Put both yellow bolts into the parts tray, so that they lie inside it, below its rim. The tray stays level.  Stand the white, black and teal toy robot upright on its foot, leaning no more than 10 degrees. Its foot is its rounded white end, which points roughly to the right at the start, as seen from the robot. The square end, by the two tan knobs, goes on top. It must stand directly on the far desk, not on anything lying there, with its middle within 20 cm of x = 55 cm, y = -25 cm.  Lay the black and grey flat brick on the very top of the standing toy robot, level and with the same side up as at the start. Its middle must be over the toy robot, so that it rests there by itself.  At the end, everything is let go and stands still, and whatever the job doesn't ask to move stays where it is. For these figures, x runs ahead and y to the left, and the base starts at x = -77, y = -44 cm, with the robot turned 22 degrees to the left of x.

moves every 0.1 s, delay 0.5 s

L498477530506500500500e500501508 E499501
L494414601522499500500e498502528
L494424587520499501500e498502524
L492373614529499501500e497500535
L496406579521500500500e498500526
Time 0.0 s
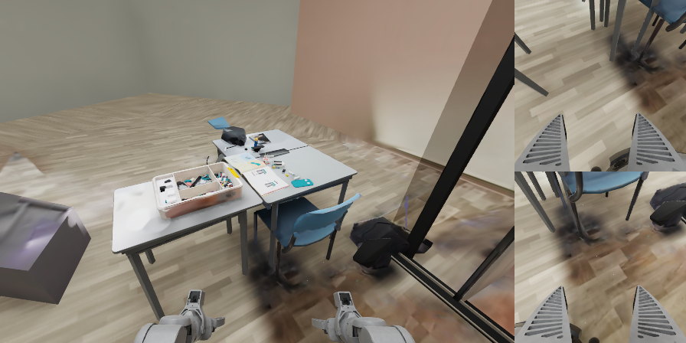C530 R568719341503588548600498497119e552613225 L454719344502587549600500496118e438613228 E500530

L494348600532500500500e498497538
L495395564521500500500e498498527
L494361565526500500500e498495534
L495378548523500500500e498495529
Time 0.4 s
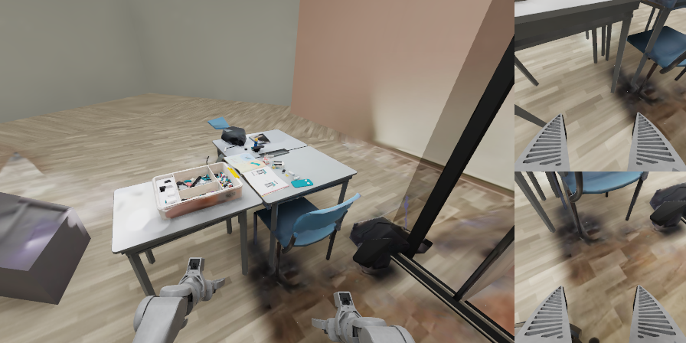C530 R568720341503588548600498497119e552613225 L452687379501571571600502497118e437613236 E500530

L496422528515499501500e498497518
L499482507503500500500
L501498501
L502499500
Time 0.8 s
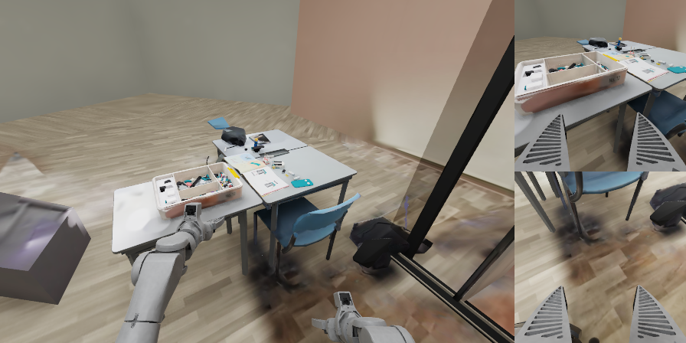C530 R568720341503588548600498497119e552613225 L451638408502543590600502497118e437613248 E500530

L502499500
L502499500
L502500500
hold
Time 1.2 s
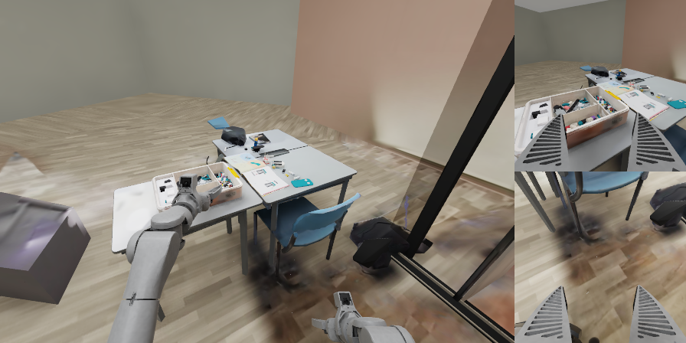C530 R568719341503588548600498497119e552613225 L449618416501531595600503498118e436612253 E500530

R496499504500499500500e500500502
R484494514502496502500e501501507
R466487529504492503500e503502513
R451480541505488504500e505502521
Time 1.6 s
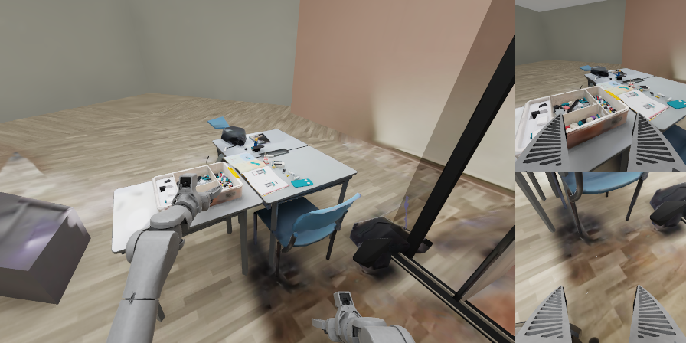C530 R568719341503588548600498497119e552613225 L450618416501531595600502498118e436612253 E500530

R437472550507484505500e507502529
R428466554508480505500e509501535
R422461552508477504500e511500541
R423459547507475502500e513498546
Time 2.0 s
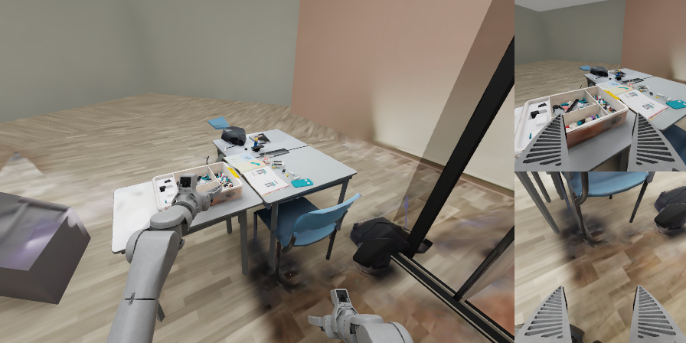C530 R561717346499586550600500502119e552613228 L450618415501531595600502498118e436612253 E500530

R427460539507473500500e515494549
R437463531506473497500e517491552
R451470523504473494500e519486554
R470478518503473491500e521482555
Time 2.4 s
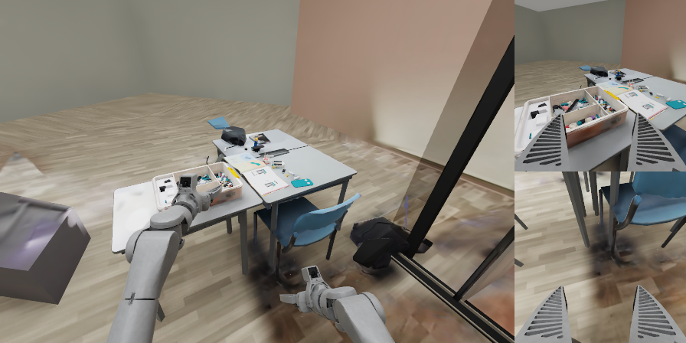C530 R530705365477581555595506531119e556613240 L450618416501531595600502498118e436612253 E500530

R494486515502475488500e524477554
R518492514500478485500e527472552
R544496517498481482500e528467551
R569495522497485480500e529462548
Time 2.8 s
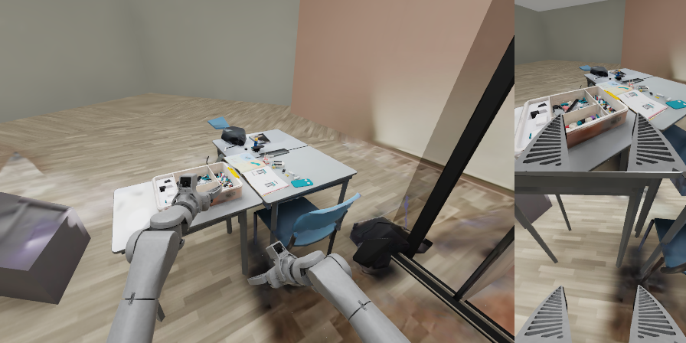C530 R500692375458578546574501567119e562610258 L450618416501531595600502498118e436612253 E500530

R590490527496490479500e531458543
R607483529496494479500e532455538
R620473530496499479500e533453532
R627464526495503480500e532451526
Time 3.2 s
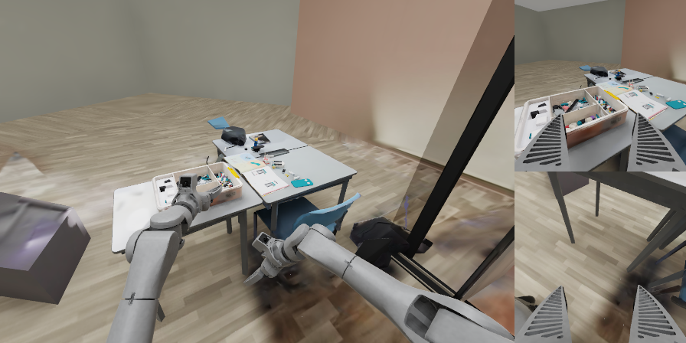C530 R502692375462588528545491589119e573600278 L450618416501531595600502498118e436612253 E500530

R628454522495506481500e530451521
R625446517496509483500e529453515
R617442510496511486500e527455509
R607441502496512488500e525458505
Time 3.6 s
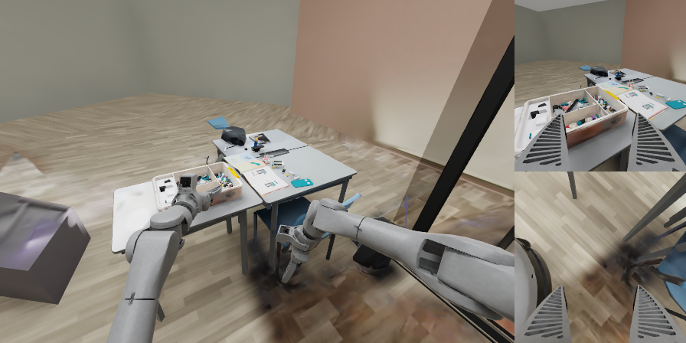C530 R543690379488598516531489595119e585584292 L450618416501531595600502498118e436612253 E500530

R594442497498512490500e523462501
R580447492498512493500e521467498
R566455489498511495500e517473497
R551462491499509496500e513478496
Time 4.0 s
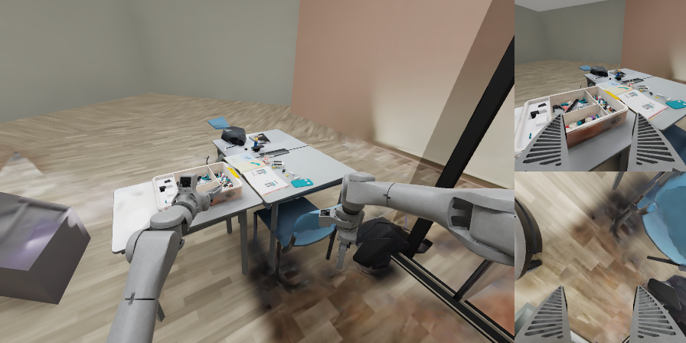C530 R594673381514599505537490592119e596566298 L450618416501531595600502498118e436612253 E500530

R535472492500507498500e510484496
R520483495500504499500e507490497
R508493497e503496499
R501497500
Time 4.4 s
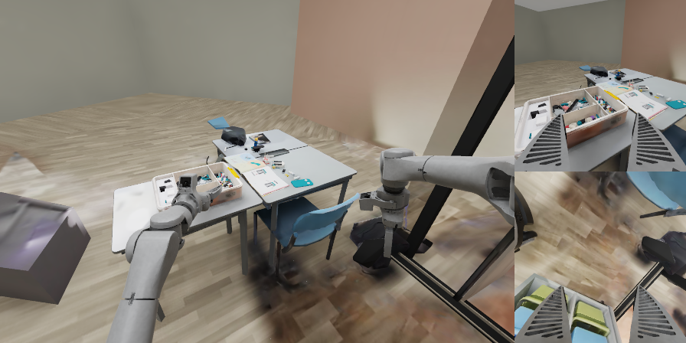C530 R628654376526597497550489586119e604554298 L450618416501531595600502498118e436612253 E500530

hold
hold
hold
B505499502
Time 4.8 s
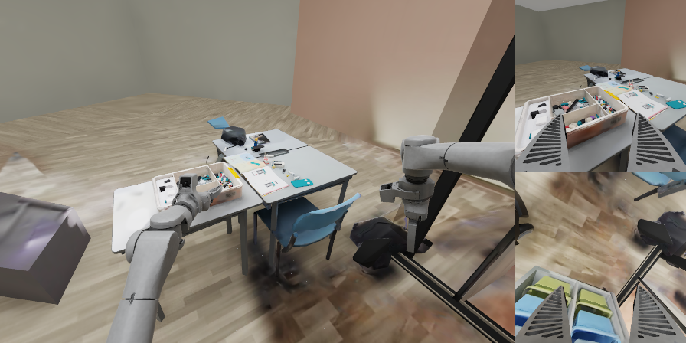C530 R637646373528596495555489583119e607549297 L450618416501531595600502498118e436612253 E500530

B510498505
B515497507
B519496509
B521495510
B522495510
B522494510
B522494510
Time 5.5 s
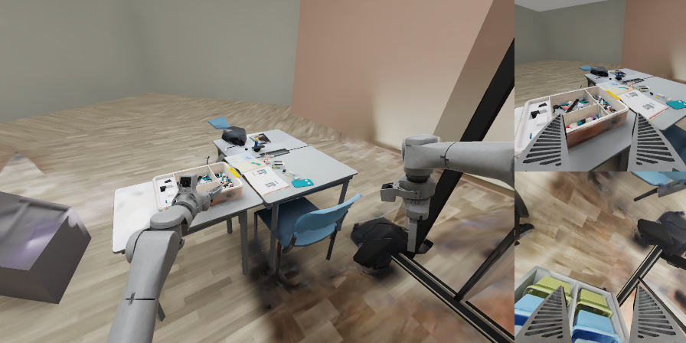C530 R636641382528596495554489583119e607543306 L448613422500531595600502499118e436607259 E500530

B522494510
B522494510
B522494510
B522494510
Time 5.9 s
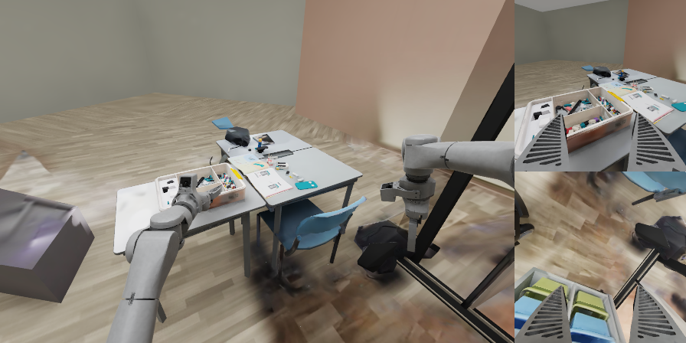C530 R637647382528596495554489583119e608549305 L449619421500531595600502499118e437612258 E500530

B522494509
B522495510
B522495510
B522495510
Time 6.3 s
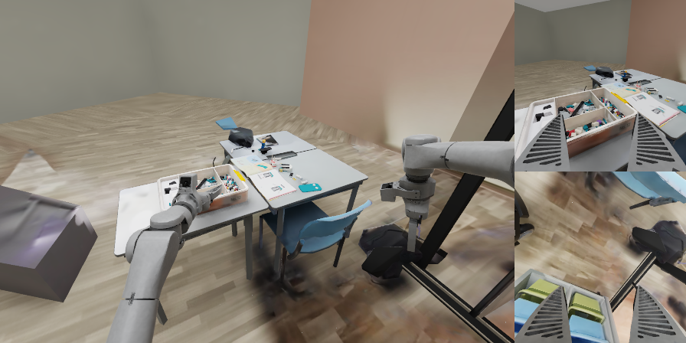C531 R638644383528596495552489584119e611546306 L449616418498531595600502501118e441610255 E500530

B522494510
B521494510
B521494510
B521494510
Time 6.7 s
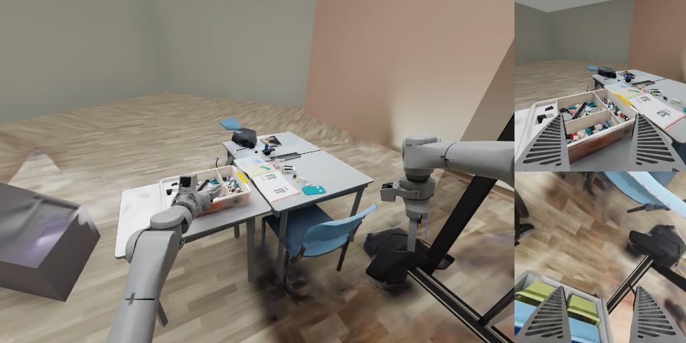C530 R638644382528596495553489584119e610546305 L450616419499531595600502500118e440609257 E500530

B522494510
B522494510
B522494510
B522494510
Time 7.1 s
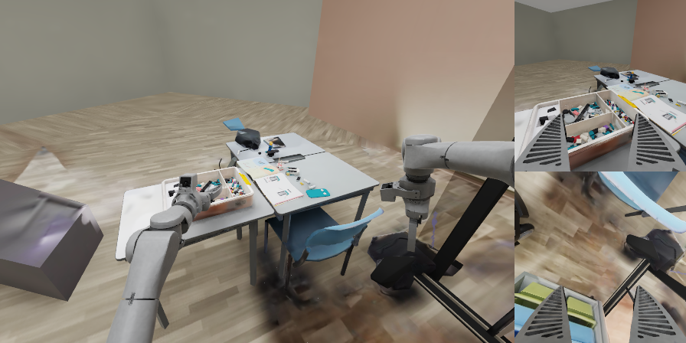C530 R636643384528596495554489584119e607546307 L448615422500531595600502500118e437609260 E500530

B522494510
B522494510
B522494510
B522494510
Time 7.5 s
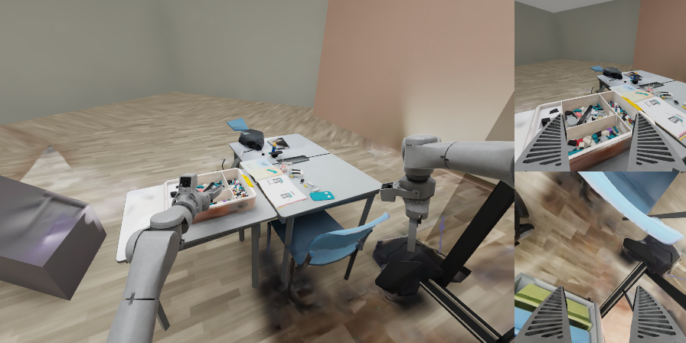C530 R635641380528596494555489582119e605543304 L448613422501531595600502498118e434606260 E500530

B522494510
B522494510
B521494510
B521494510
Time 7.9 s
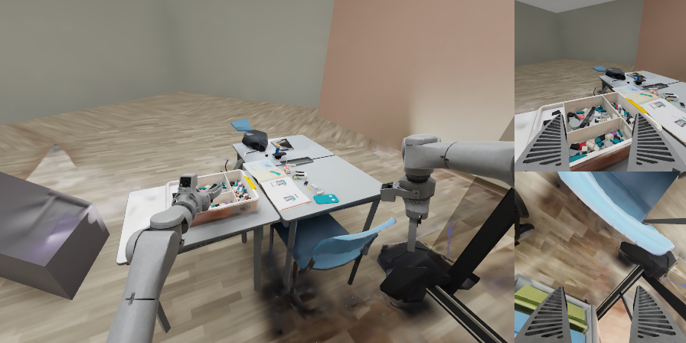C530 R639643381528596495555489583119e609545305 L451615422501531595600502499118e438608259 E500530

B521494510
B521494510
B522494509
B522494509
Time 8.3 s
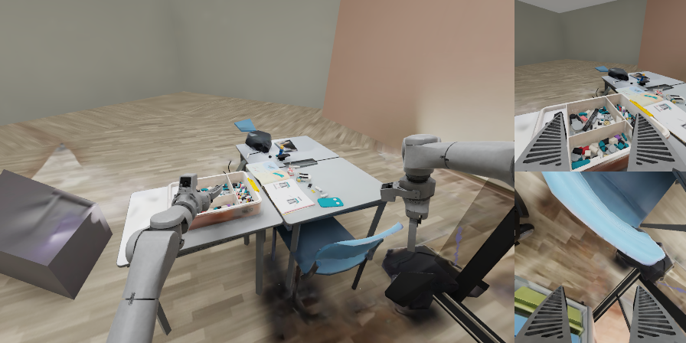C530 R636643381528596495554489583119e607546305 L448615421500531595600502499118e437609258 E500530

B522494510
B522494510
B522494510
B522494510
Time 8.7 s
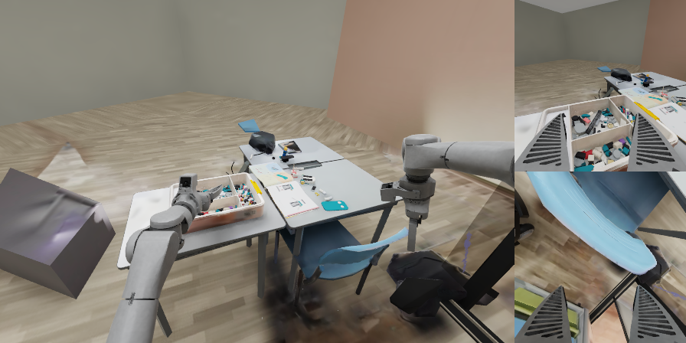C530 R637642379528596495554489583119e607545303 L448614418500531595600502500118e437608256 E500530

B522494510
B521494510
B521494510
B521494510
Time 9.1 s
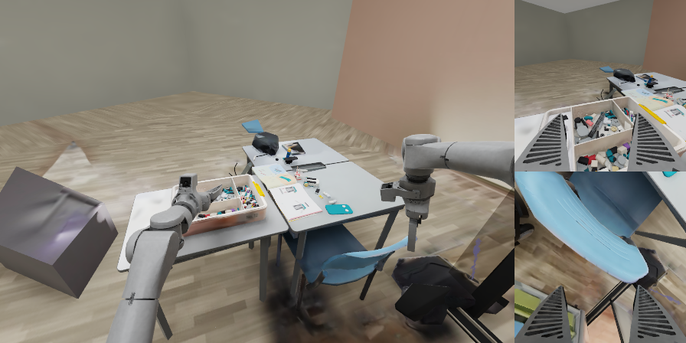C530 R638643383528596495553489584119e610546306 L449615420499531595600502500118e440609257 E500530

B521494510
B522494510
B522494510
B522494510
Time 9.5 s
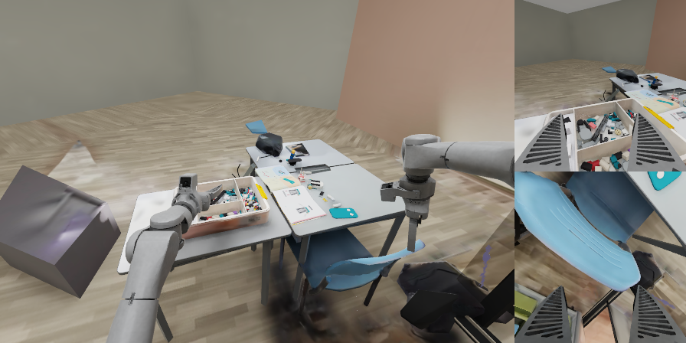C530 R635643383528596495554489583119e605545307 L447615423500531595600502499118e435608260 E500530

B522494510
B522494510
B522494510
B521494510
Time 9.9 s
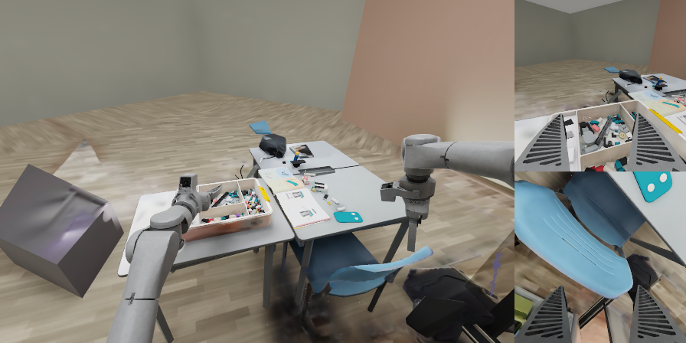C530 R638643381528596495555489583119e608545305 L450615422501531595600502498118e437608259 E500530

B521495510
B521495510
B522495510
B522495510
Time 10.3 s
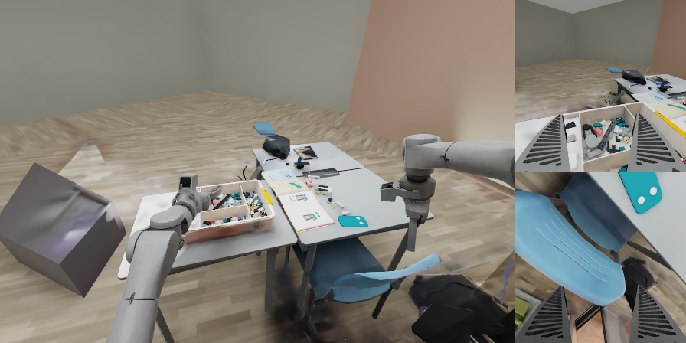C530 R639643381528596495555489583119e609546305 L451616422501531595600502498118e438609259 E500530

B522495510
B522495510
B522496510
B522496510
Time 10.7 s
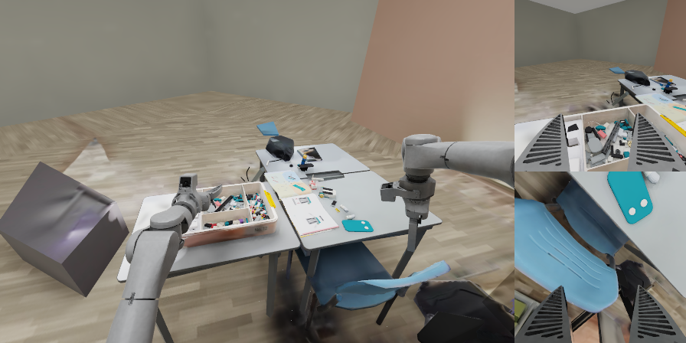C530 R638643388528596495553489584119e610546312 L450616426499531595600502500118e440609263 E500530

B522496509
B522497510
B522497510
B522497510
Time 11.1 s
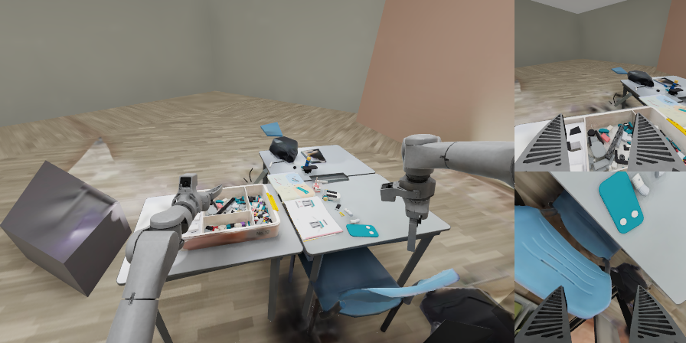C530 R632645381528596495555489583119e603548305 L444617422501531595600502499118e432611259 E500530

B523497510
B523496510
B523496510
B523496510
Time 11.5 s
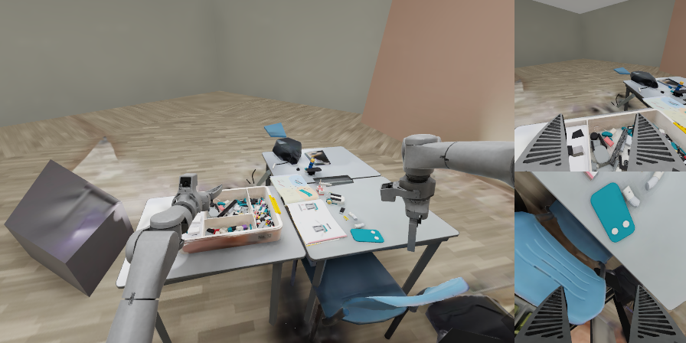C530 R636647381528596495554489583119e607549304 L447619420500531595600502499118e436612257 E500530

B522497510
B522497510
B522497510
B522497510
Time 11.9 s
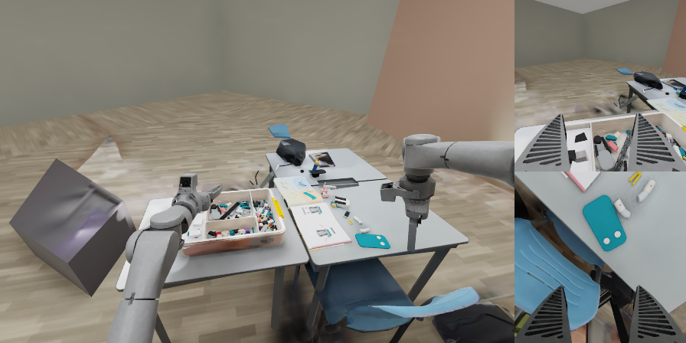C531 R638644377528596494555489583119e607547301 L450616419501531595600502498118e436610257 E500530

B522496510
B522496510
B522496510
B523497510
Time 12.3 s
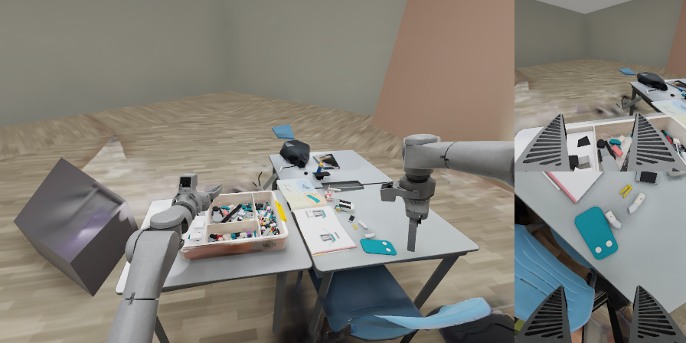C530 R633646380528596495554489583119e603548304 L444618419500531595600502500118e433611256 E500530

B523497510
B523497509
B523497510
B522496510
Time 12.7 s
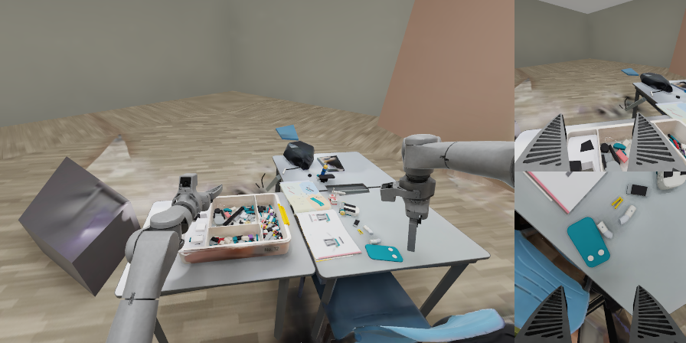C530 R637641383528596495554489583119e608544307 L449614422500531595600502500118e438607259 E500530

B522496510
B522496510
B522496510
B522497510
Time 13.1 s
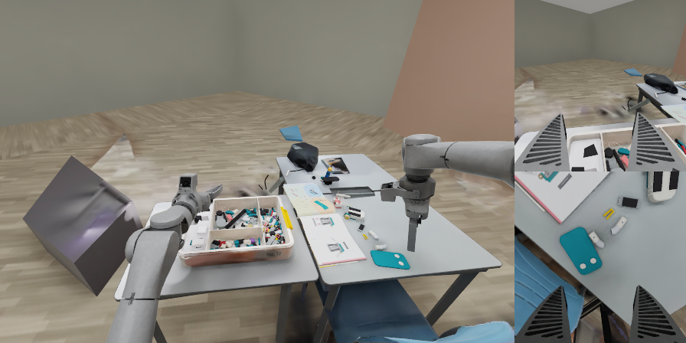C530 R637645384528596495553489584119e608548308 L449618422499531595600502500118e438611259 E500530

B523497510
B523497510
B523496510
B523496510
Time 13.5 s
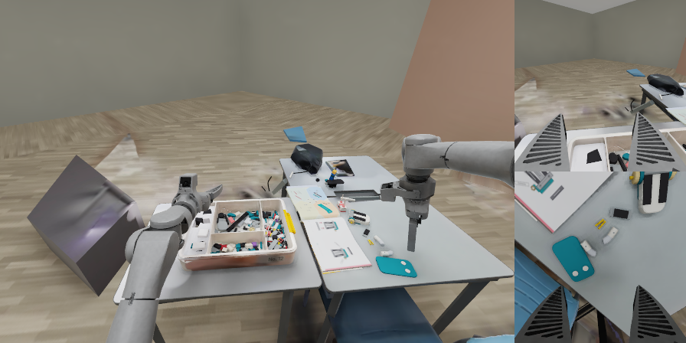C531 R635645380528596495554489583119e606547304 L447617419500531595600502499118e435611256 E500530

B522496510
B522496510
B522496510
B522496510
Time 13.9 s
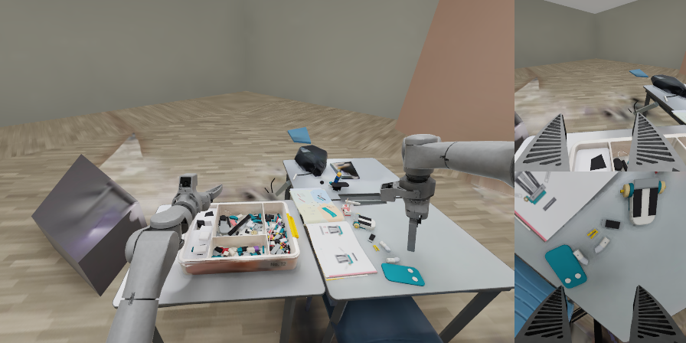C530 R638644382528596495554489583119e608546306 L450616422500531595600502499118e438610259 E500530

B522496510
B522497510
B523497510
B523497510
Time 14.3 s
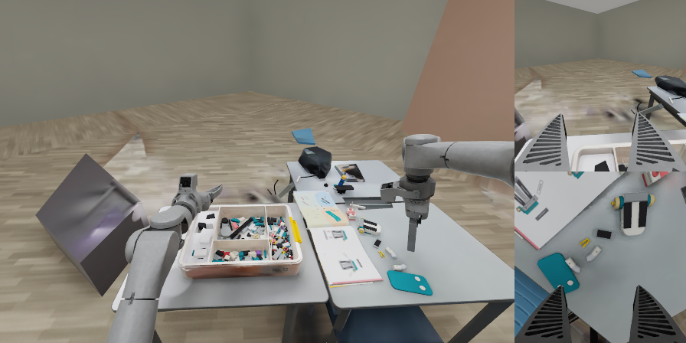C530 R634644381528596494555489583119e604546305 L446616422501531595600502498118e433609260 E500530

B523496510
B523496510
B522496510
B522496509
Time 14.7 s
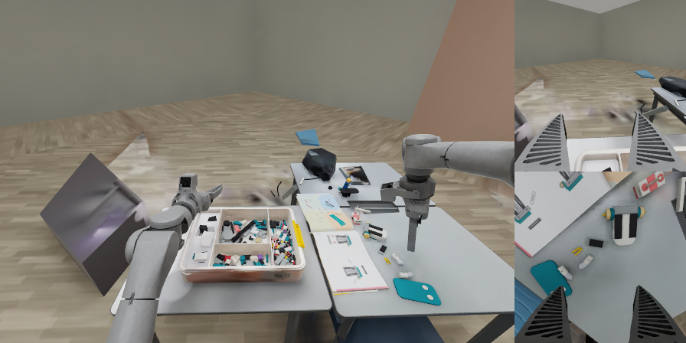C530 R638644383528596495554489583119e608546307 L449616423500531595600502499118e438610260 E500530

B522496509
B522496510
B522496510
B523496510
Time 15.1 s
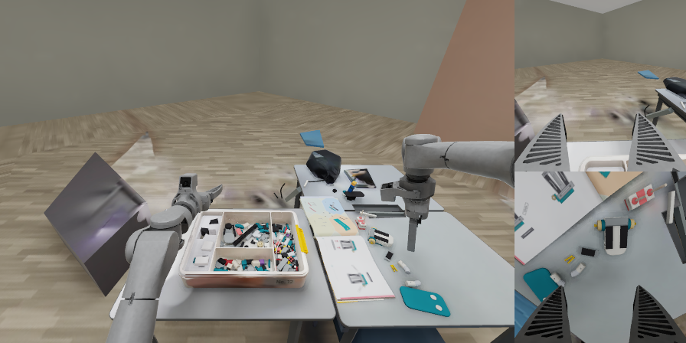C530 R635644380528596495554489583119e606547303 L446616419500531595600502500118e435610256 E500530

B523496510
B523496510
B523496510
B522496510
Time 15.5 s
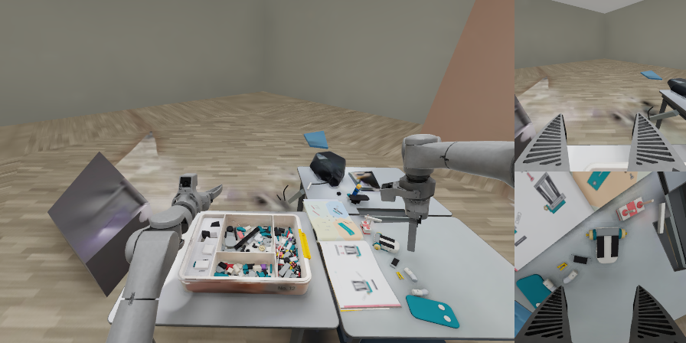C530 R635642384528596495553489584119e607544307 L446614421499531595600502500118e437608258 E500530

B522496510
B517497507
B512498504
B508499502
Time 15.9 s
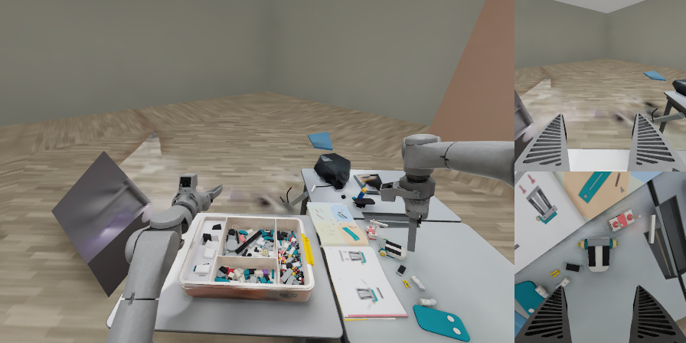C530 R638639389528596495553489584119e610542312 L449612425499531595600502501118e440605262 E500530

B505500501
hold
hold
hold
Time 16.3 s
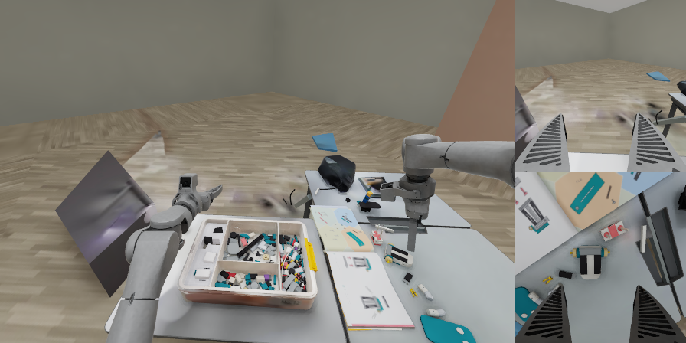C529 R638637385528596495553489584119e610539307 L450609421499531595600502501118e441602258 E500530

hold
R499503499e501500500
R495509496499499501500e499499501
R490517492497498502500e497499502
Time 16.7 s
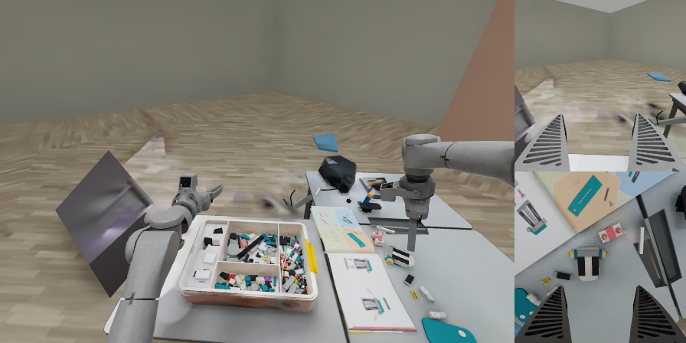C529 R638637384528596495553489584119e610539307 L450609420499531595600502501118e441602257 E500530

R486521492496498502500e494498505
R487522492497498502500e493496506
R489520494498498501500e494494505
R493518496e494493506
R497514500e493492506
R501508504502501500500e494491506
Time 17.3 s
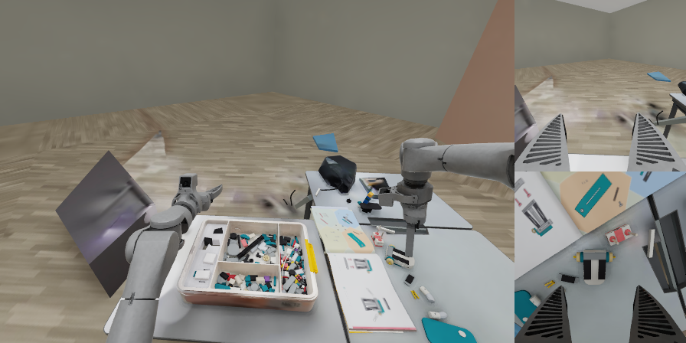C529 R635643380526596491552494585119e610539308 L450609420499531595600502501118e441602257 E500530

R504504508503501500500e494491506
R507500510503501499500e495491505
R506498511503501498500e496493504
R503497509503500498500e498495502
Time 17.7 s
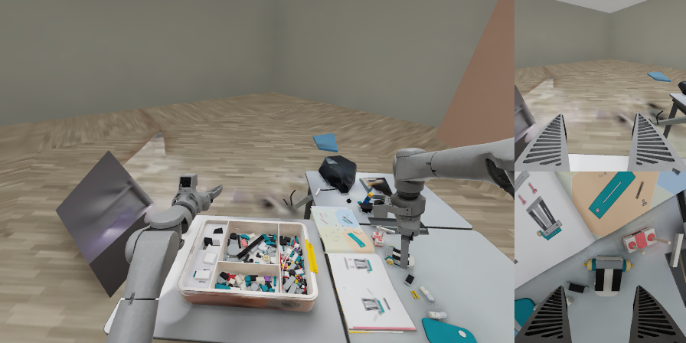C529 R632652376525596489551497586119e607536310 L450609420499531595600502501118e441602257 E500530

R501499504e501497500
hold
hold
hold
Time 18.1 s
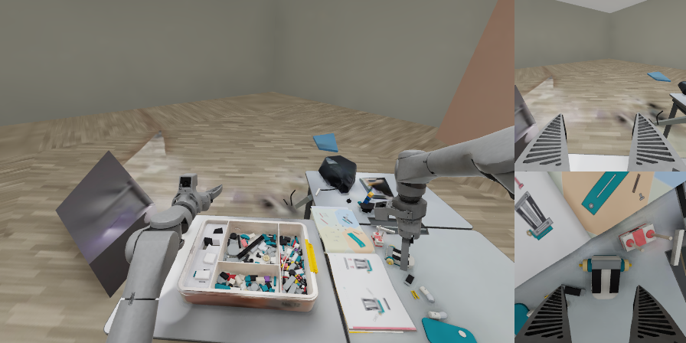C529 R635653378525596492554493584119e605534311 L450609420499531595600502501118e441602257 E500530

hold
hold
R501506500500501501495
R502511501500501501495
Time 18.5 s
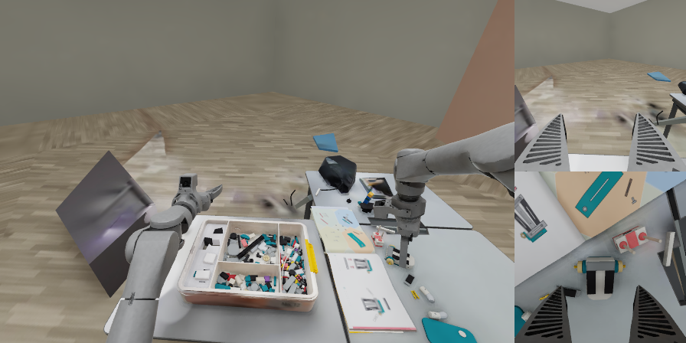C529 R635653380526596493553492584119e605534312 L450609420499531595600502501118e441602257 E500530

R500515500500500501490
R498516499499500501490
R498510499499500501490
R498509499500499500490
R498508500500499500490
R498508499499500501490
R497507499500500501490
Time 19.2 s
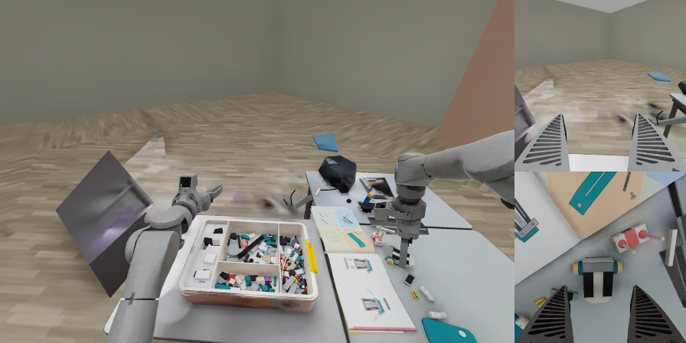C529 R636657380525597493554492583104e604537312 L450609420499531595600502501118e441602257 E500530

R498506499500500500490
R498503499500500500490
R499502499500500500490
R499501499500500501490
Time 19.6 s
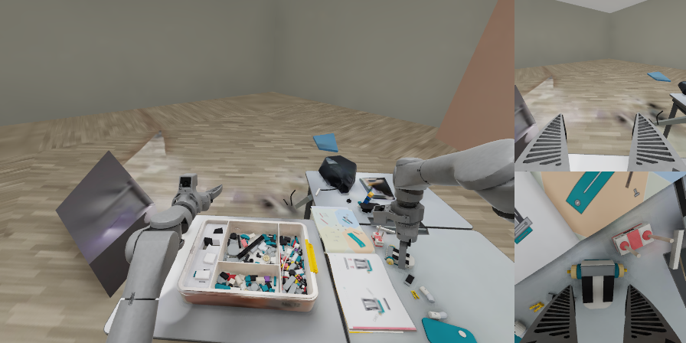C529 R636660380525597493554492584087e603541312 L450609420499531595600502501118e441602257 E500530

R499500500500500501490
R498500501500500500490
R498500501500500500490
R499500500500500500490
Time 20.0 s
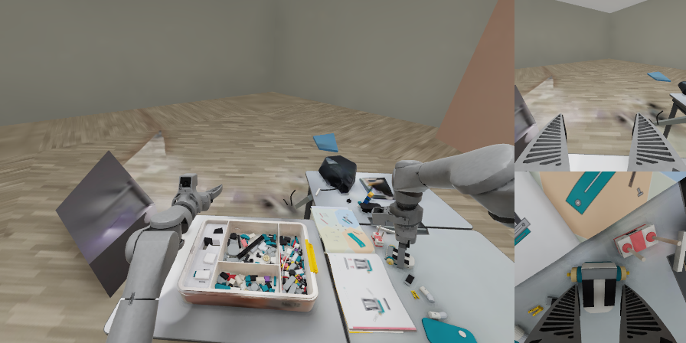C529 R636662380525596493554492584070e602542312 L450609420499531595600502501118e441602257 E500530

R500500500500500500490
R500500500500500500490
R500500500500500500495
R500500500500500500495
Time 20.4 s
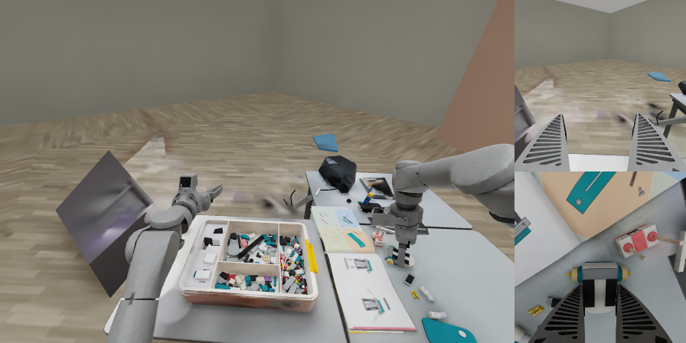C529 R636661380525597493554492584056e602542312 L450609420499531595600502501118e441602257 E500530

R500496500500500500495
R500492500500500500505
R501487500
R503485500
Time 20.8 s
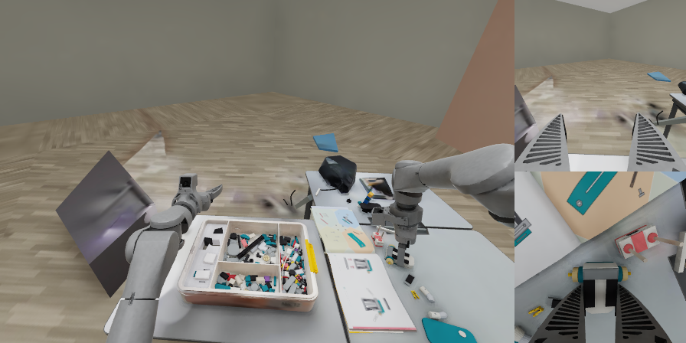C529 R636661380525597493554492584055e602542312 L450609420499531595600502501118e441602257 E500530

R504484501
R504484501
R504486500
R504492500
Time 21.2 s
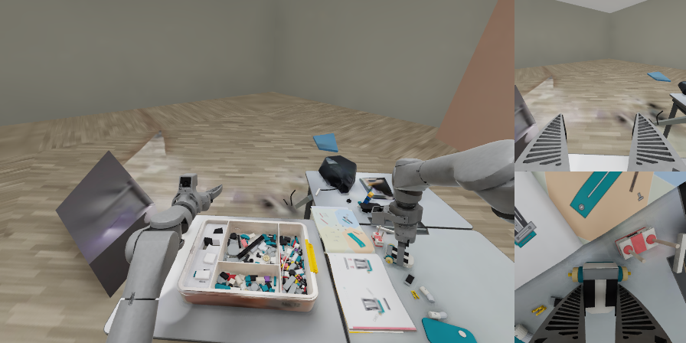C529 R635659380524597493554492584055e603539312 L450609420499531595600502501118e441602257 E500530

R504497500
R504499499
R504499499
R505499500
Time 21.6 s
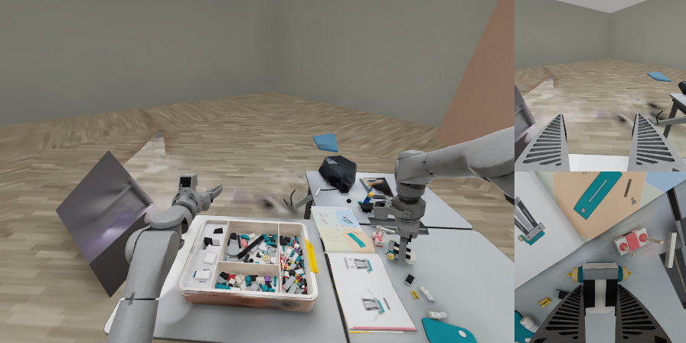C529 R634653380524597493554492584055e605534312 L450609420499531595600502501118e441602257 E500530

R504500500
hold
hold
hold
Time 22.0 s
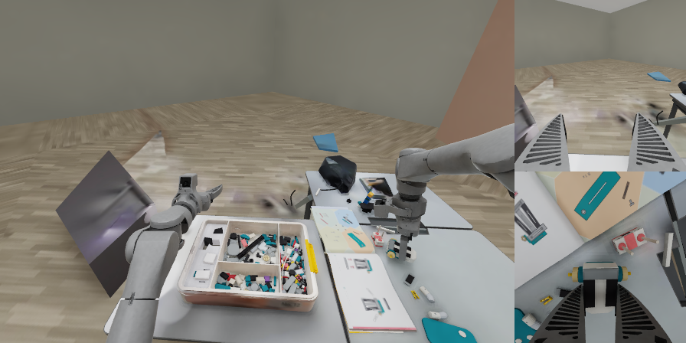C529 R635653380524597493554492584055e605533312 L450609420499531595600502501118e441602257 E500530

hold
hold
hold
R499498500502501508500
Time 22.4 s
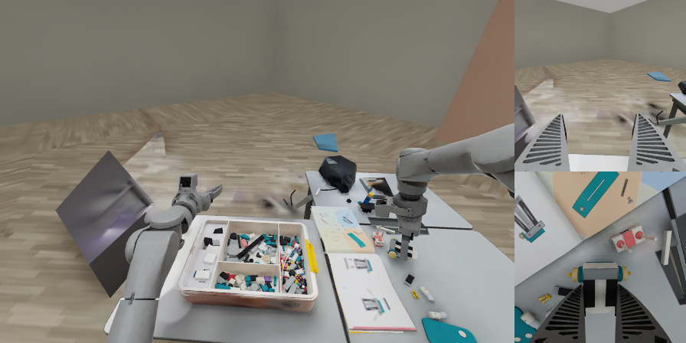C529 R636653380525597493554492584055e607533310 L450609420499531595600502501118e441602257 E500530

R499497500504503515500
R500495501507504517500
R501495501508503517500
R500495502509503518500
R502496502510504517500
R504498499511504516500
R504498498511504516500
R505498499512504515500
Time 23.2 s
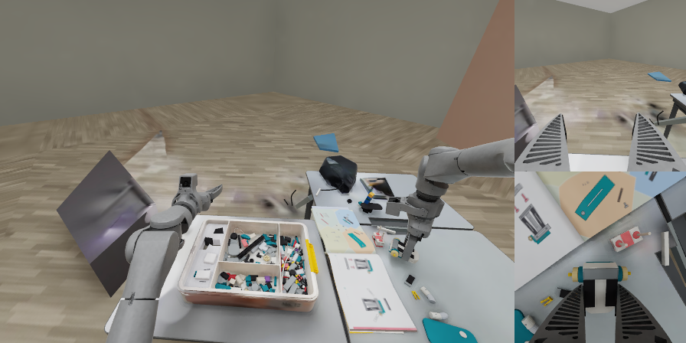C529 R636652380504600500557498582055e614533304 L450609420499531595600502501118e441602257 E500530

R507500497512504513500
R507500497513505513500
R507500497513505512500
R508503495513506511500
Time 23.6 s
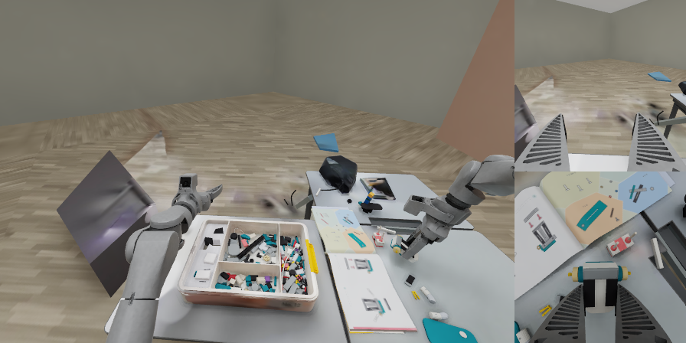C529 R636650381481597515561500579055e623536294 L450609420499531595600502501118e441602257 E500530

R508503496513507511500
R509504495513508510500
R508506493513508509500
R508506494513509508500
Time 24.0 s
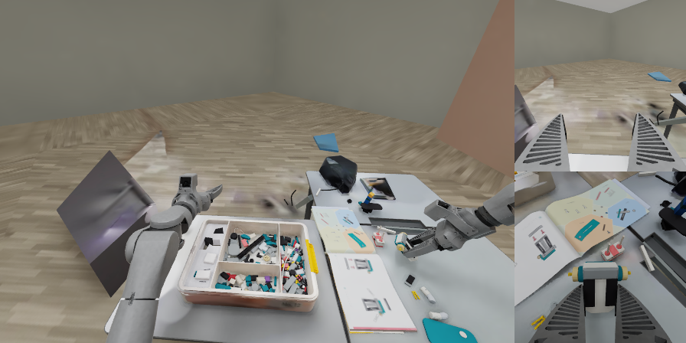C529 R638649381465587534565497576055e628544284 L450609420499531595600502501118e441602257 E500530

R508507494512509508500
R506506495512510508500
R504510492511510508500
R503507495511511509500
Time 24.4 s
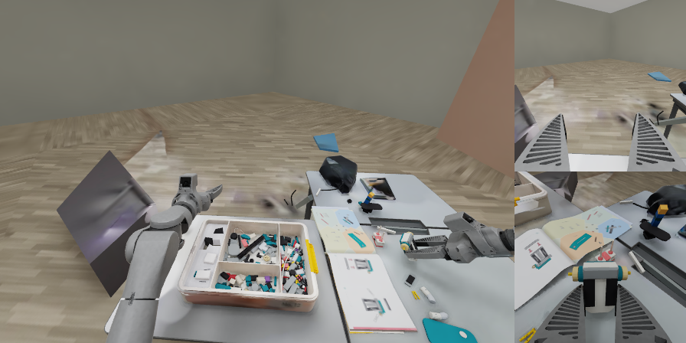C529 R640649382457571555574493567055e629553275 L450609420499531595600502501118e441602257 E500530

R502510493510511508500
R502509495510512508500
R500508496510513508500
R499508497509513509500
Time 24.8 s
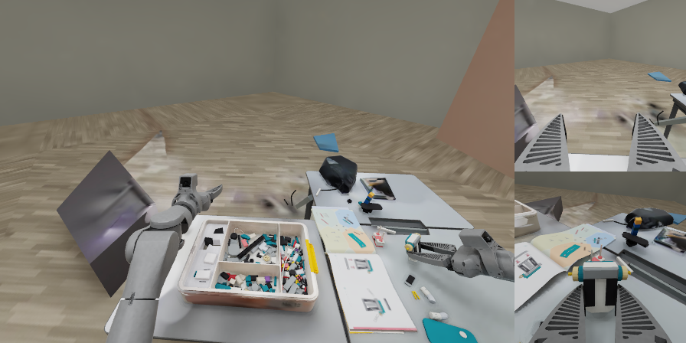C529 R644648382459554574584490554055e628562266 L450609420499531595600502501118e441602257 E500530

R499505498509513509500
R498505498505508506500
R498504498501502503500
R502501501
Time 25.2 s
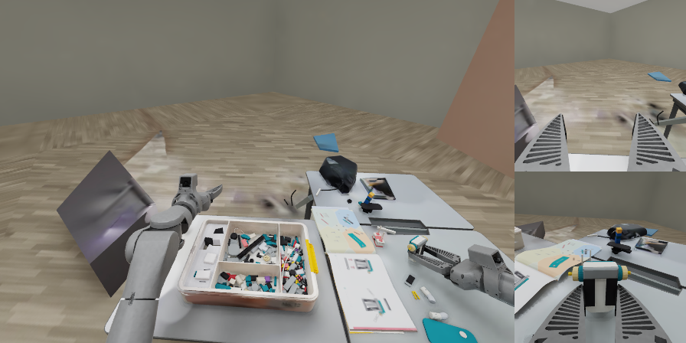C529 R645651381468537587593493537055e626570260 L450609420499531595600502501118e441602257 E500530

R501502501
R500502501
R501501502
R502501502
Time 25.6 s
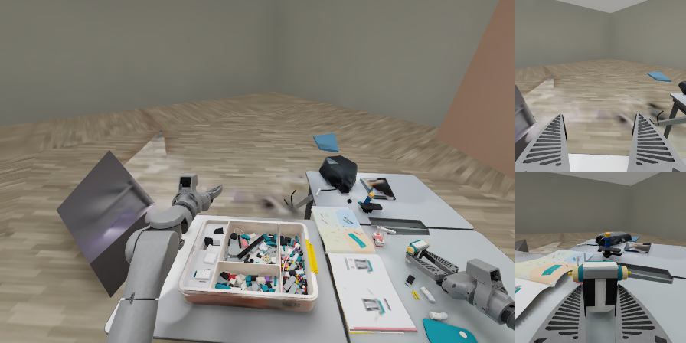C529 R645652380475528593596499526055e624574257 L450609420499531595600502501118e441602257 E500530

R501502501
R501502501
R501502501e498502501
R501502501e498502500
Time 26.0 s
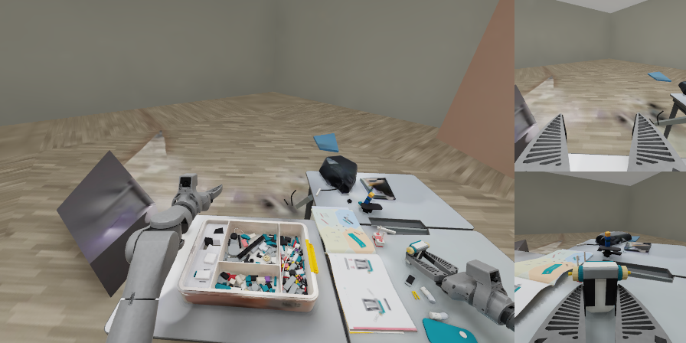C529 R645653380475528593596499527054e622576257 L450609420499531595600502501118e441602257 E500530

R497499505e499502500
R499500503e500501498
R501501500
R500501500500501500515e501500497
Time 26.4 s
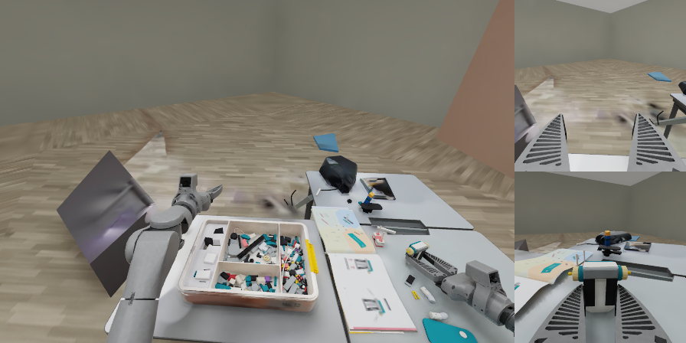C529 R646654380475528593597499526055e620578257 L450609420499531595600502501118e441602257 E500530

R501500500500501500515
R503501498500501500510
hold
R498499501
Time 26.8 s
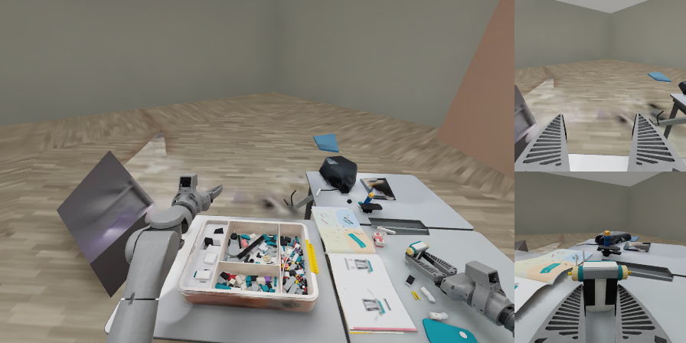C529 R645654381475528593596499526054e619579258 L450609420499531595600502501118e441602257 E500530

R500499501
hold
hold
hold
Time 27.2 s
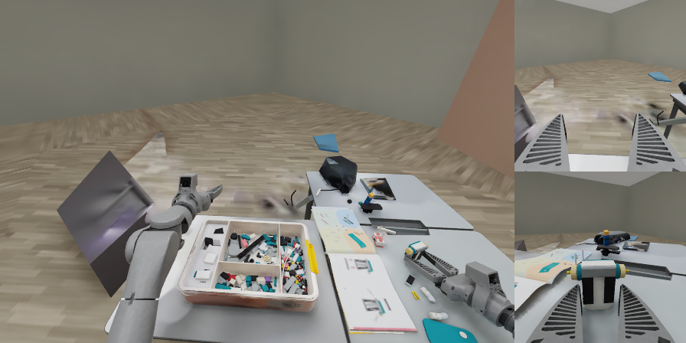C529 R645655381476528593597499526067e620579257 L450609420499531595600502501118e441602257 E500530

hold
hold
R501499494
R503497489
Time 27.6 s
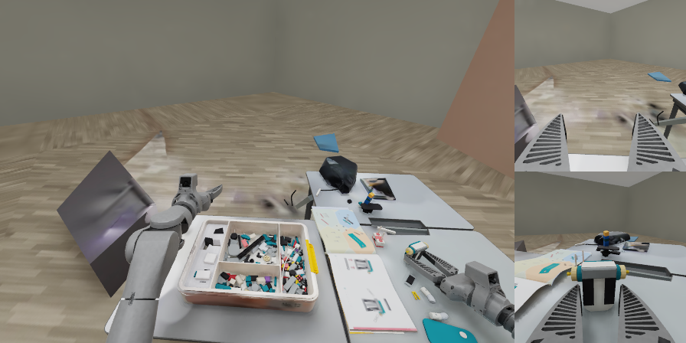C529 R645654381476527593597499525067e619579257 L450609420499531595600502501118e441602257 E500530

R505495486
R505495486
R504494487
R504493488
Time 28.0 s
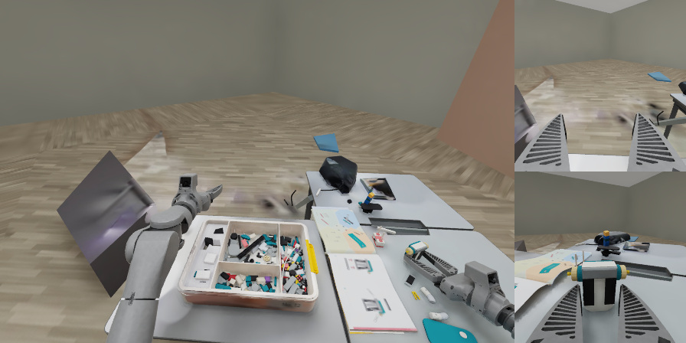C529 R645655380476527593597499525067e620578257 L450609420499531595600502501118e441602257 E500530

R504488492
R503484495
R503485498
R503484500
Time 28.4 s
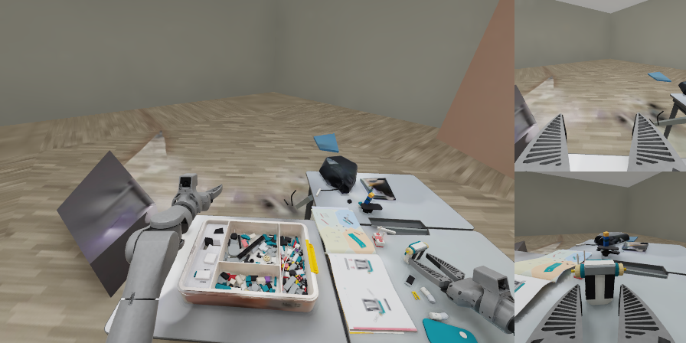C529 R646653375476527593597499525067e625573254 L450609420499531595600502501118e441602257 E500530

R502484500
R503482501
R502485501
R500494498500493495495
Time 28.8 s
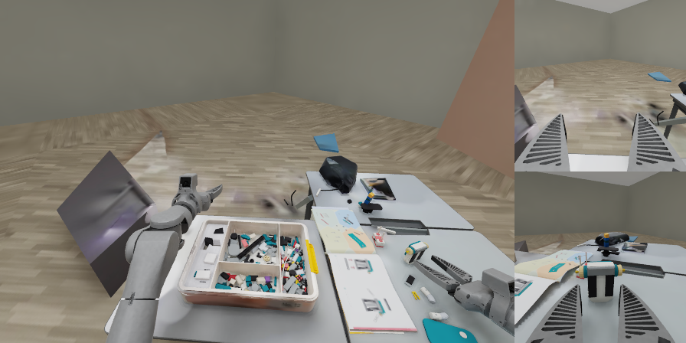C529 R647649372476528593597499525067e629567252 L450609420499531595600502501118e441602257 E500530

R497502495499487490495
R495506494498485488490
R491506493497485488491
R490505493497485488490
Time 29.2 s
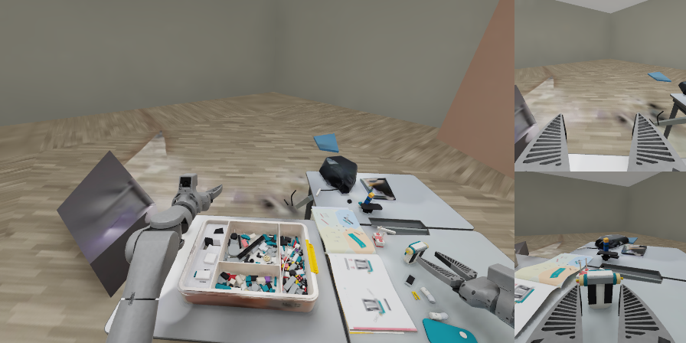C529 R647644372476528593597499525067e631562251 L450609420499531595600502501118e441602257 E500530

R489503493497485488492
R489502495496485487490e500496510
R489500496496485487494e503492511
R495493502500492493500
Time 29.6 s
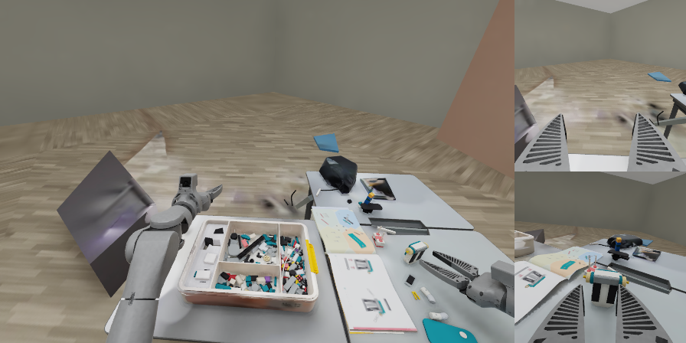C529 R645645369462535586588485545054e630565253 L450609420499531595600502501118e441602257 E500530

R496495500499492493494
R493501495497488489495
R497495502499492492500
R498494503499492492500
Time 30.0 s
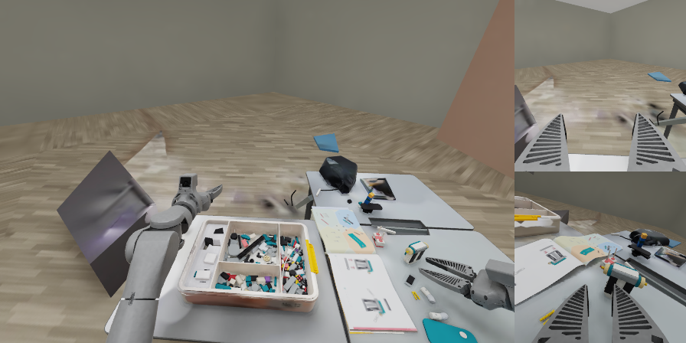C529 R640648365452548573573475564040e629566257 L450609420499531595600502501118e441602257 E500530

R495498499498489490500
R497494504500492493500
R498495504499492492500
R495500499497489489500
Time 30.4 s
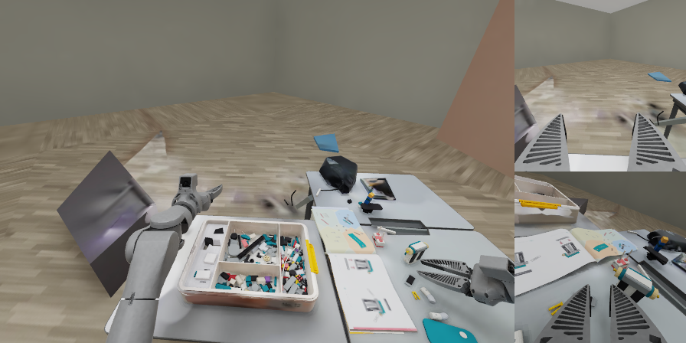C529 R638648364449555566561469573034e630563260 L450609420499531595600502501118e441602257 E500530

R497491507500492493500
R498490508500492493500
R497499500498490490500
R497494507500492492500
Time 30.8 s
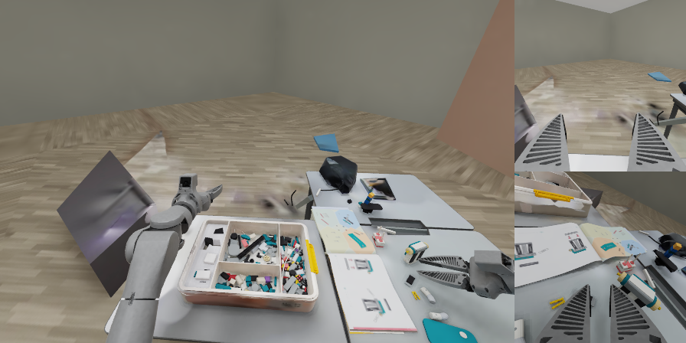C529 R636650361448565555546467582034e631558263 L450609420499531595600502501118e441602257 E500530

R498492509500492492500
R498497504498490491500
R498494508499492493500
R498497505499492492500
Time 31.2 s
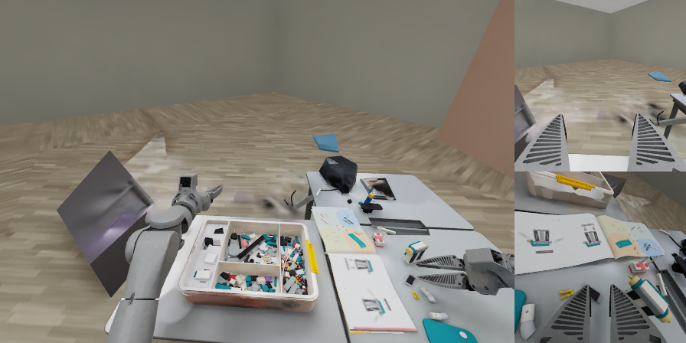C529 R634651359450574545529465589034e632552267 L450609420499531595600502501118e441602257 E500530

R498498503498491490500e502477508
R497494508500492492500
R497493510500491491500
R498498504498489489500
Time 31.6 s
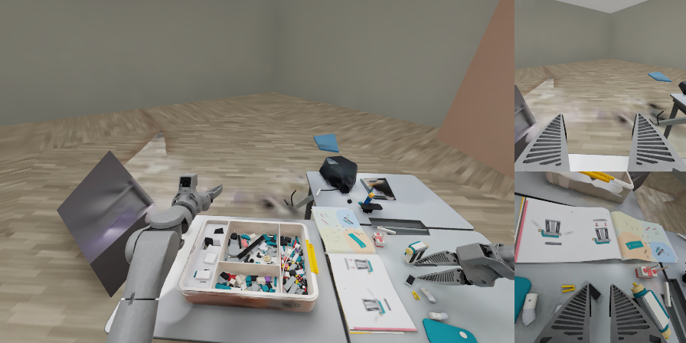C529 R634650360454581537513465593034e633545271 L450609420499531595600502501118e441602257 E500530

R497494509500492493500
R498495507499491492500
R500501501497488487500
R498498506498487487500
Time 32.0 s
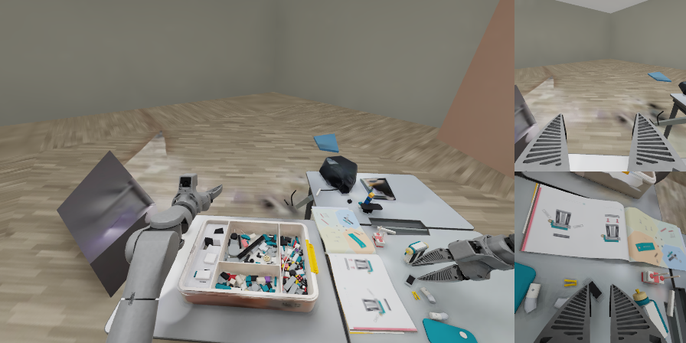C529 R633652358462588528496468595034e633539274 L450609420499531595600502501118e441602257 E500530

R497496508498487487500
R499498505497486486500
R499497504497486487500
R499498503497486487500e498493505
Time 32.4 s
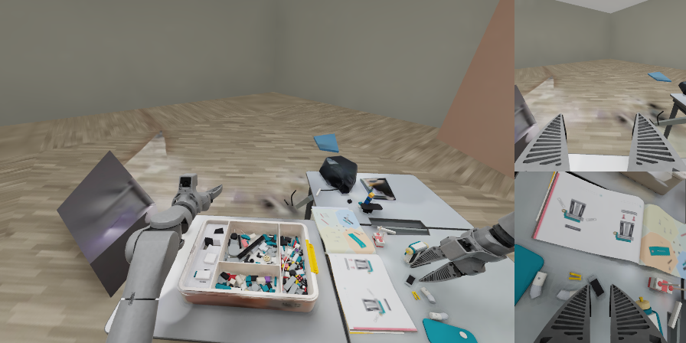C529 R633653358472594519476474594034e633532277 L450609420499531595600502501118e441602257 E500530

R500499501497486486500e499496503
R500501499498487487500
R500500500498487487500
R500498501498493492500
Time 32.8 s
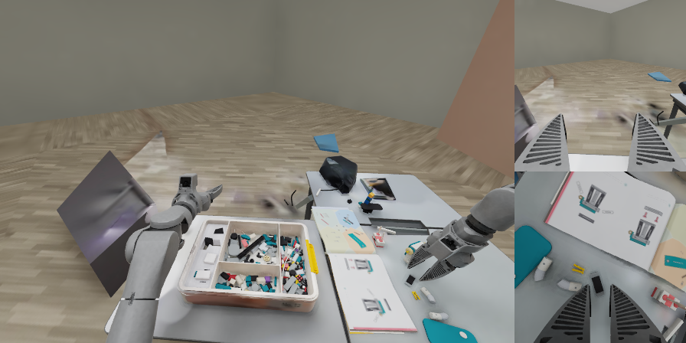C529 R633652360487598512454483587034e632526281 L450609420499531595600502501118e441602257 E500530

R500498501499498497500
hold
hold
hold
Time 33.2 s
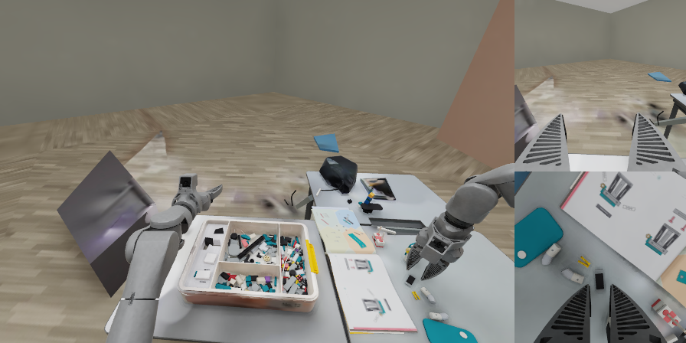C529 R633653360505600508436497577034e631524283 L450609420499531595600502501118e441602257 E500530

hold
hold
hold
hold
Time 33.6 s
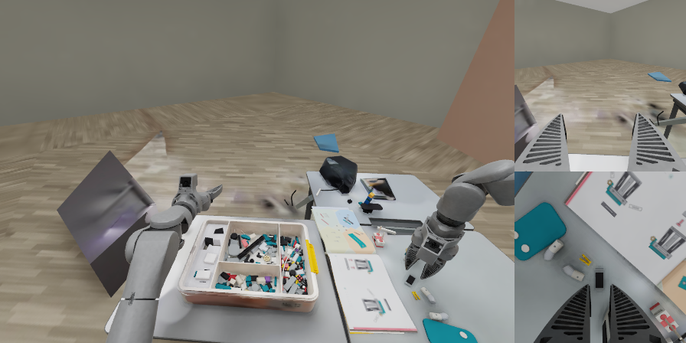C529 R633652360507599507434499575034e630522285 L450609420499531595600502501118e441602257 E500530

R500505500
R499510500
R499513501
R499513502
R499513501e499511502
R499513501e499512501
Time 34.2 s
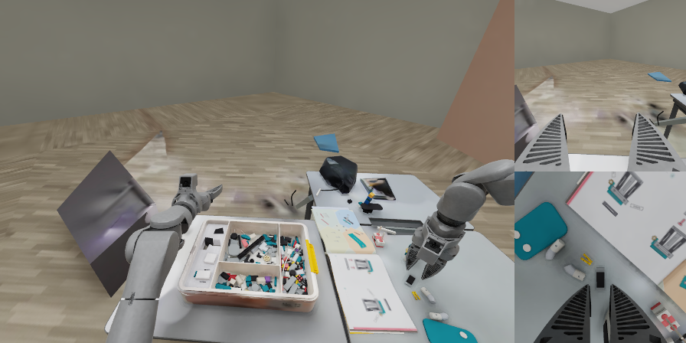C529 R634653360508599507434500575034e630523285 L450609420499531595600502501118e441602257 E500530

R502513498
R502511499
R500507501
R500505502
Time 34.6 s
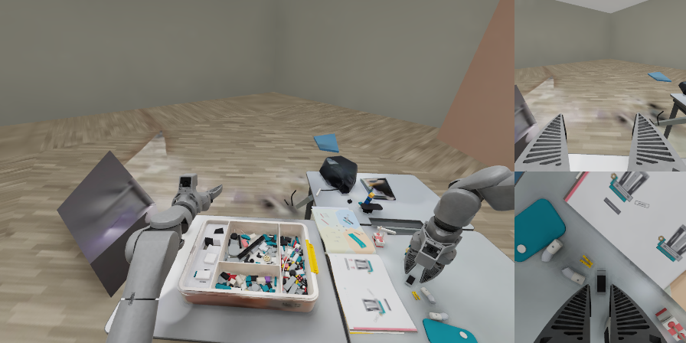C529 R633657361508599507434499575034e629525287 L450609420499531595600502501118e441602257 E500530

R500504503
R499503502
R498501502500500501495
R499500503501500501495
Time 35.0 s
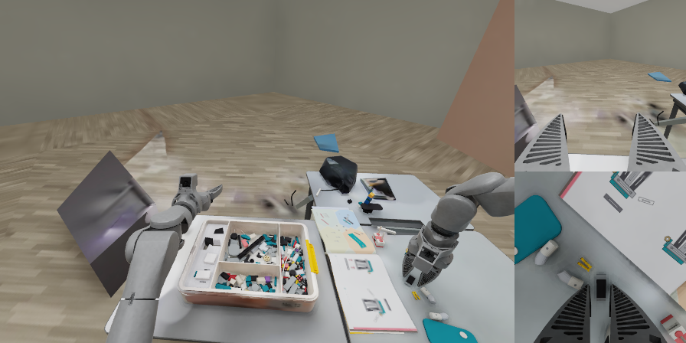C529 R633662359508599506434500575034e629528287 L450609420499531595600502501118e441602257 E500530

R498500502501500501492
R498500501500500501492
R499500502500500501492
R498500501500500501492
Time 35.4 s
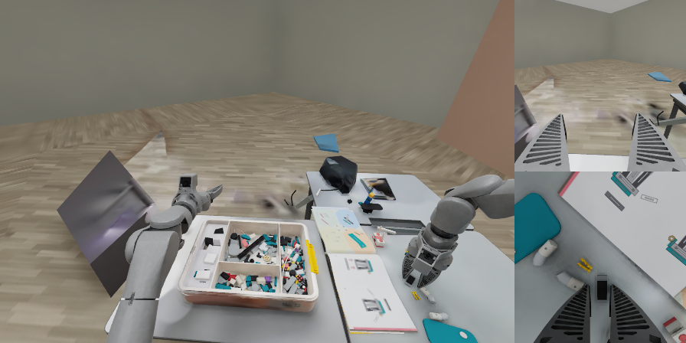C529 R634663360508599506434501575032e628528288 L450609420499531595600502501118e441602257 E500530

R498500500500500500492
R498500500500500500494
R500500500500500500494
R500500500500500500495
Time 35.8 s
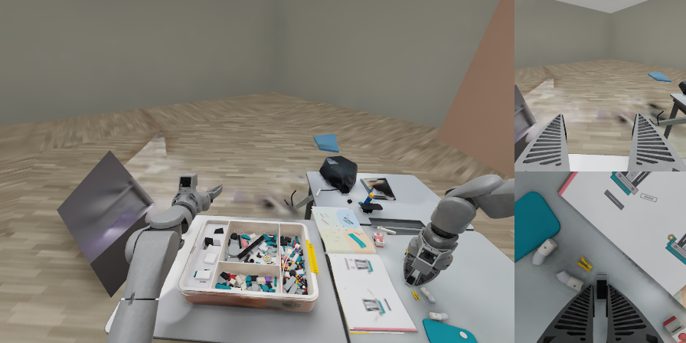C529 R634663360508599507434500575019e628528288 L450609420499531595600502501118e441602257 E500530

R500500500500500500506
R500496500
R500492500
R500488500
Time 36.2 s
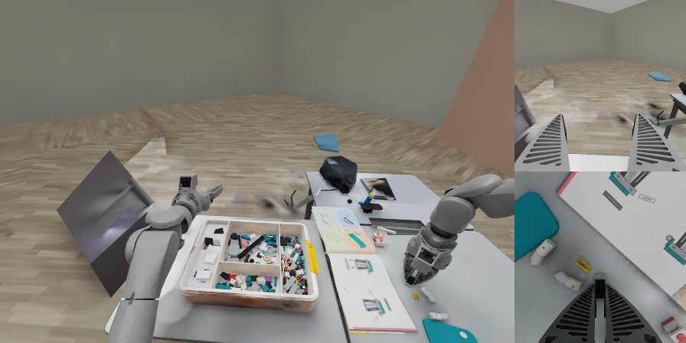C529 R633663360508599507434500575015e628528288 L450609420499531595600502501118e441602257 E500530

R501486498
R501485499
R501485500
R501485499
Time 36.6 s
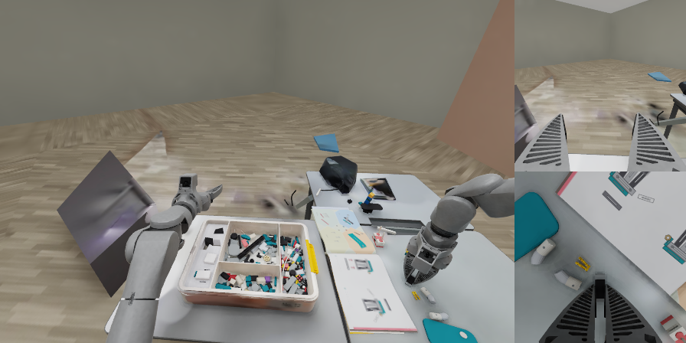C529 R633661361507599507434499575015e629528287 L450609420499531595600502501118e441602257 E500530

R501490499
R501489499
R501487498
R501485499
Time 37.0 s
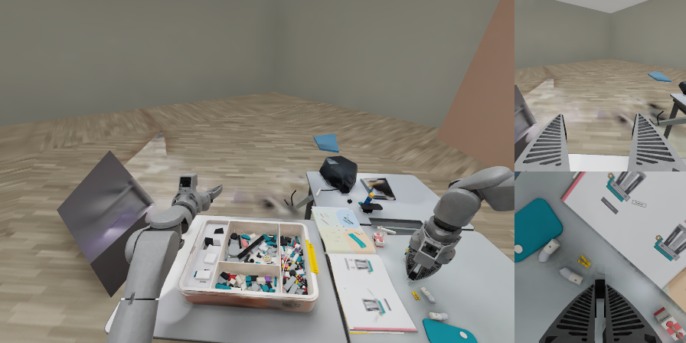C529 R633655361507599507434499575015e630525285 L450609420499531595600502501118e441602257 E500530

R501486499
R501486499
R501489499
R500489499
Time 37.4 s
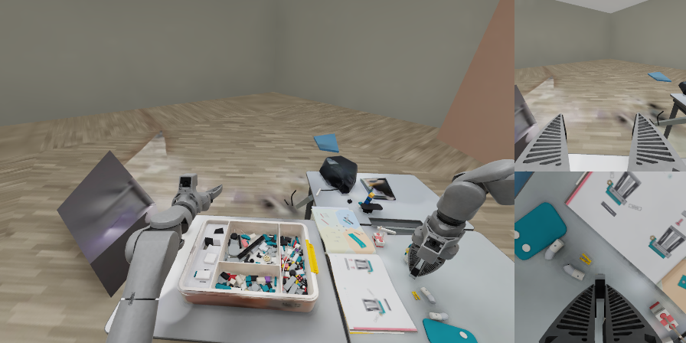C529 R633650361507599507434499575015e630523284 L450609420499531595600502501118e441602257 E500530

R500487498
R500486499
R500486500
R500485499
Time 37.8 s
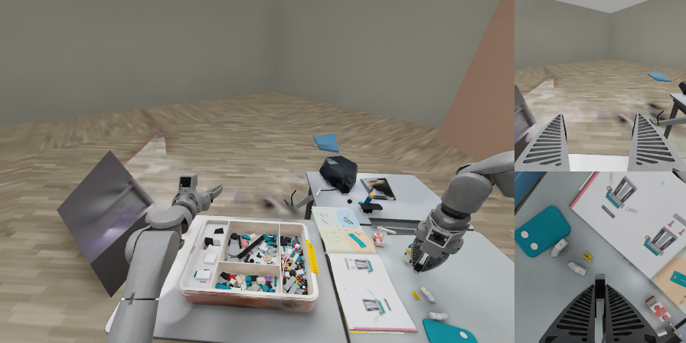C529 R634645361507599507434499575015e631521282 L450609420499531595600502501118e441602257 E500530

R500489499
R500495499
R500500498
R500501498
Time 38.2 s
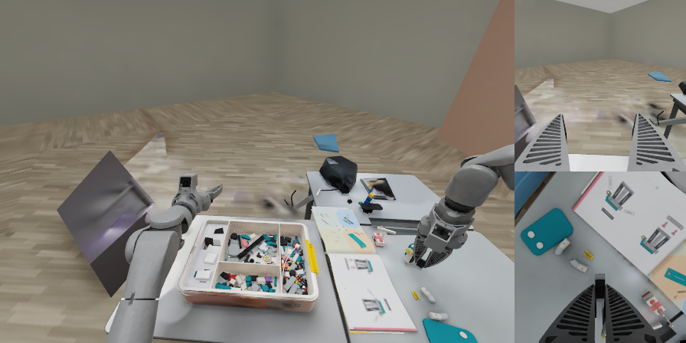C529 R634639361508599507434499575015e632520281 L450609420499531595600502501118e441602257 E500530

R500501498
R500501497
R500501498
hold
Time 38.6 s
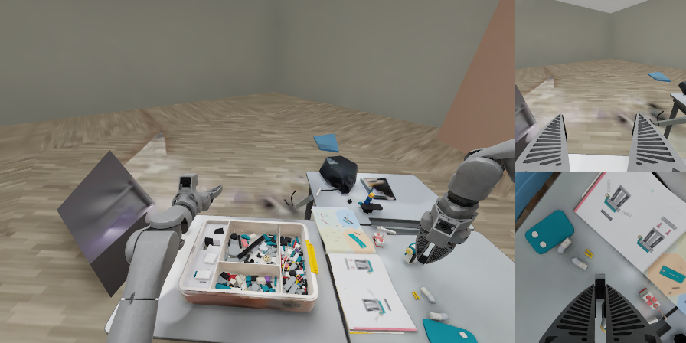C529 R634636361507599508434499575015e632519280 L450609420499531595600502501118e441602257 E500530

hold
R504500501500502500500e499500502
R512500505499506499500e497501508
R522499511498510498500e493503517
R527499518499513497500e489506524
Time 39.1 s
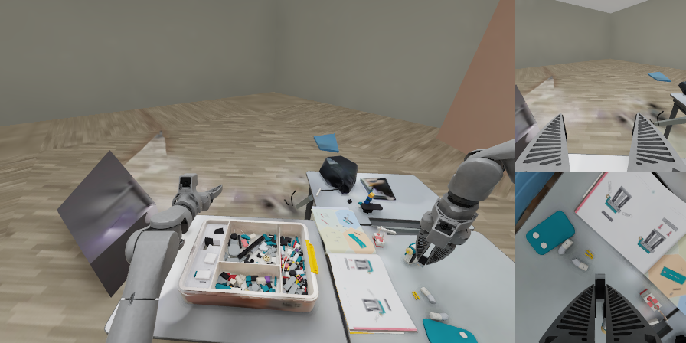C529 R634637361507599507434500575015e632519281 L450609420499531595600502501118e441602257 E500530

R525500522499514497500e486509527
R520500526500514499500e483513529
R513502527500513500500e482517528
R505504524501511500500e483518524
R500505519501508500500e487515517
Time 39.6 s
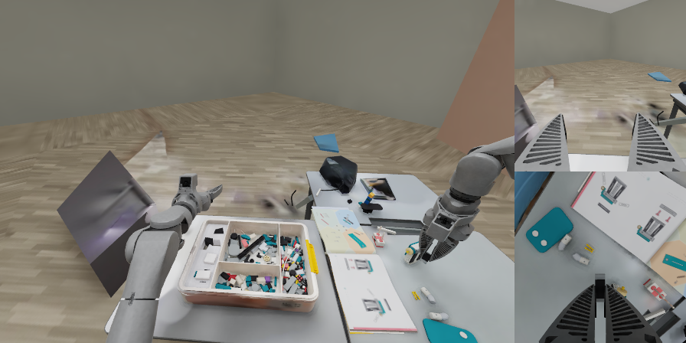C529 R640636365509599505445501583015e629520286 L450609420499531595600502501118e441602257 E500530

R500504511500505500500e491510511
R500503505e495505505
R499502501
hold
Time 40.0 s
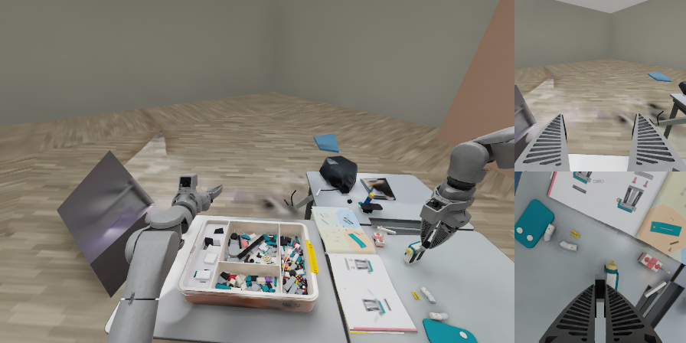C529 R645635376510599504461500592015e623525295 L450609420499531595600502501118e441602257 E500530

hold
hold
R501502500
R501504501
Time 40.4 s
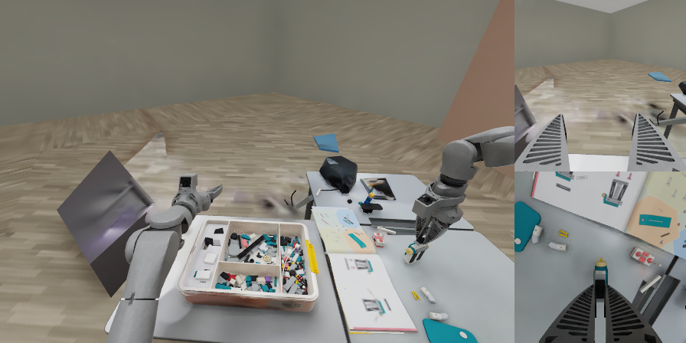C529 R645636379510599504465500594015e620528299 L450609420499531595600502501118e441602257 E500530

R500505501500501500500
R499504502
R500503503
R500502503
R499502502
R498502502
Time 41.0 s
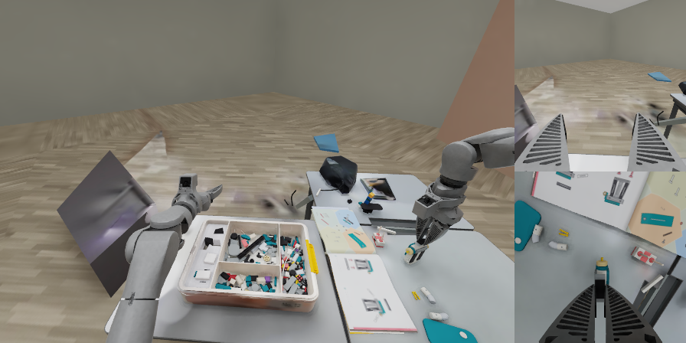C529 R645637379510599503466500594015e620529299 L450609420499531595600502501118e441602257 E500530

R498502503
R499503503
R499502503
R499502503
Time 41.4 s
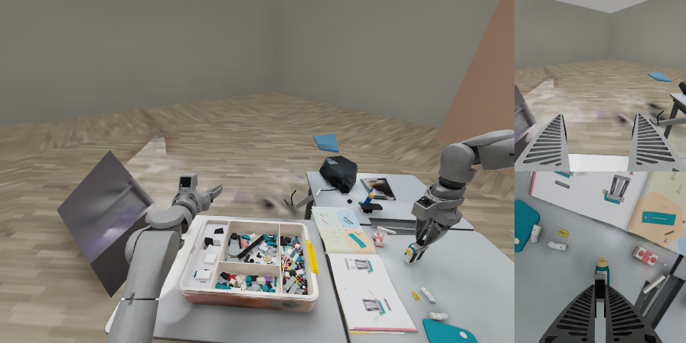C529 R646638379511599503466501594015e619530300 L450609420499531595600502501118e441602257 E500530

R498502503
R498503503
R498502503
R499502503
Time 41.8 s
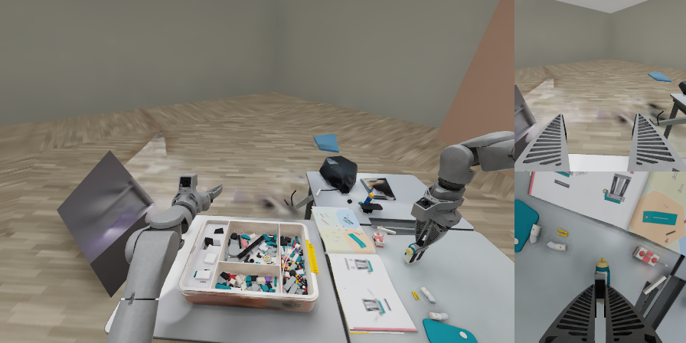C529 R646639379511599503466501594015e619531300 L450609420499531595600502501118e441602257 E500530

R499502503
R498501502
R498501503
R500501503
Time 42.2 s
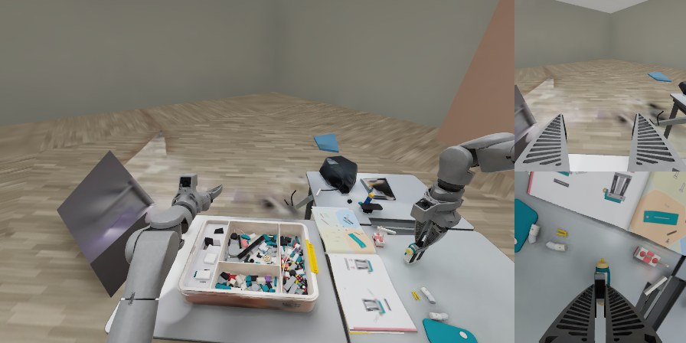C529 R646640379511599503466501594015e619532300 L450609420499531595600502501118e441602257 E500530

R500500503501500501516
R499500503501500501516
R499500502501500500510
R498500503
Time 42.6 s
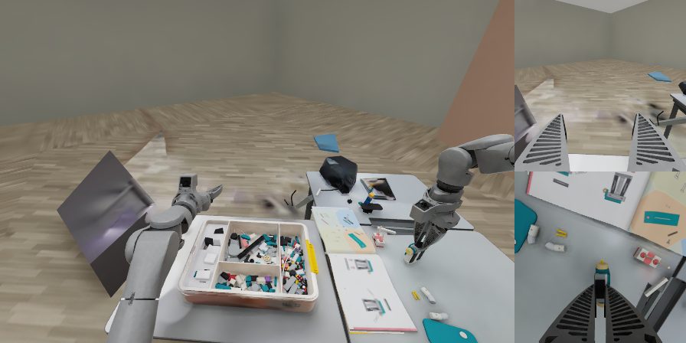C529 R645641379510599503466501594015e619532300 L450609420499531595600502501118e441602257 E500530

R502499501
R503500500
hold
hold
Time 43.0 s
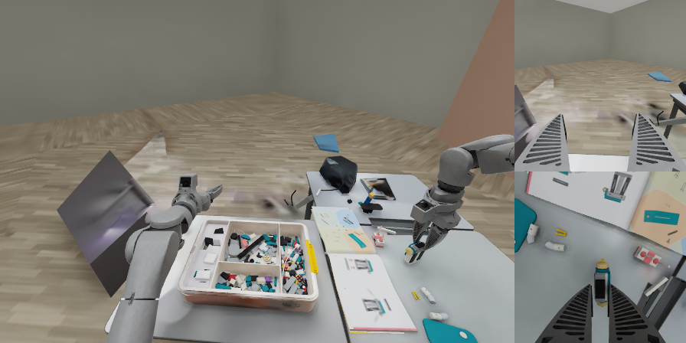C529 R644641380509599504466500594029e618532300 L450609420499531595600502501118e441602257 E500530

hold
hold
hold
hold
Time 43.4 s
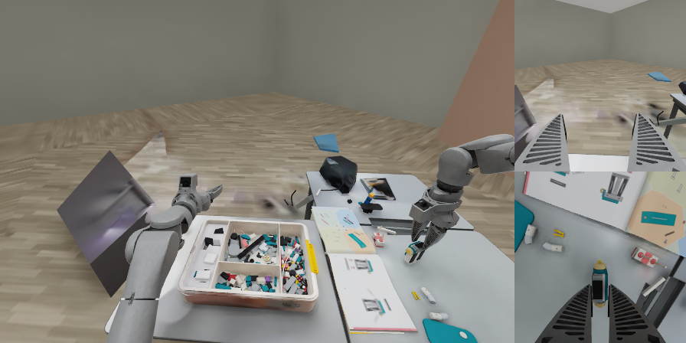C529 R645641380510599504466499594029e619532300 L450609420499531595600502501118e441602257 E500530

hold
R500496500
R500493500
R500488500
R501485500
R501487500
R499492498499492501500
R498494496499484501500
R495497493499481501500
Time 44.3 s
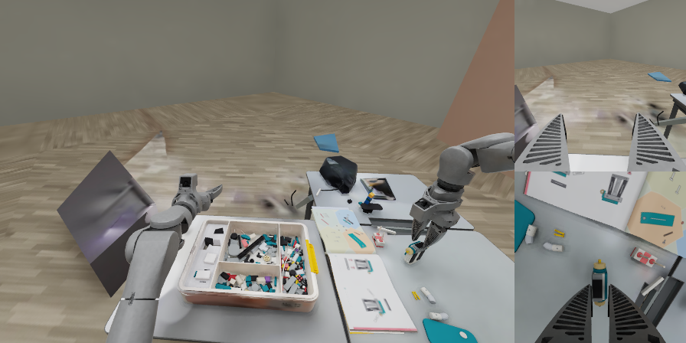C529 R645639380510599504466499594029e619531300 L450609420499531595600502501118e441602257 E500530

R493497490498481502500
R492497488499483502500
R492500487499484501500e506488493
R490499488499486502500
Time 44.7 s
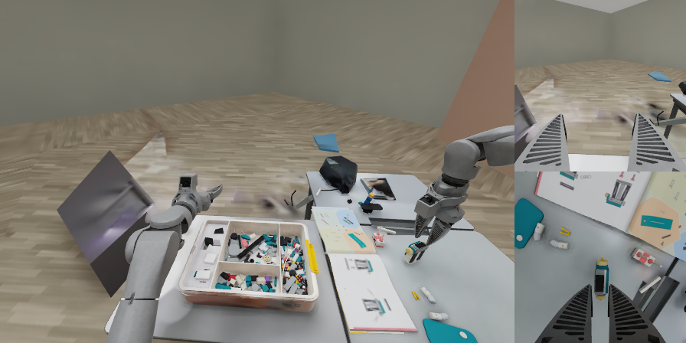C529 R645635379509600504456500590029e620529299 L450609420499531595600502501118e441602257 E500530

R490499489499487502500
R492500488499488501496
R492500488499489501500
R491501488500489501500
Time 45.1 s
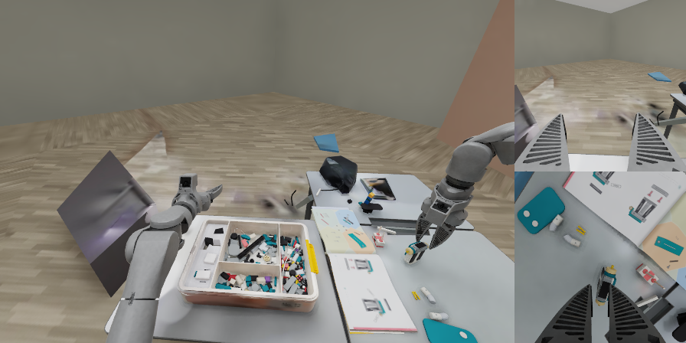C529 R643635374507600504435501576029e621527298 L450609420499531595600502501118e441602257 E500530

R491502487500490501500
R492501489500490502500
R493502490500490502500
R491503487499490501500
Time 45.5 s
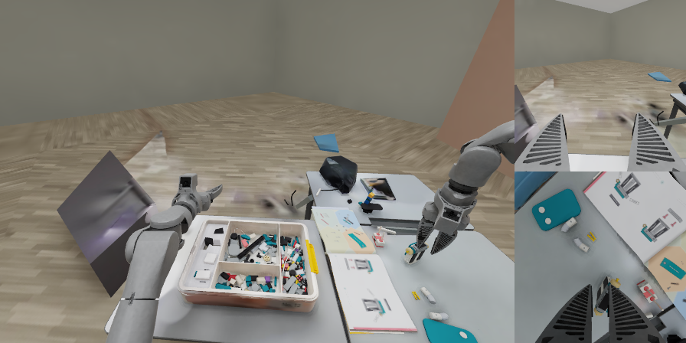C529 R641636369505600504422502563025e623523295 L450609420499531595600502501118e441602257 E500530

R491503488499490501500
R494501493499494501500
R494502493499495501500
R493504491500492501500
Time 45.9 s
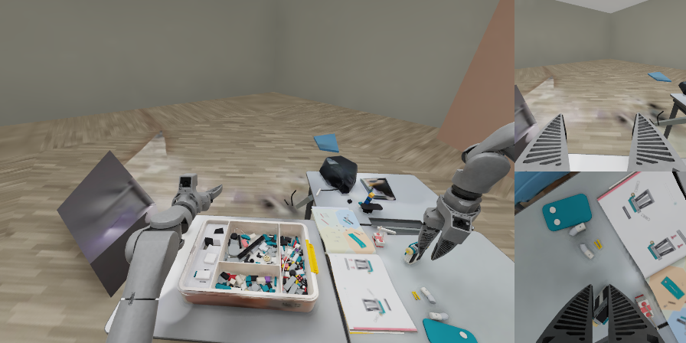C529 R639637363503600504414501550025e626521292 L450609420499531595600502501118e441602257 E500530

R492505488500490501500
R492505489499490501500
R492506490499490502500
R492507490499490502500
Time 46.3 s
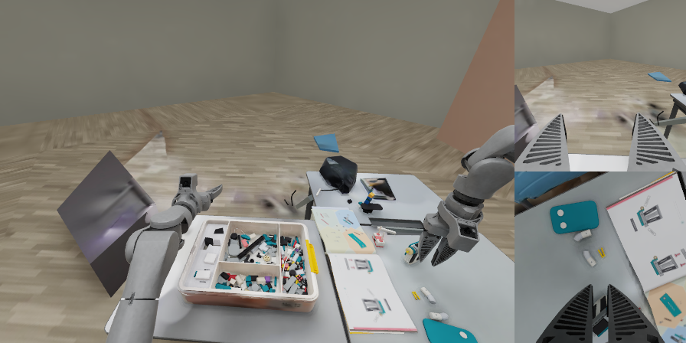C529 R637638360503600503409501541025e627520289 L450609420499531595600502501118e441602257 E500530

R492508489499490501500
R492508491500490501500
R494504496500494501500
R495504498500495501500e499495501
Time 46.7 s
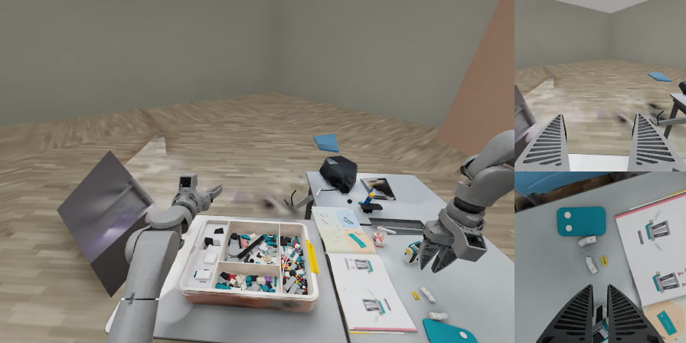C529 R635641355501600502404501527025e629521287 L450609420499531595600502501118e441602257 E500530

R496505497500492501500e499495501
R496504499500492500500
R496505498500495500500
R497507497500496500500
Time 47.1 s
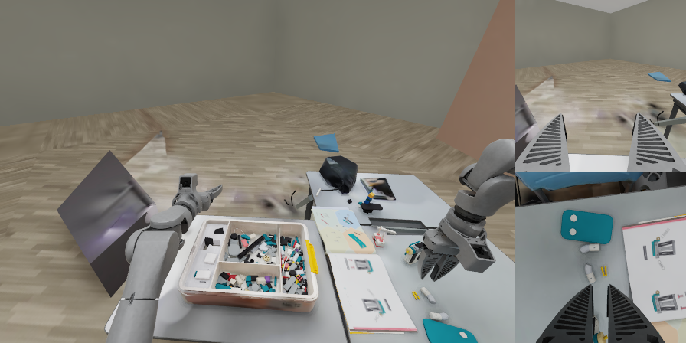C529 R633645351500600501401500515025e630521285 L450609420499531595600502501118e441602257 E500530

R498507496500497501500
R498507496499497501500
R499506496
R499506498
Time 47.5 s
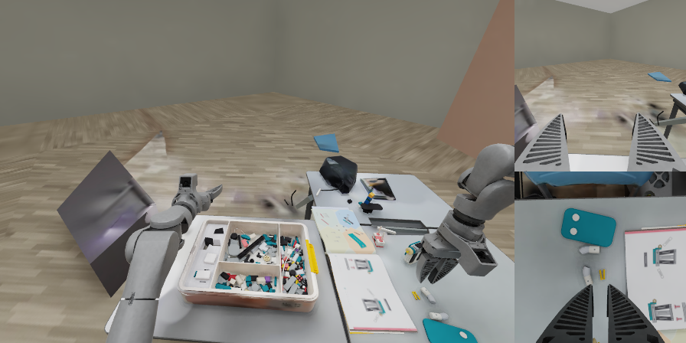C529 R631647350500600501400499505025e630520285 L450609420499531595600502501118e441602257 E500530

R500506499
R500505498
R499504499
R500503499
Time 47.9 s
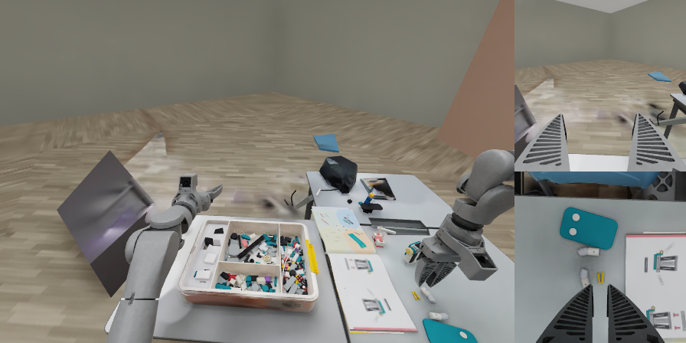C529 R630649348498600500400498501025e630521285 L450609420499531595600502501118e441602257 E500530

R500503499
R500503499
R500504499
R500504499
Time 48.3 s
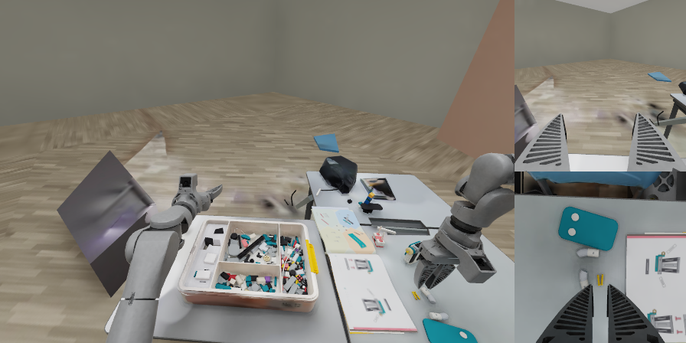C529 R630651348498600500400498501025e630522285 L450609420499531595600502501118e441602257 E500530

R500503499
R500503500
R500502500
R500502500
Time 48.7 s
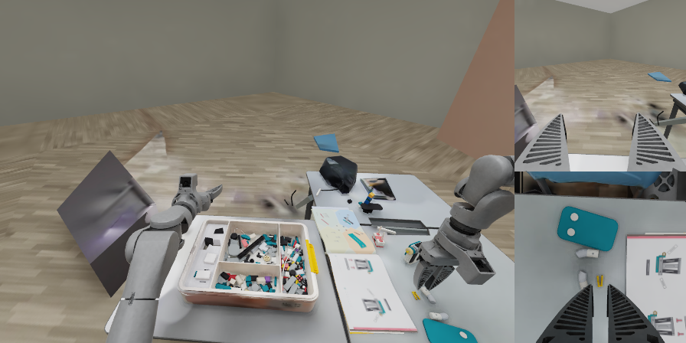C529 R630652347498600500400498501025e630522285 L450609420499531595600502501118e441602257 E500530

R500502500
R500503500
R500503500
R500503500
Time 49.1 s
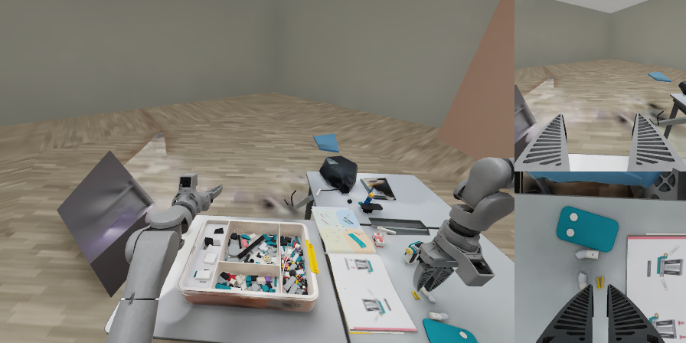C529 R630653347498600500400498501025e630522285 L450609420499531595600502501118e441602257 E500530

R500503501
R500502501
hold
R500500502
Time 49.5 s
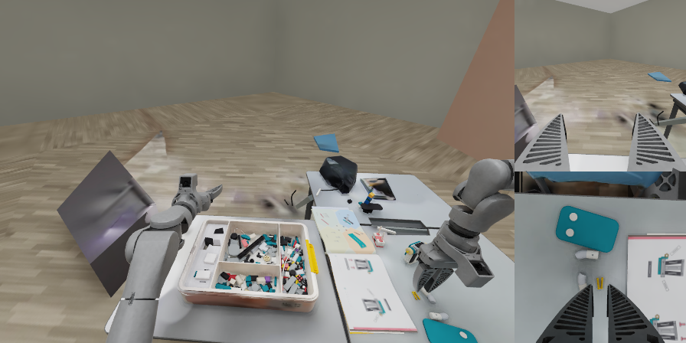C529 R630654347498600500400498501025e630523285 L450609420499531595600502501118e441602257 E500530

R500500502
R499500502
hold
hold
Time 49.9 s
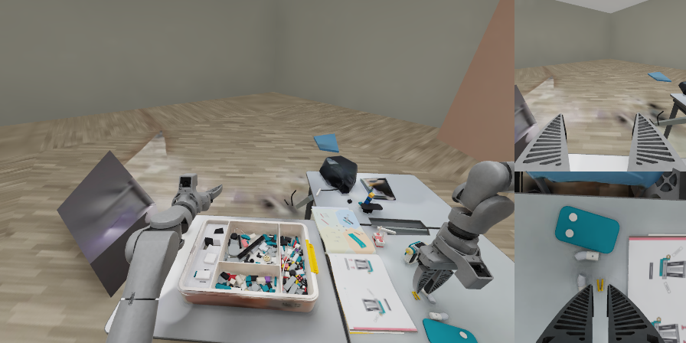C529 R630655347499600500400499501025e630523285 L450609420499531595600502501118e441602257 E500530

R499506501
R498511502501499499500
R498514500
R498514500
R499512499
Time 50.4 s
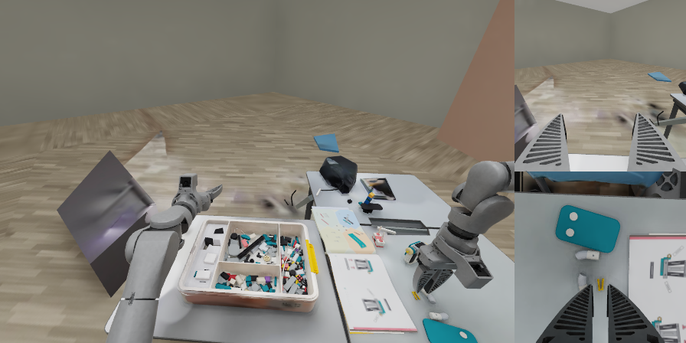C529 R630655347499600500400499501025e630523286 L450609420499531595600502501118e441602257 E500530

R499509499
R499506499
R499505500
R499504500
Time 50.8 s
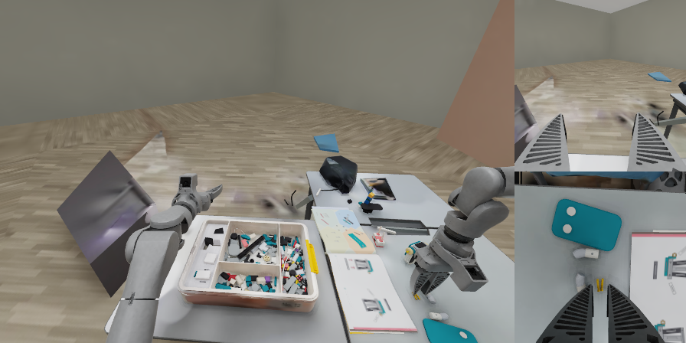C529 R630660348500600501400500500025e629525286 L450609420499531595600502501118e441602257 E500530

R500503500
hold
hold
R499500500500499500495
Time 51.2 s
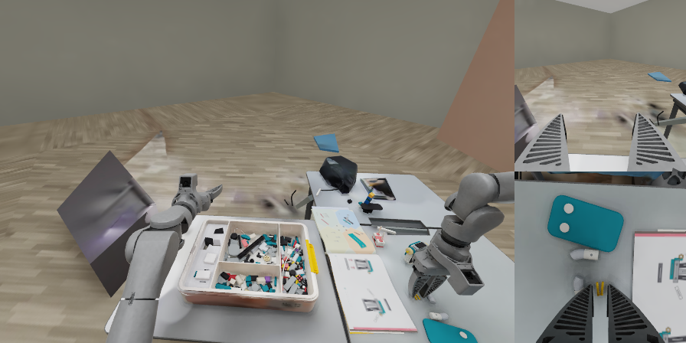C529 R630662348500600501400500500025e629526287 L450609420499531595600502501118e441602257 E500530

R499501500500499500495
R500501500500500500492
R500501499500500500493
R500501500500500500493
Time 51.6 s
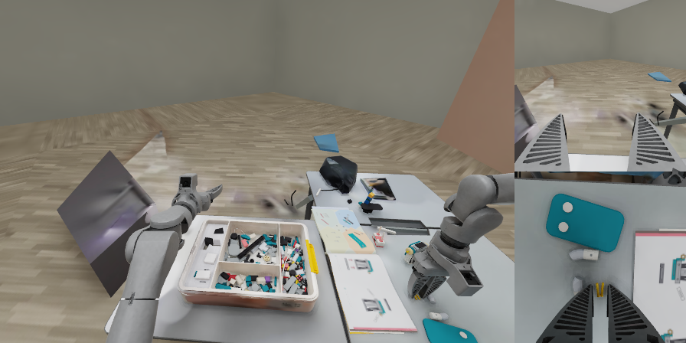C529 R630663348500600501400500500025e628527288 L450609420499531595600502501118e441602257 E500530

R500501500500500500495
R500500499500500500495
R501500500500500500495
R501500500500500500495
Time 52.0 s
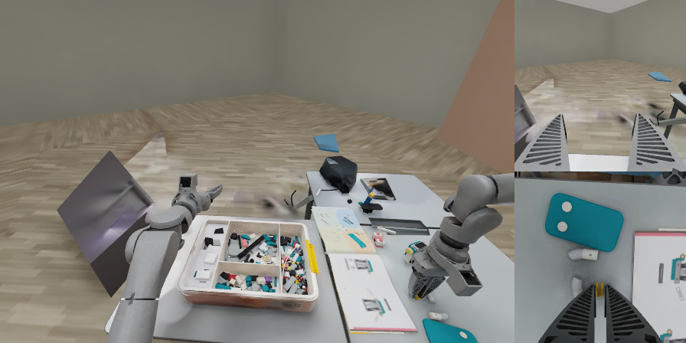C529 R630663348500600501400500500013e628527288 L450609420499531595600502501118e441602257 E500530

R501500500500500500495
R501496500500500500506
R501492500
R500488499
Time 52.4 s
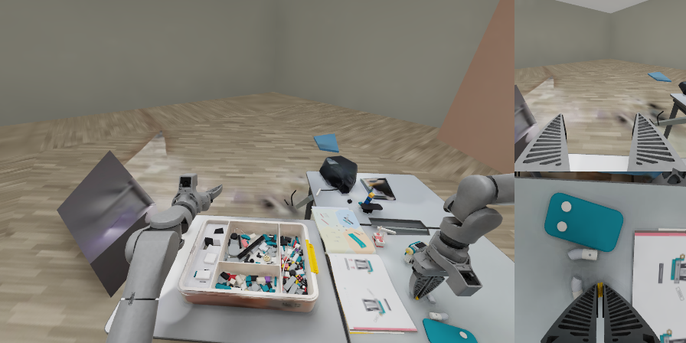C529 R629663348499600501400499500009e628527287 L450609420499531595600502501118e441602257 E500530

R501486498
R501485498
R502485498
R501485498
R501490498
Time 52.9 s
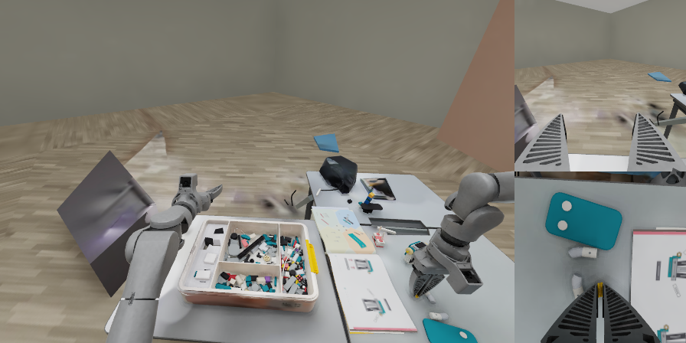C529 R629661348499600502400499500009e629526287 L450609420499531595600502501118e441602257 E500530

R501490498
R501487497
R501485498
R501485499
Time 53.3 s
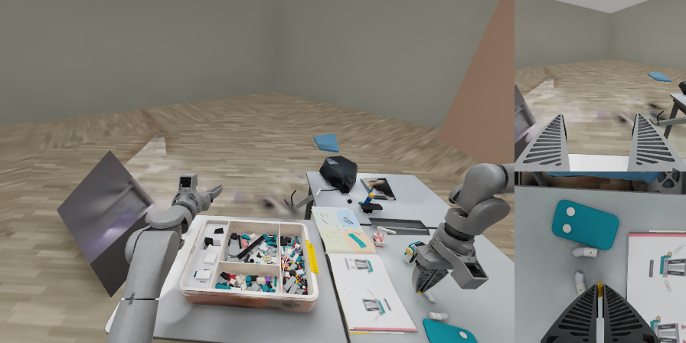C529 R629655348499600501400499500009e630523285 L450609420499531595600502501118e441602257 E500530

R501485498
R500490498
R500496498
R499499497
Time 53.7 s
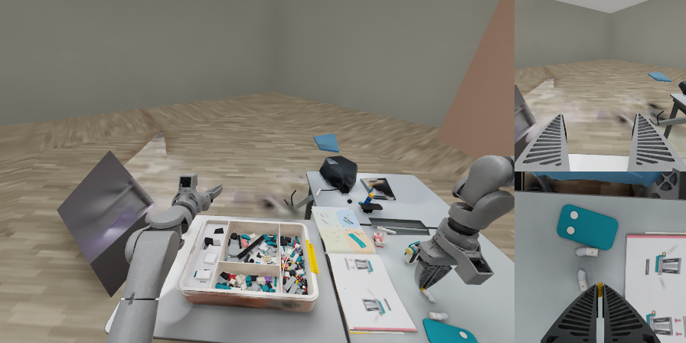C529 R630650348499600502400499499009e630521284 L450609420499531595600502501118e441602257 E500530

R499500497
R499500497
R500500497
hold
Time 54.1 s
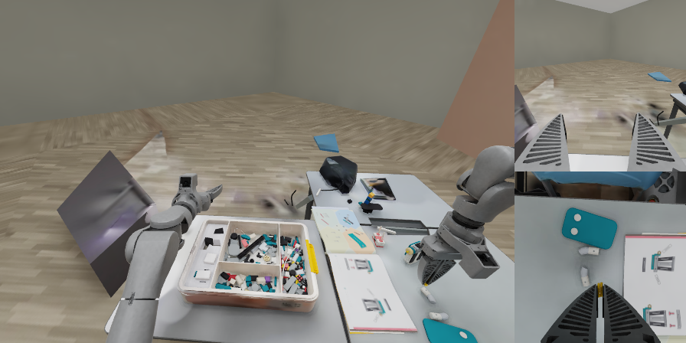C529 R630646349500600502400500499009e631520283 L450609420499531595600502501118e441602257 E500530

hold
hold
hold
R496500504501499500500e499499502
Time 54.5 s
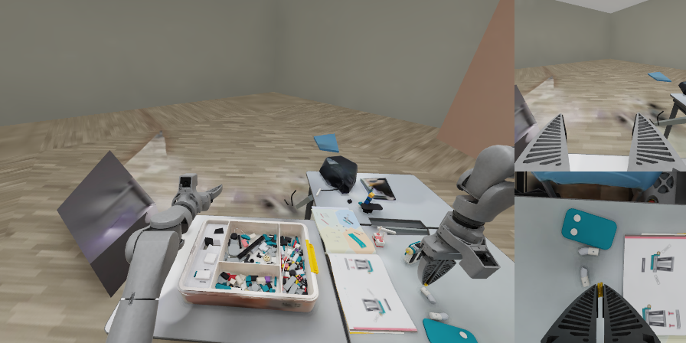C529 R630646348500600501400500499009e631520283 L450609420499531595600502501118e441602257 E500530

R487500516503498500500e497499505
R473499534507496499500e495498510
R458498548511494499500e493497514
R443495555513494500500e491496517
R430492558514495501500e488496520
R420490554514496502500e486496523
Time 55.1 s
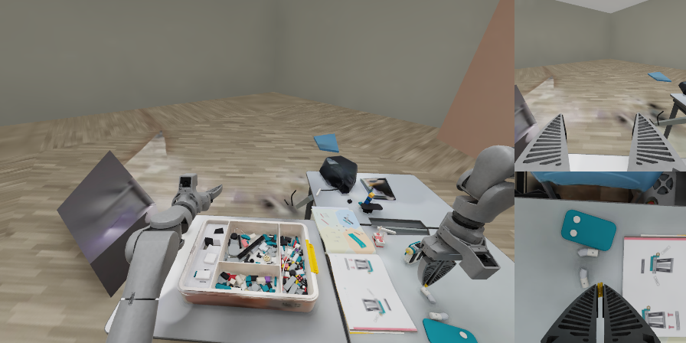C529 R628646350499600503400500499009e630519284 L450609420499531595600502501118e441602257 E500530

R413489546513497502500e484496524
R409488535512499502500e482497525
R410489520510501503500e481498524
R415490504507503503500e480499523
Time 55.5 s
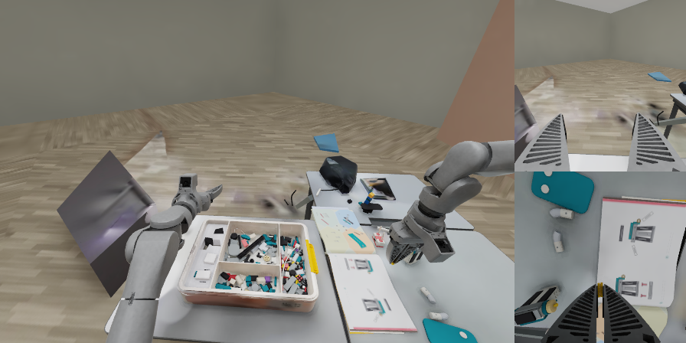C529 R606643371499598520400500492009e627518290 L450609420499531595600502501118e441602257 E500530

R423492491504505502500e479500522
R434496479502506502500e478501521
R446500469499506501500e479502519
R457501465497506499500e479503517
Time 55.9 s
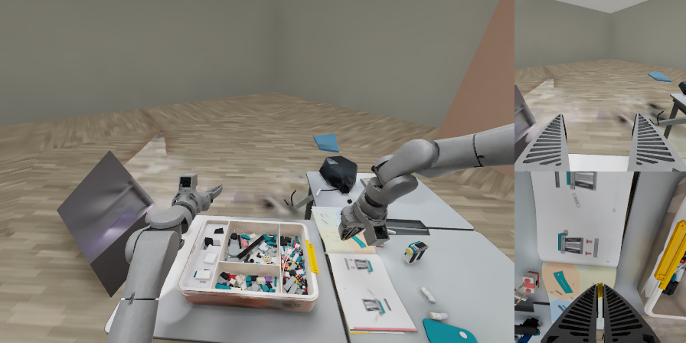C529 R570638386495593537400498492009e620516299 L450609420499531595600502501118e441602257 E500530

R467502463497506498500e481503515
R477503465497505498500e485503511
R484502472497504499500e489502508
R490501484e493502505
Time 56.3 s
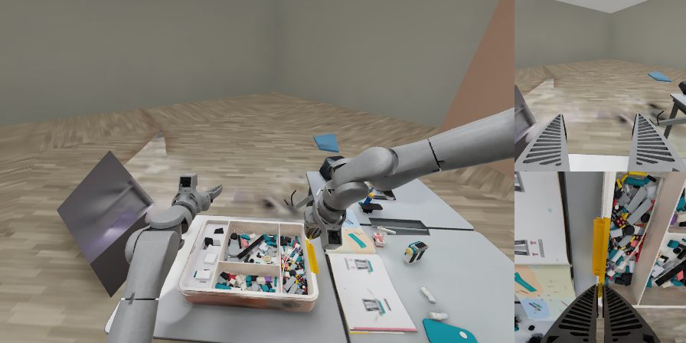C529 R544635378497592540400496501009e611516307 L450609420499531595600502501118e441602257 E500530

R495500494e497501502
R497500499
R498499500
hold
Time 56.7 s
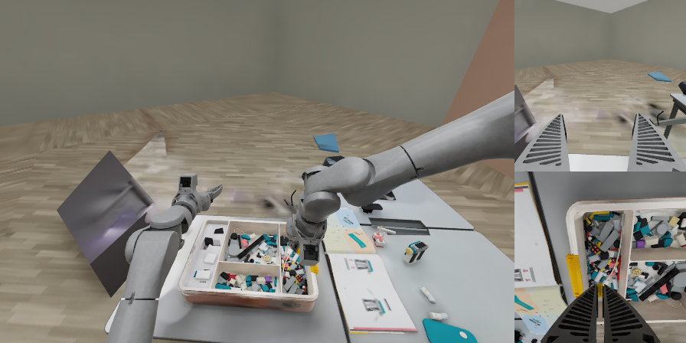C529 R535636365503594535400499510009e606517312 L450609420499531595600502501118e441602257 E500530

hold
hold
hold
hold
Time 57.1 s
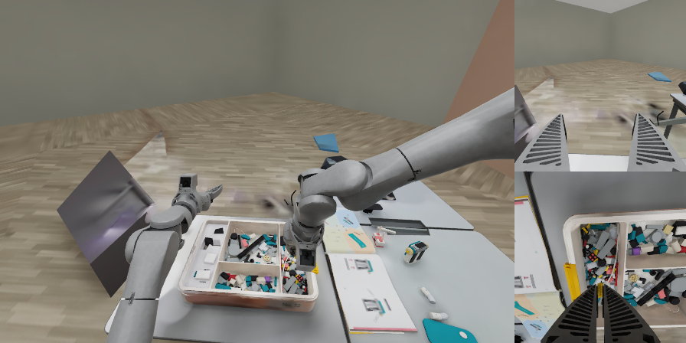C529 R534636363503594535400499510009e604517313 L450609420499531595600502501118e441602257 E500530

R499518501e495510504
R500551501e489529508
R501560499e488535508
R500535495e492521504
R499511498
R500502502
R501501502
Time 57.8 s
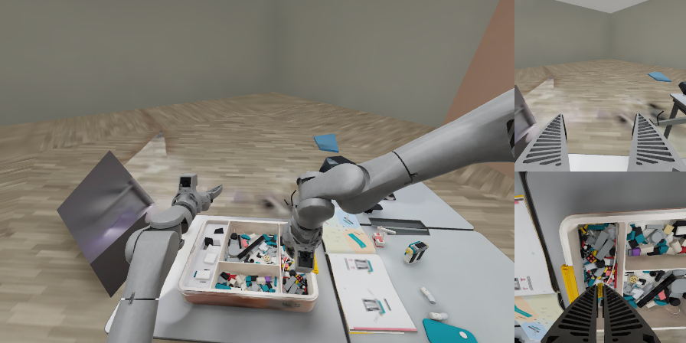C529 R533644364503593536401499510009e603520313 L450609420499531595600502501118e441602257 E500530

R501501502
R500501502
hold
hold
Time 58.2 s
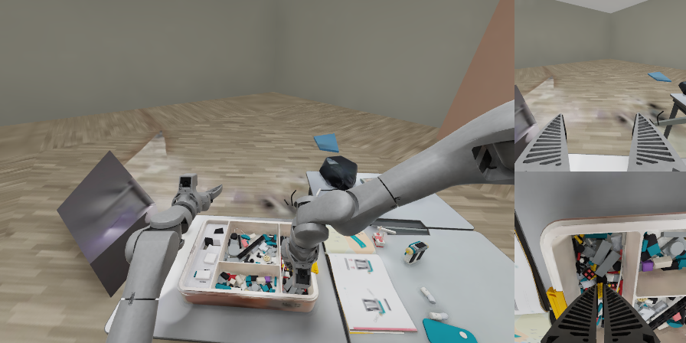C529 R533653362503594534401499510009e601527315 L450609420499531595600502501118e441602257 E500530

hold
R500500500500500500514
R500500500500500500513
R500500500500500500508
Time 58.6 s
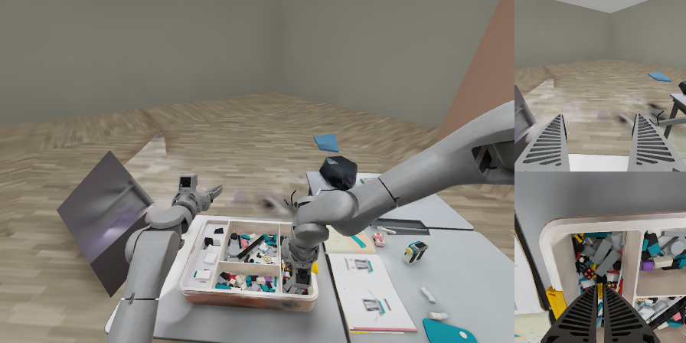C529 R533653363503594535401499510009e601527315 L450609420499531595600502501118e441602257 E500530

hold
hold
hold
R500494500
R500488500
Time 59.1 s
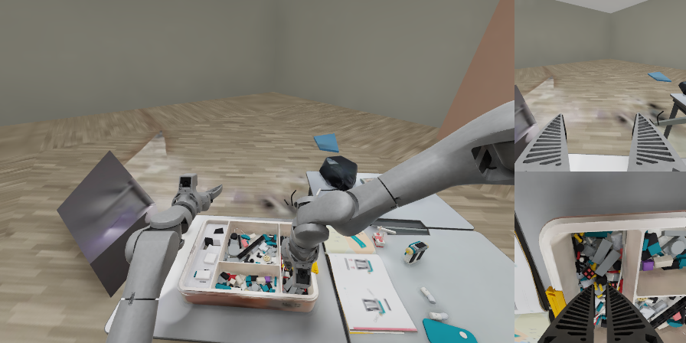C529 R533653363503594535400499510019e601527315 L450609420499531595600502501118e441602257 E500530

R500484500
R500483499
R500488499
R500489499
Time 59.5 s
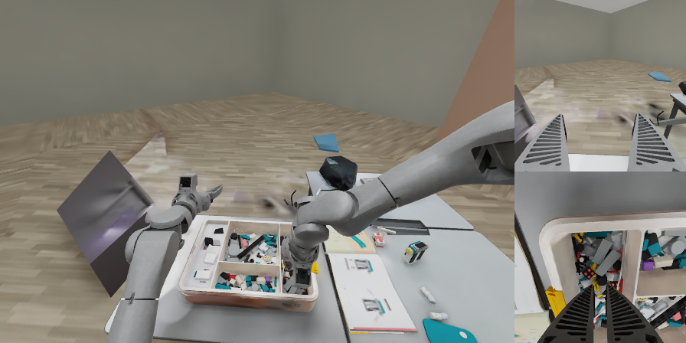C529 R533652363503594535400499510019e601526315 L450609420499531595600502501118e441602257 E500530

R499486498
R499483499
R499483499
R500483499
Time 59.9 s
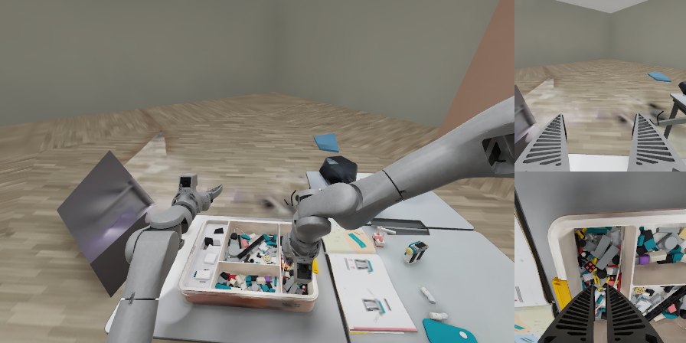C529 R533647363503593536400499510019e602523314 L450609420499531595600502501118e441602257 E500530

R500483499
R500483499
R499488499
R499488499500500500535
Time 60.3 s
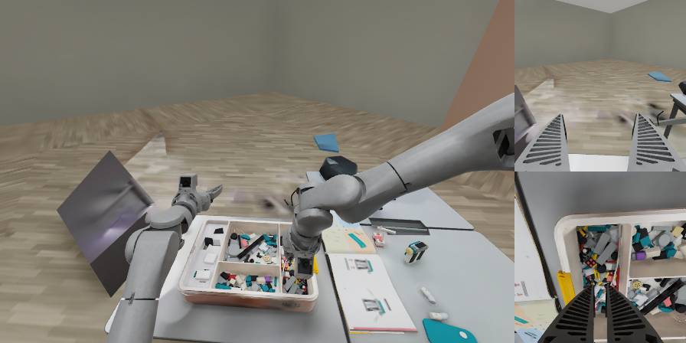C529 R533642363503594535401499510019e603520314 L450609420499531595600502501118e441602257 E500530

R500486498499500499535e499486499
R499484498499500500518e499484499
R499483500
R500484499
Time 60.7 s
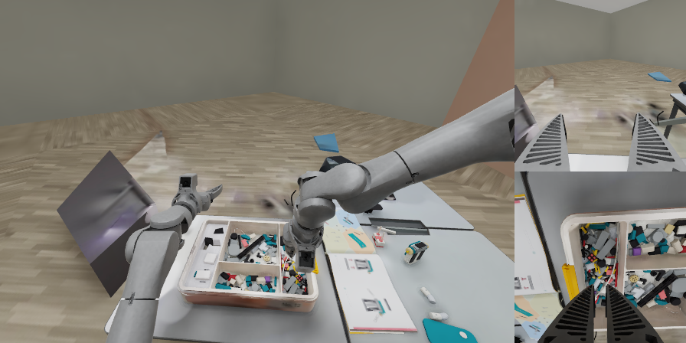C529 R533637364503593535401499510019e604517313 L450609420499531595600502501118e441602257 E500530

R500484498
R499483498
R499487499
R500487499500500499520e498487498
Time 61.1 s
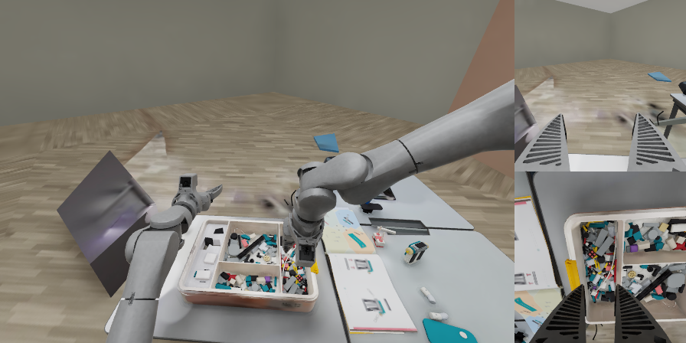C529 R533631363503594535401499510053e604513312 L450609420499531595600502501118e441602257 E500530

R500485498500500499520e498484498
R499483499500499500510
R499488498
R499494498
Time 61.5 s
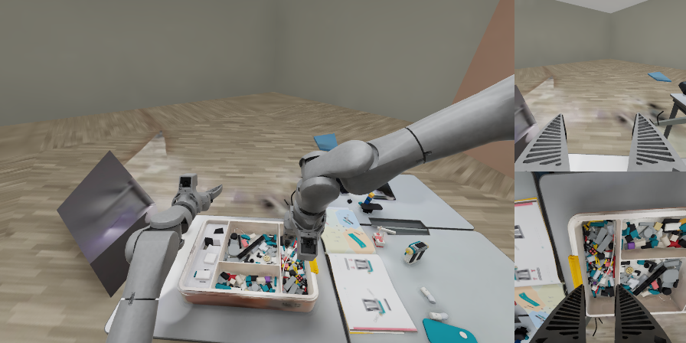C529 R533626363503594535401499510053e605509311 L450609420499531595600502501118e441602257 E500530

R499497498
R499498498
R499499498
R499499498
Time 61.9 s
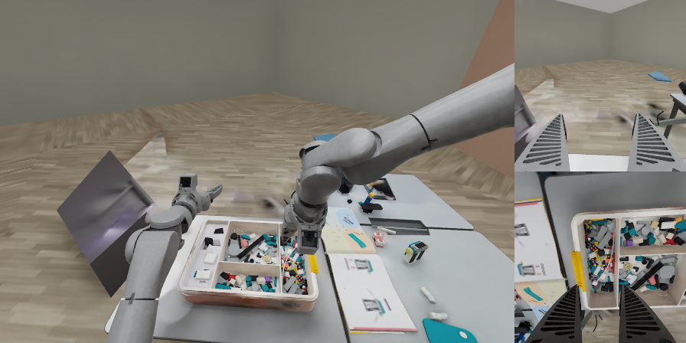C529 R534621364503593535400500510071e605505310 L450609420499531595600502501118e441602257 E500530

R499499498
R499499498
hold
hold
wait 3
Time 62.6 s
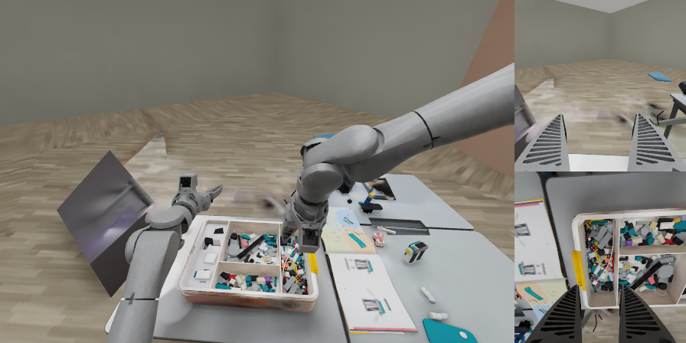C529 R533620363503594535400499510071e605505310 L450609420499531595600502501118e441602257 E500530

hold
hold
hold
hold
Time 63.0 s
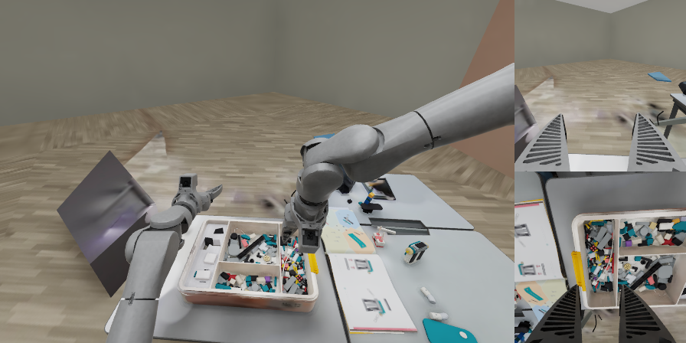C529 R533620363503594535400499510071e605505310 L450609420499531595600502501118e441602257 E500530

hold
hold
hold
hold
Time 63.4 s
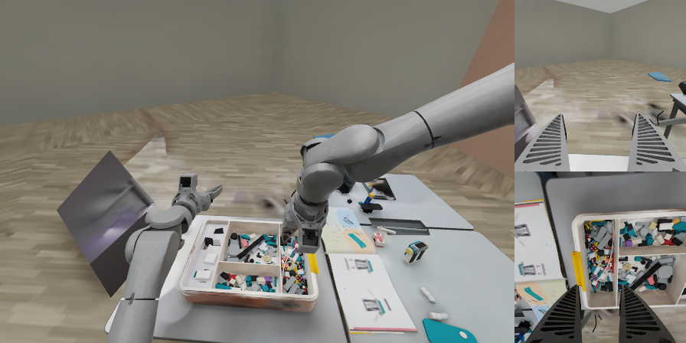C529 R533620363503594535400499510071e605505310 L450609420499531595600502501118e441602257 E500530

hold
hold
hold
hold
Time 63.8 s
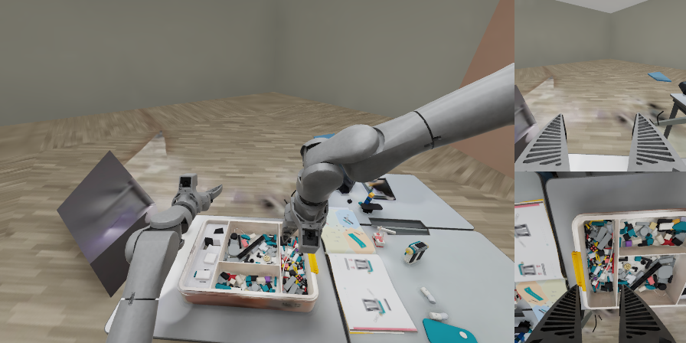C529 R533620363503594535400499510071e605505310 L450609420499531595600502501118e441602257 E500530

done
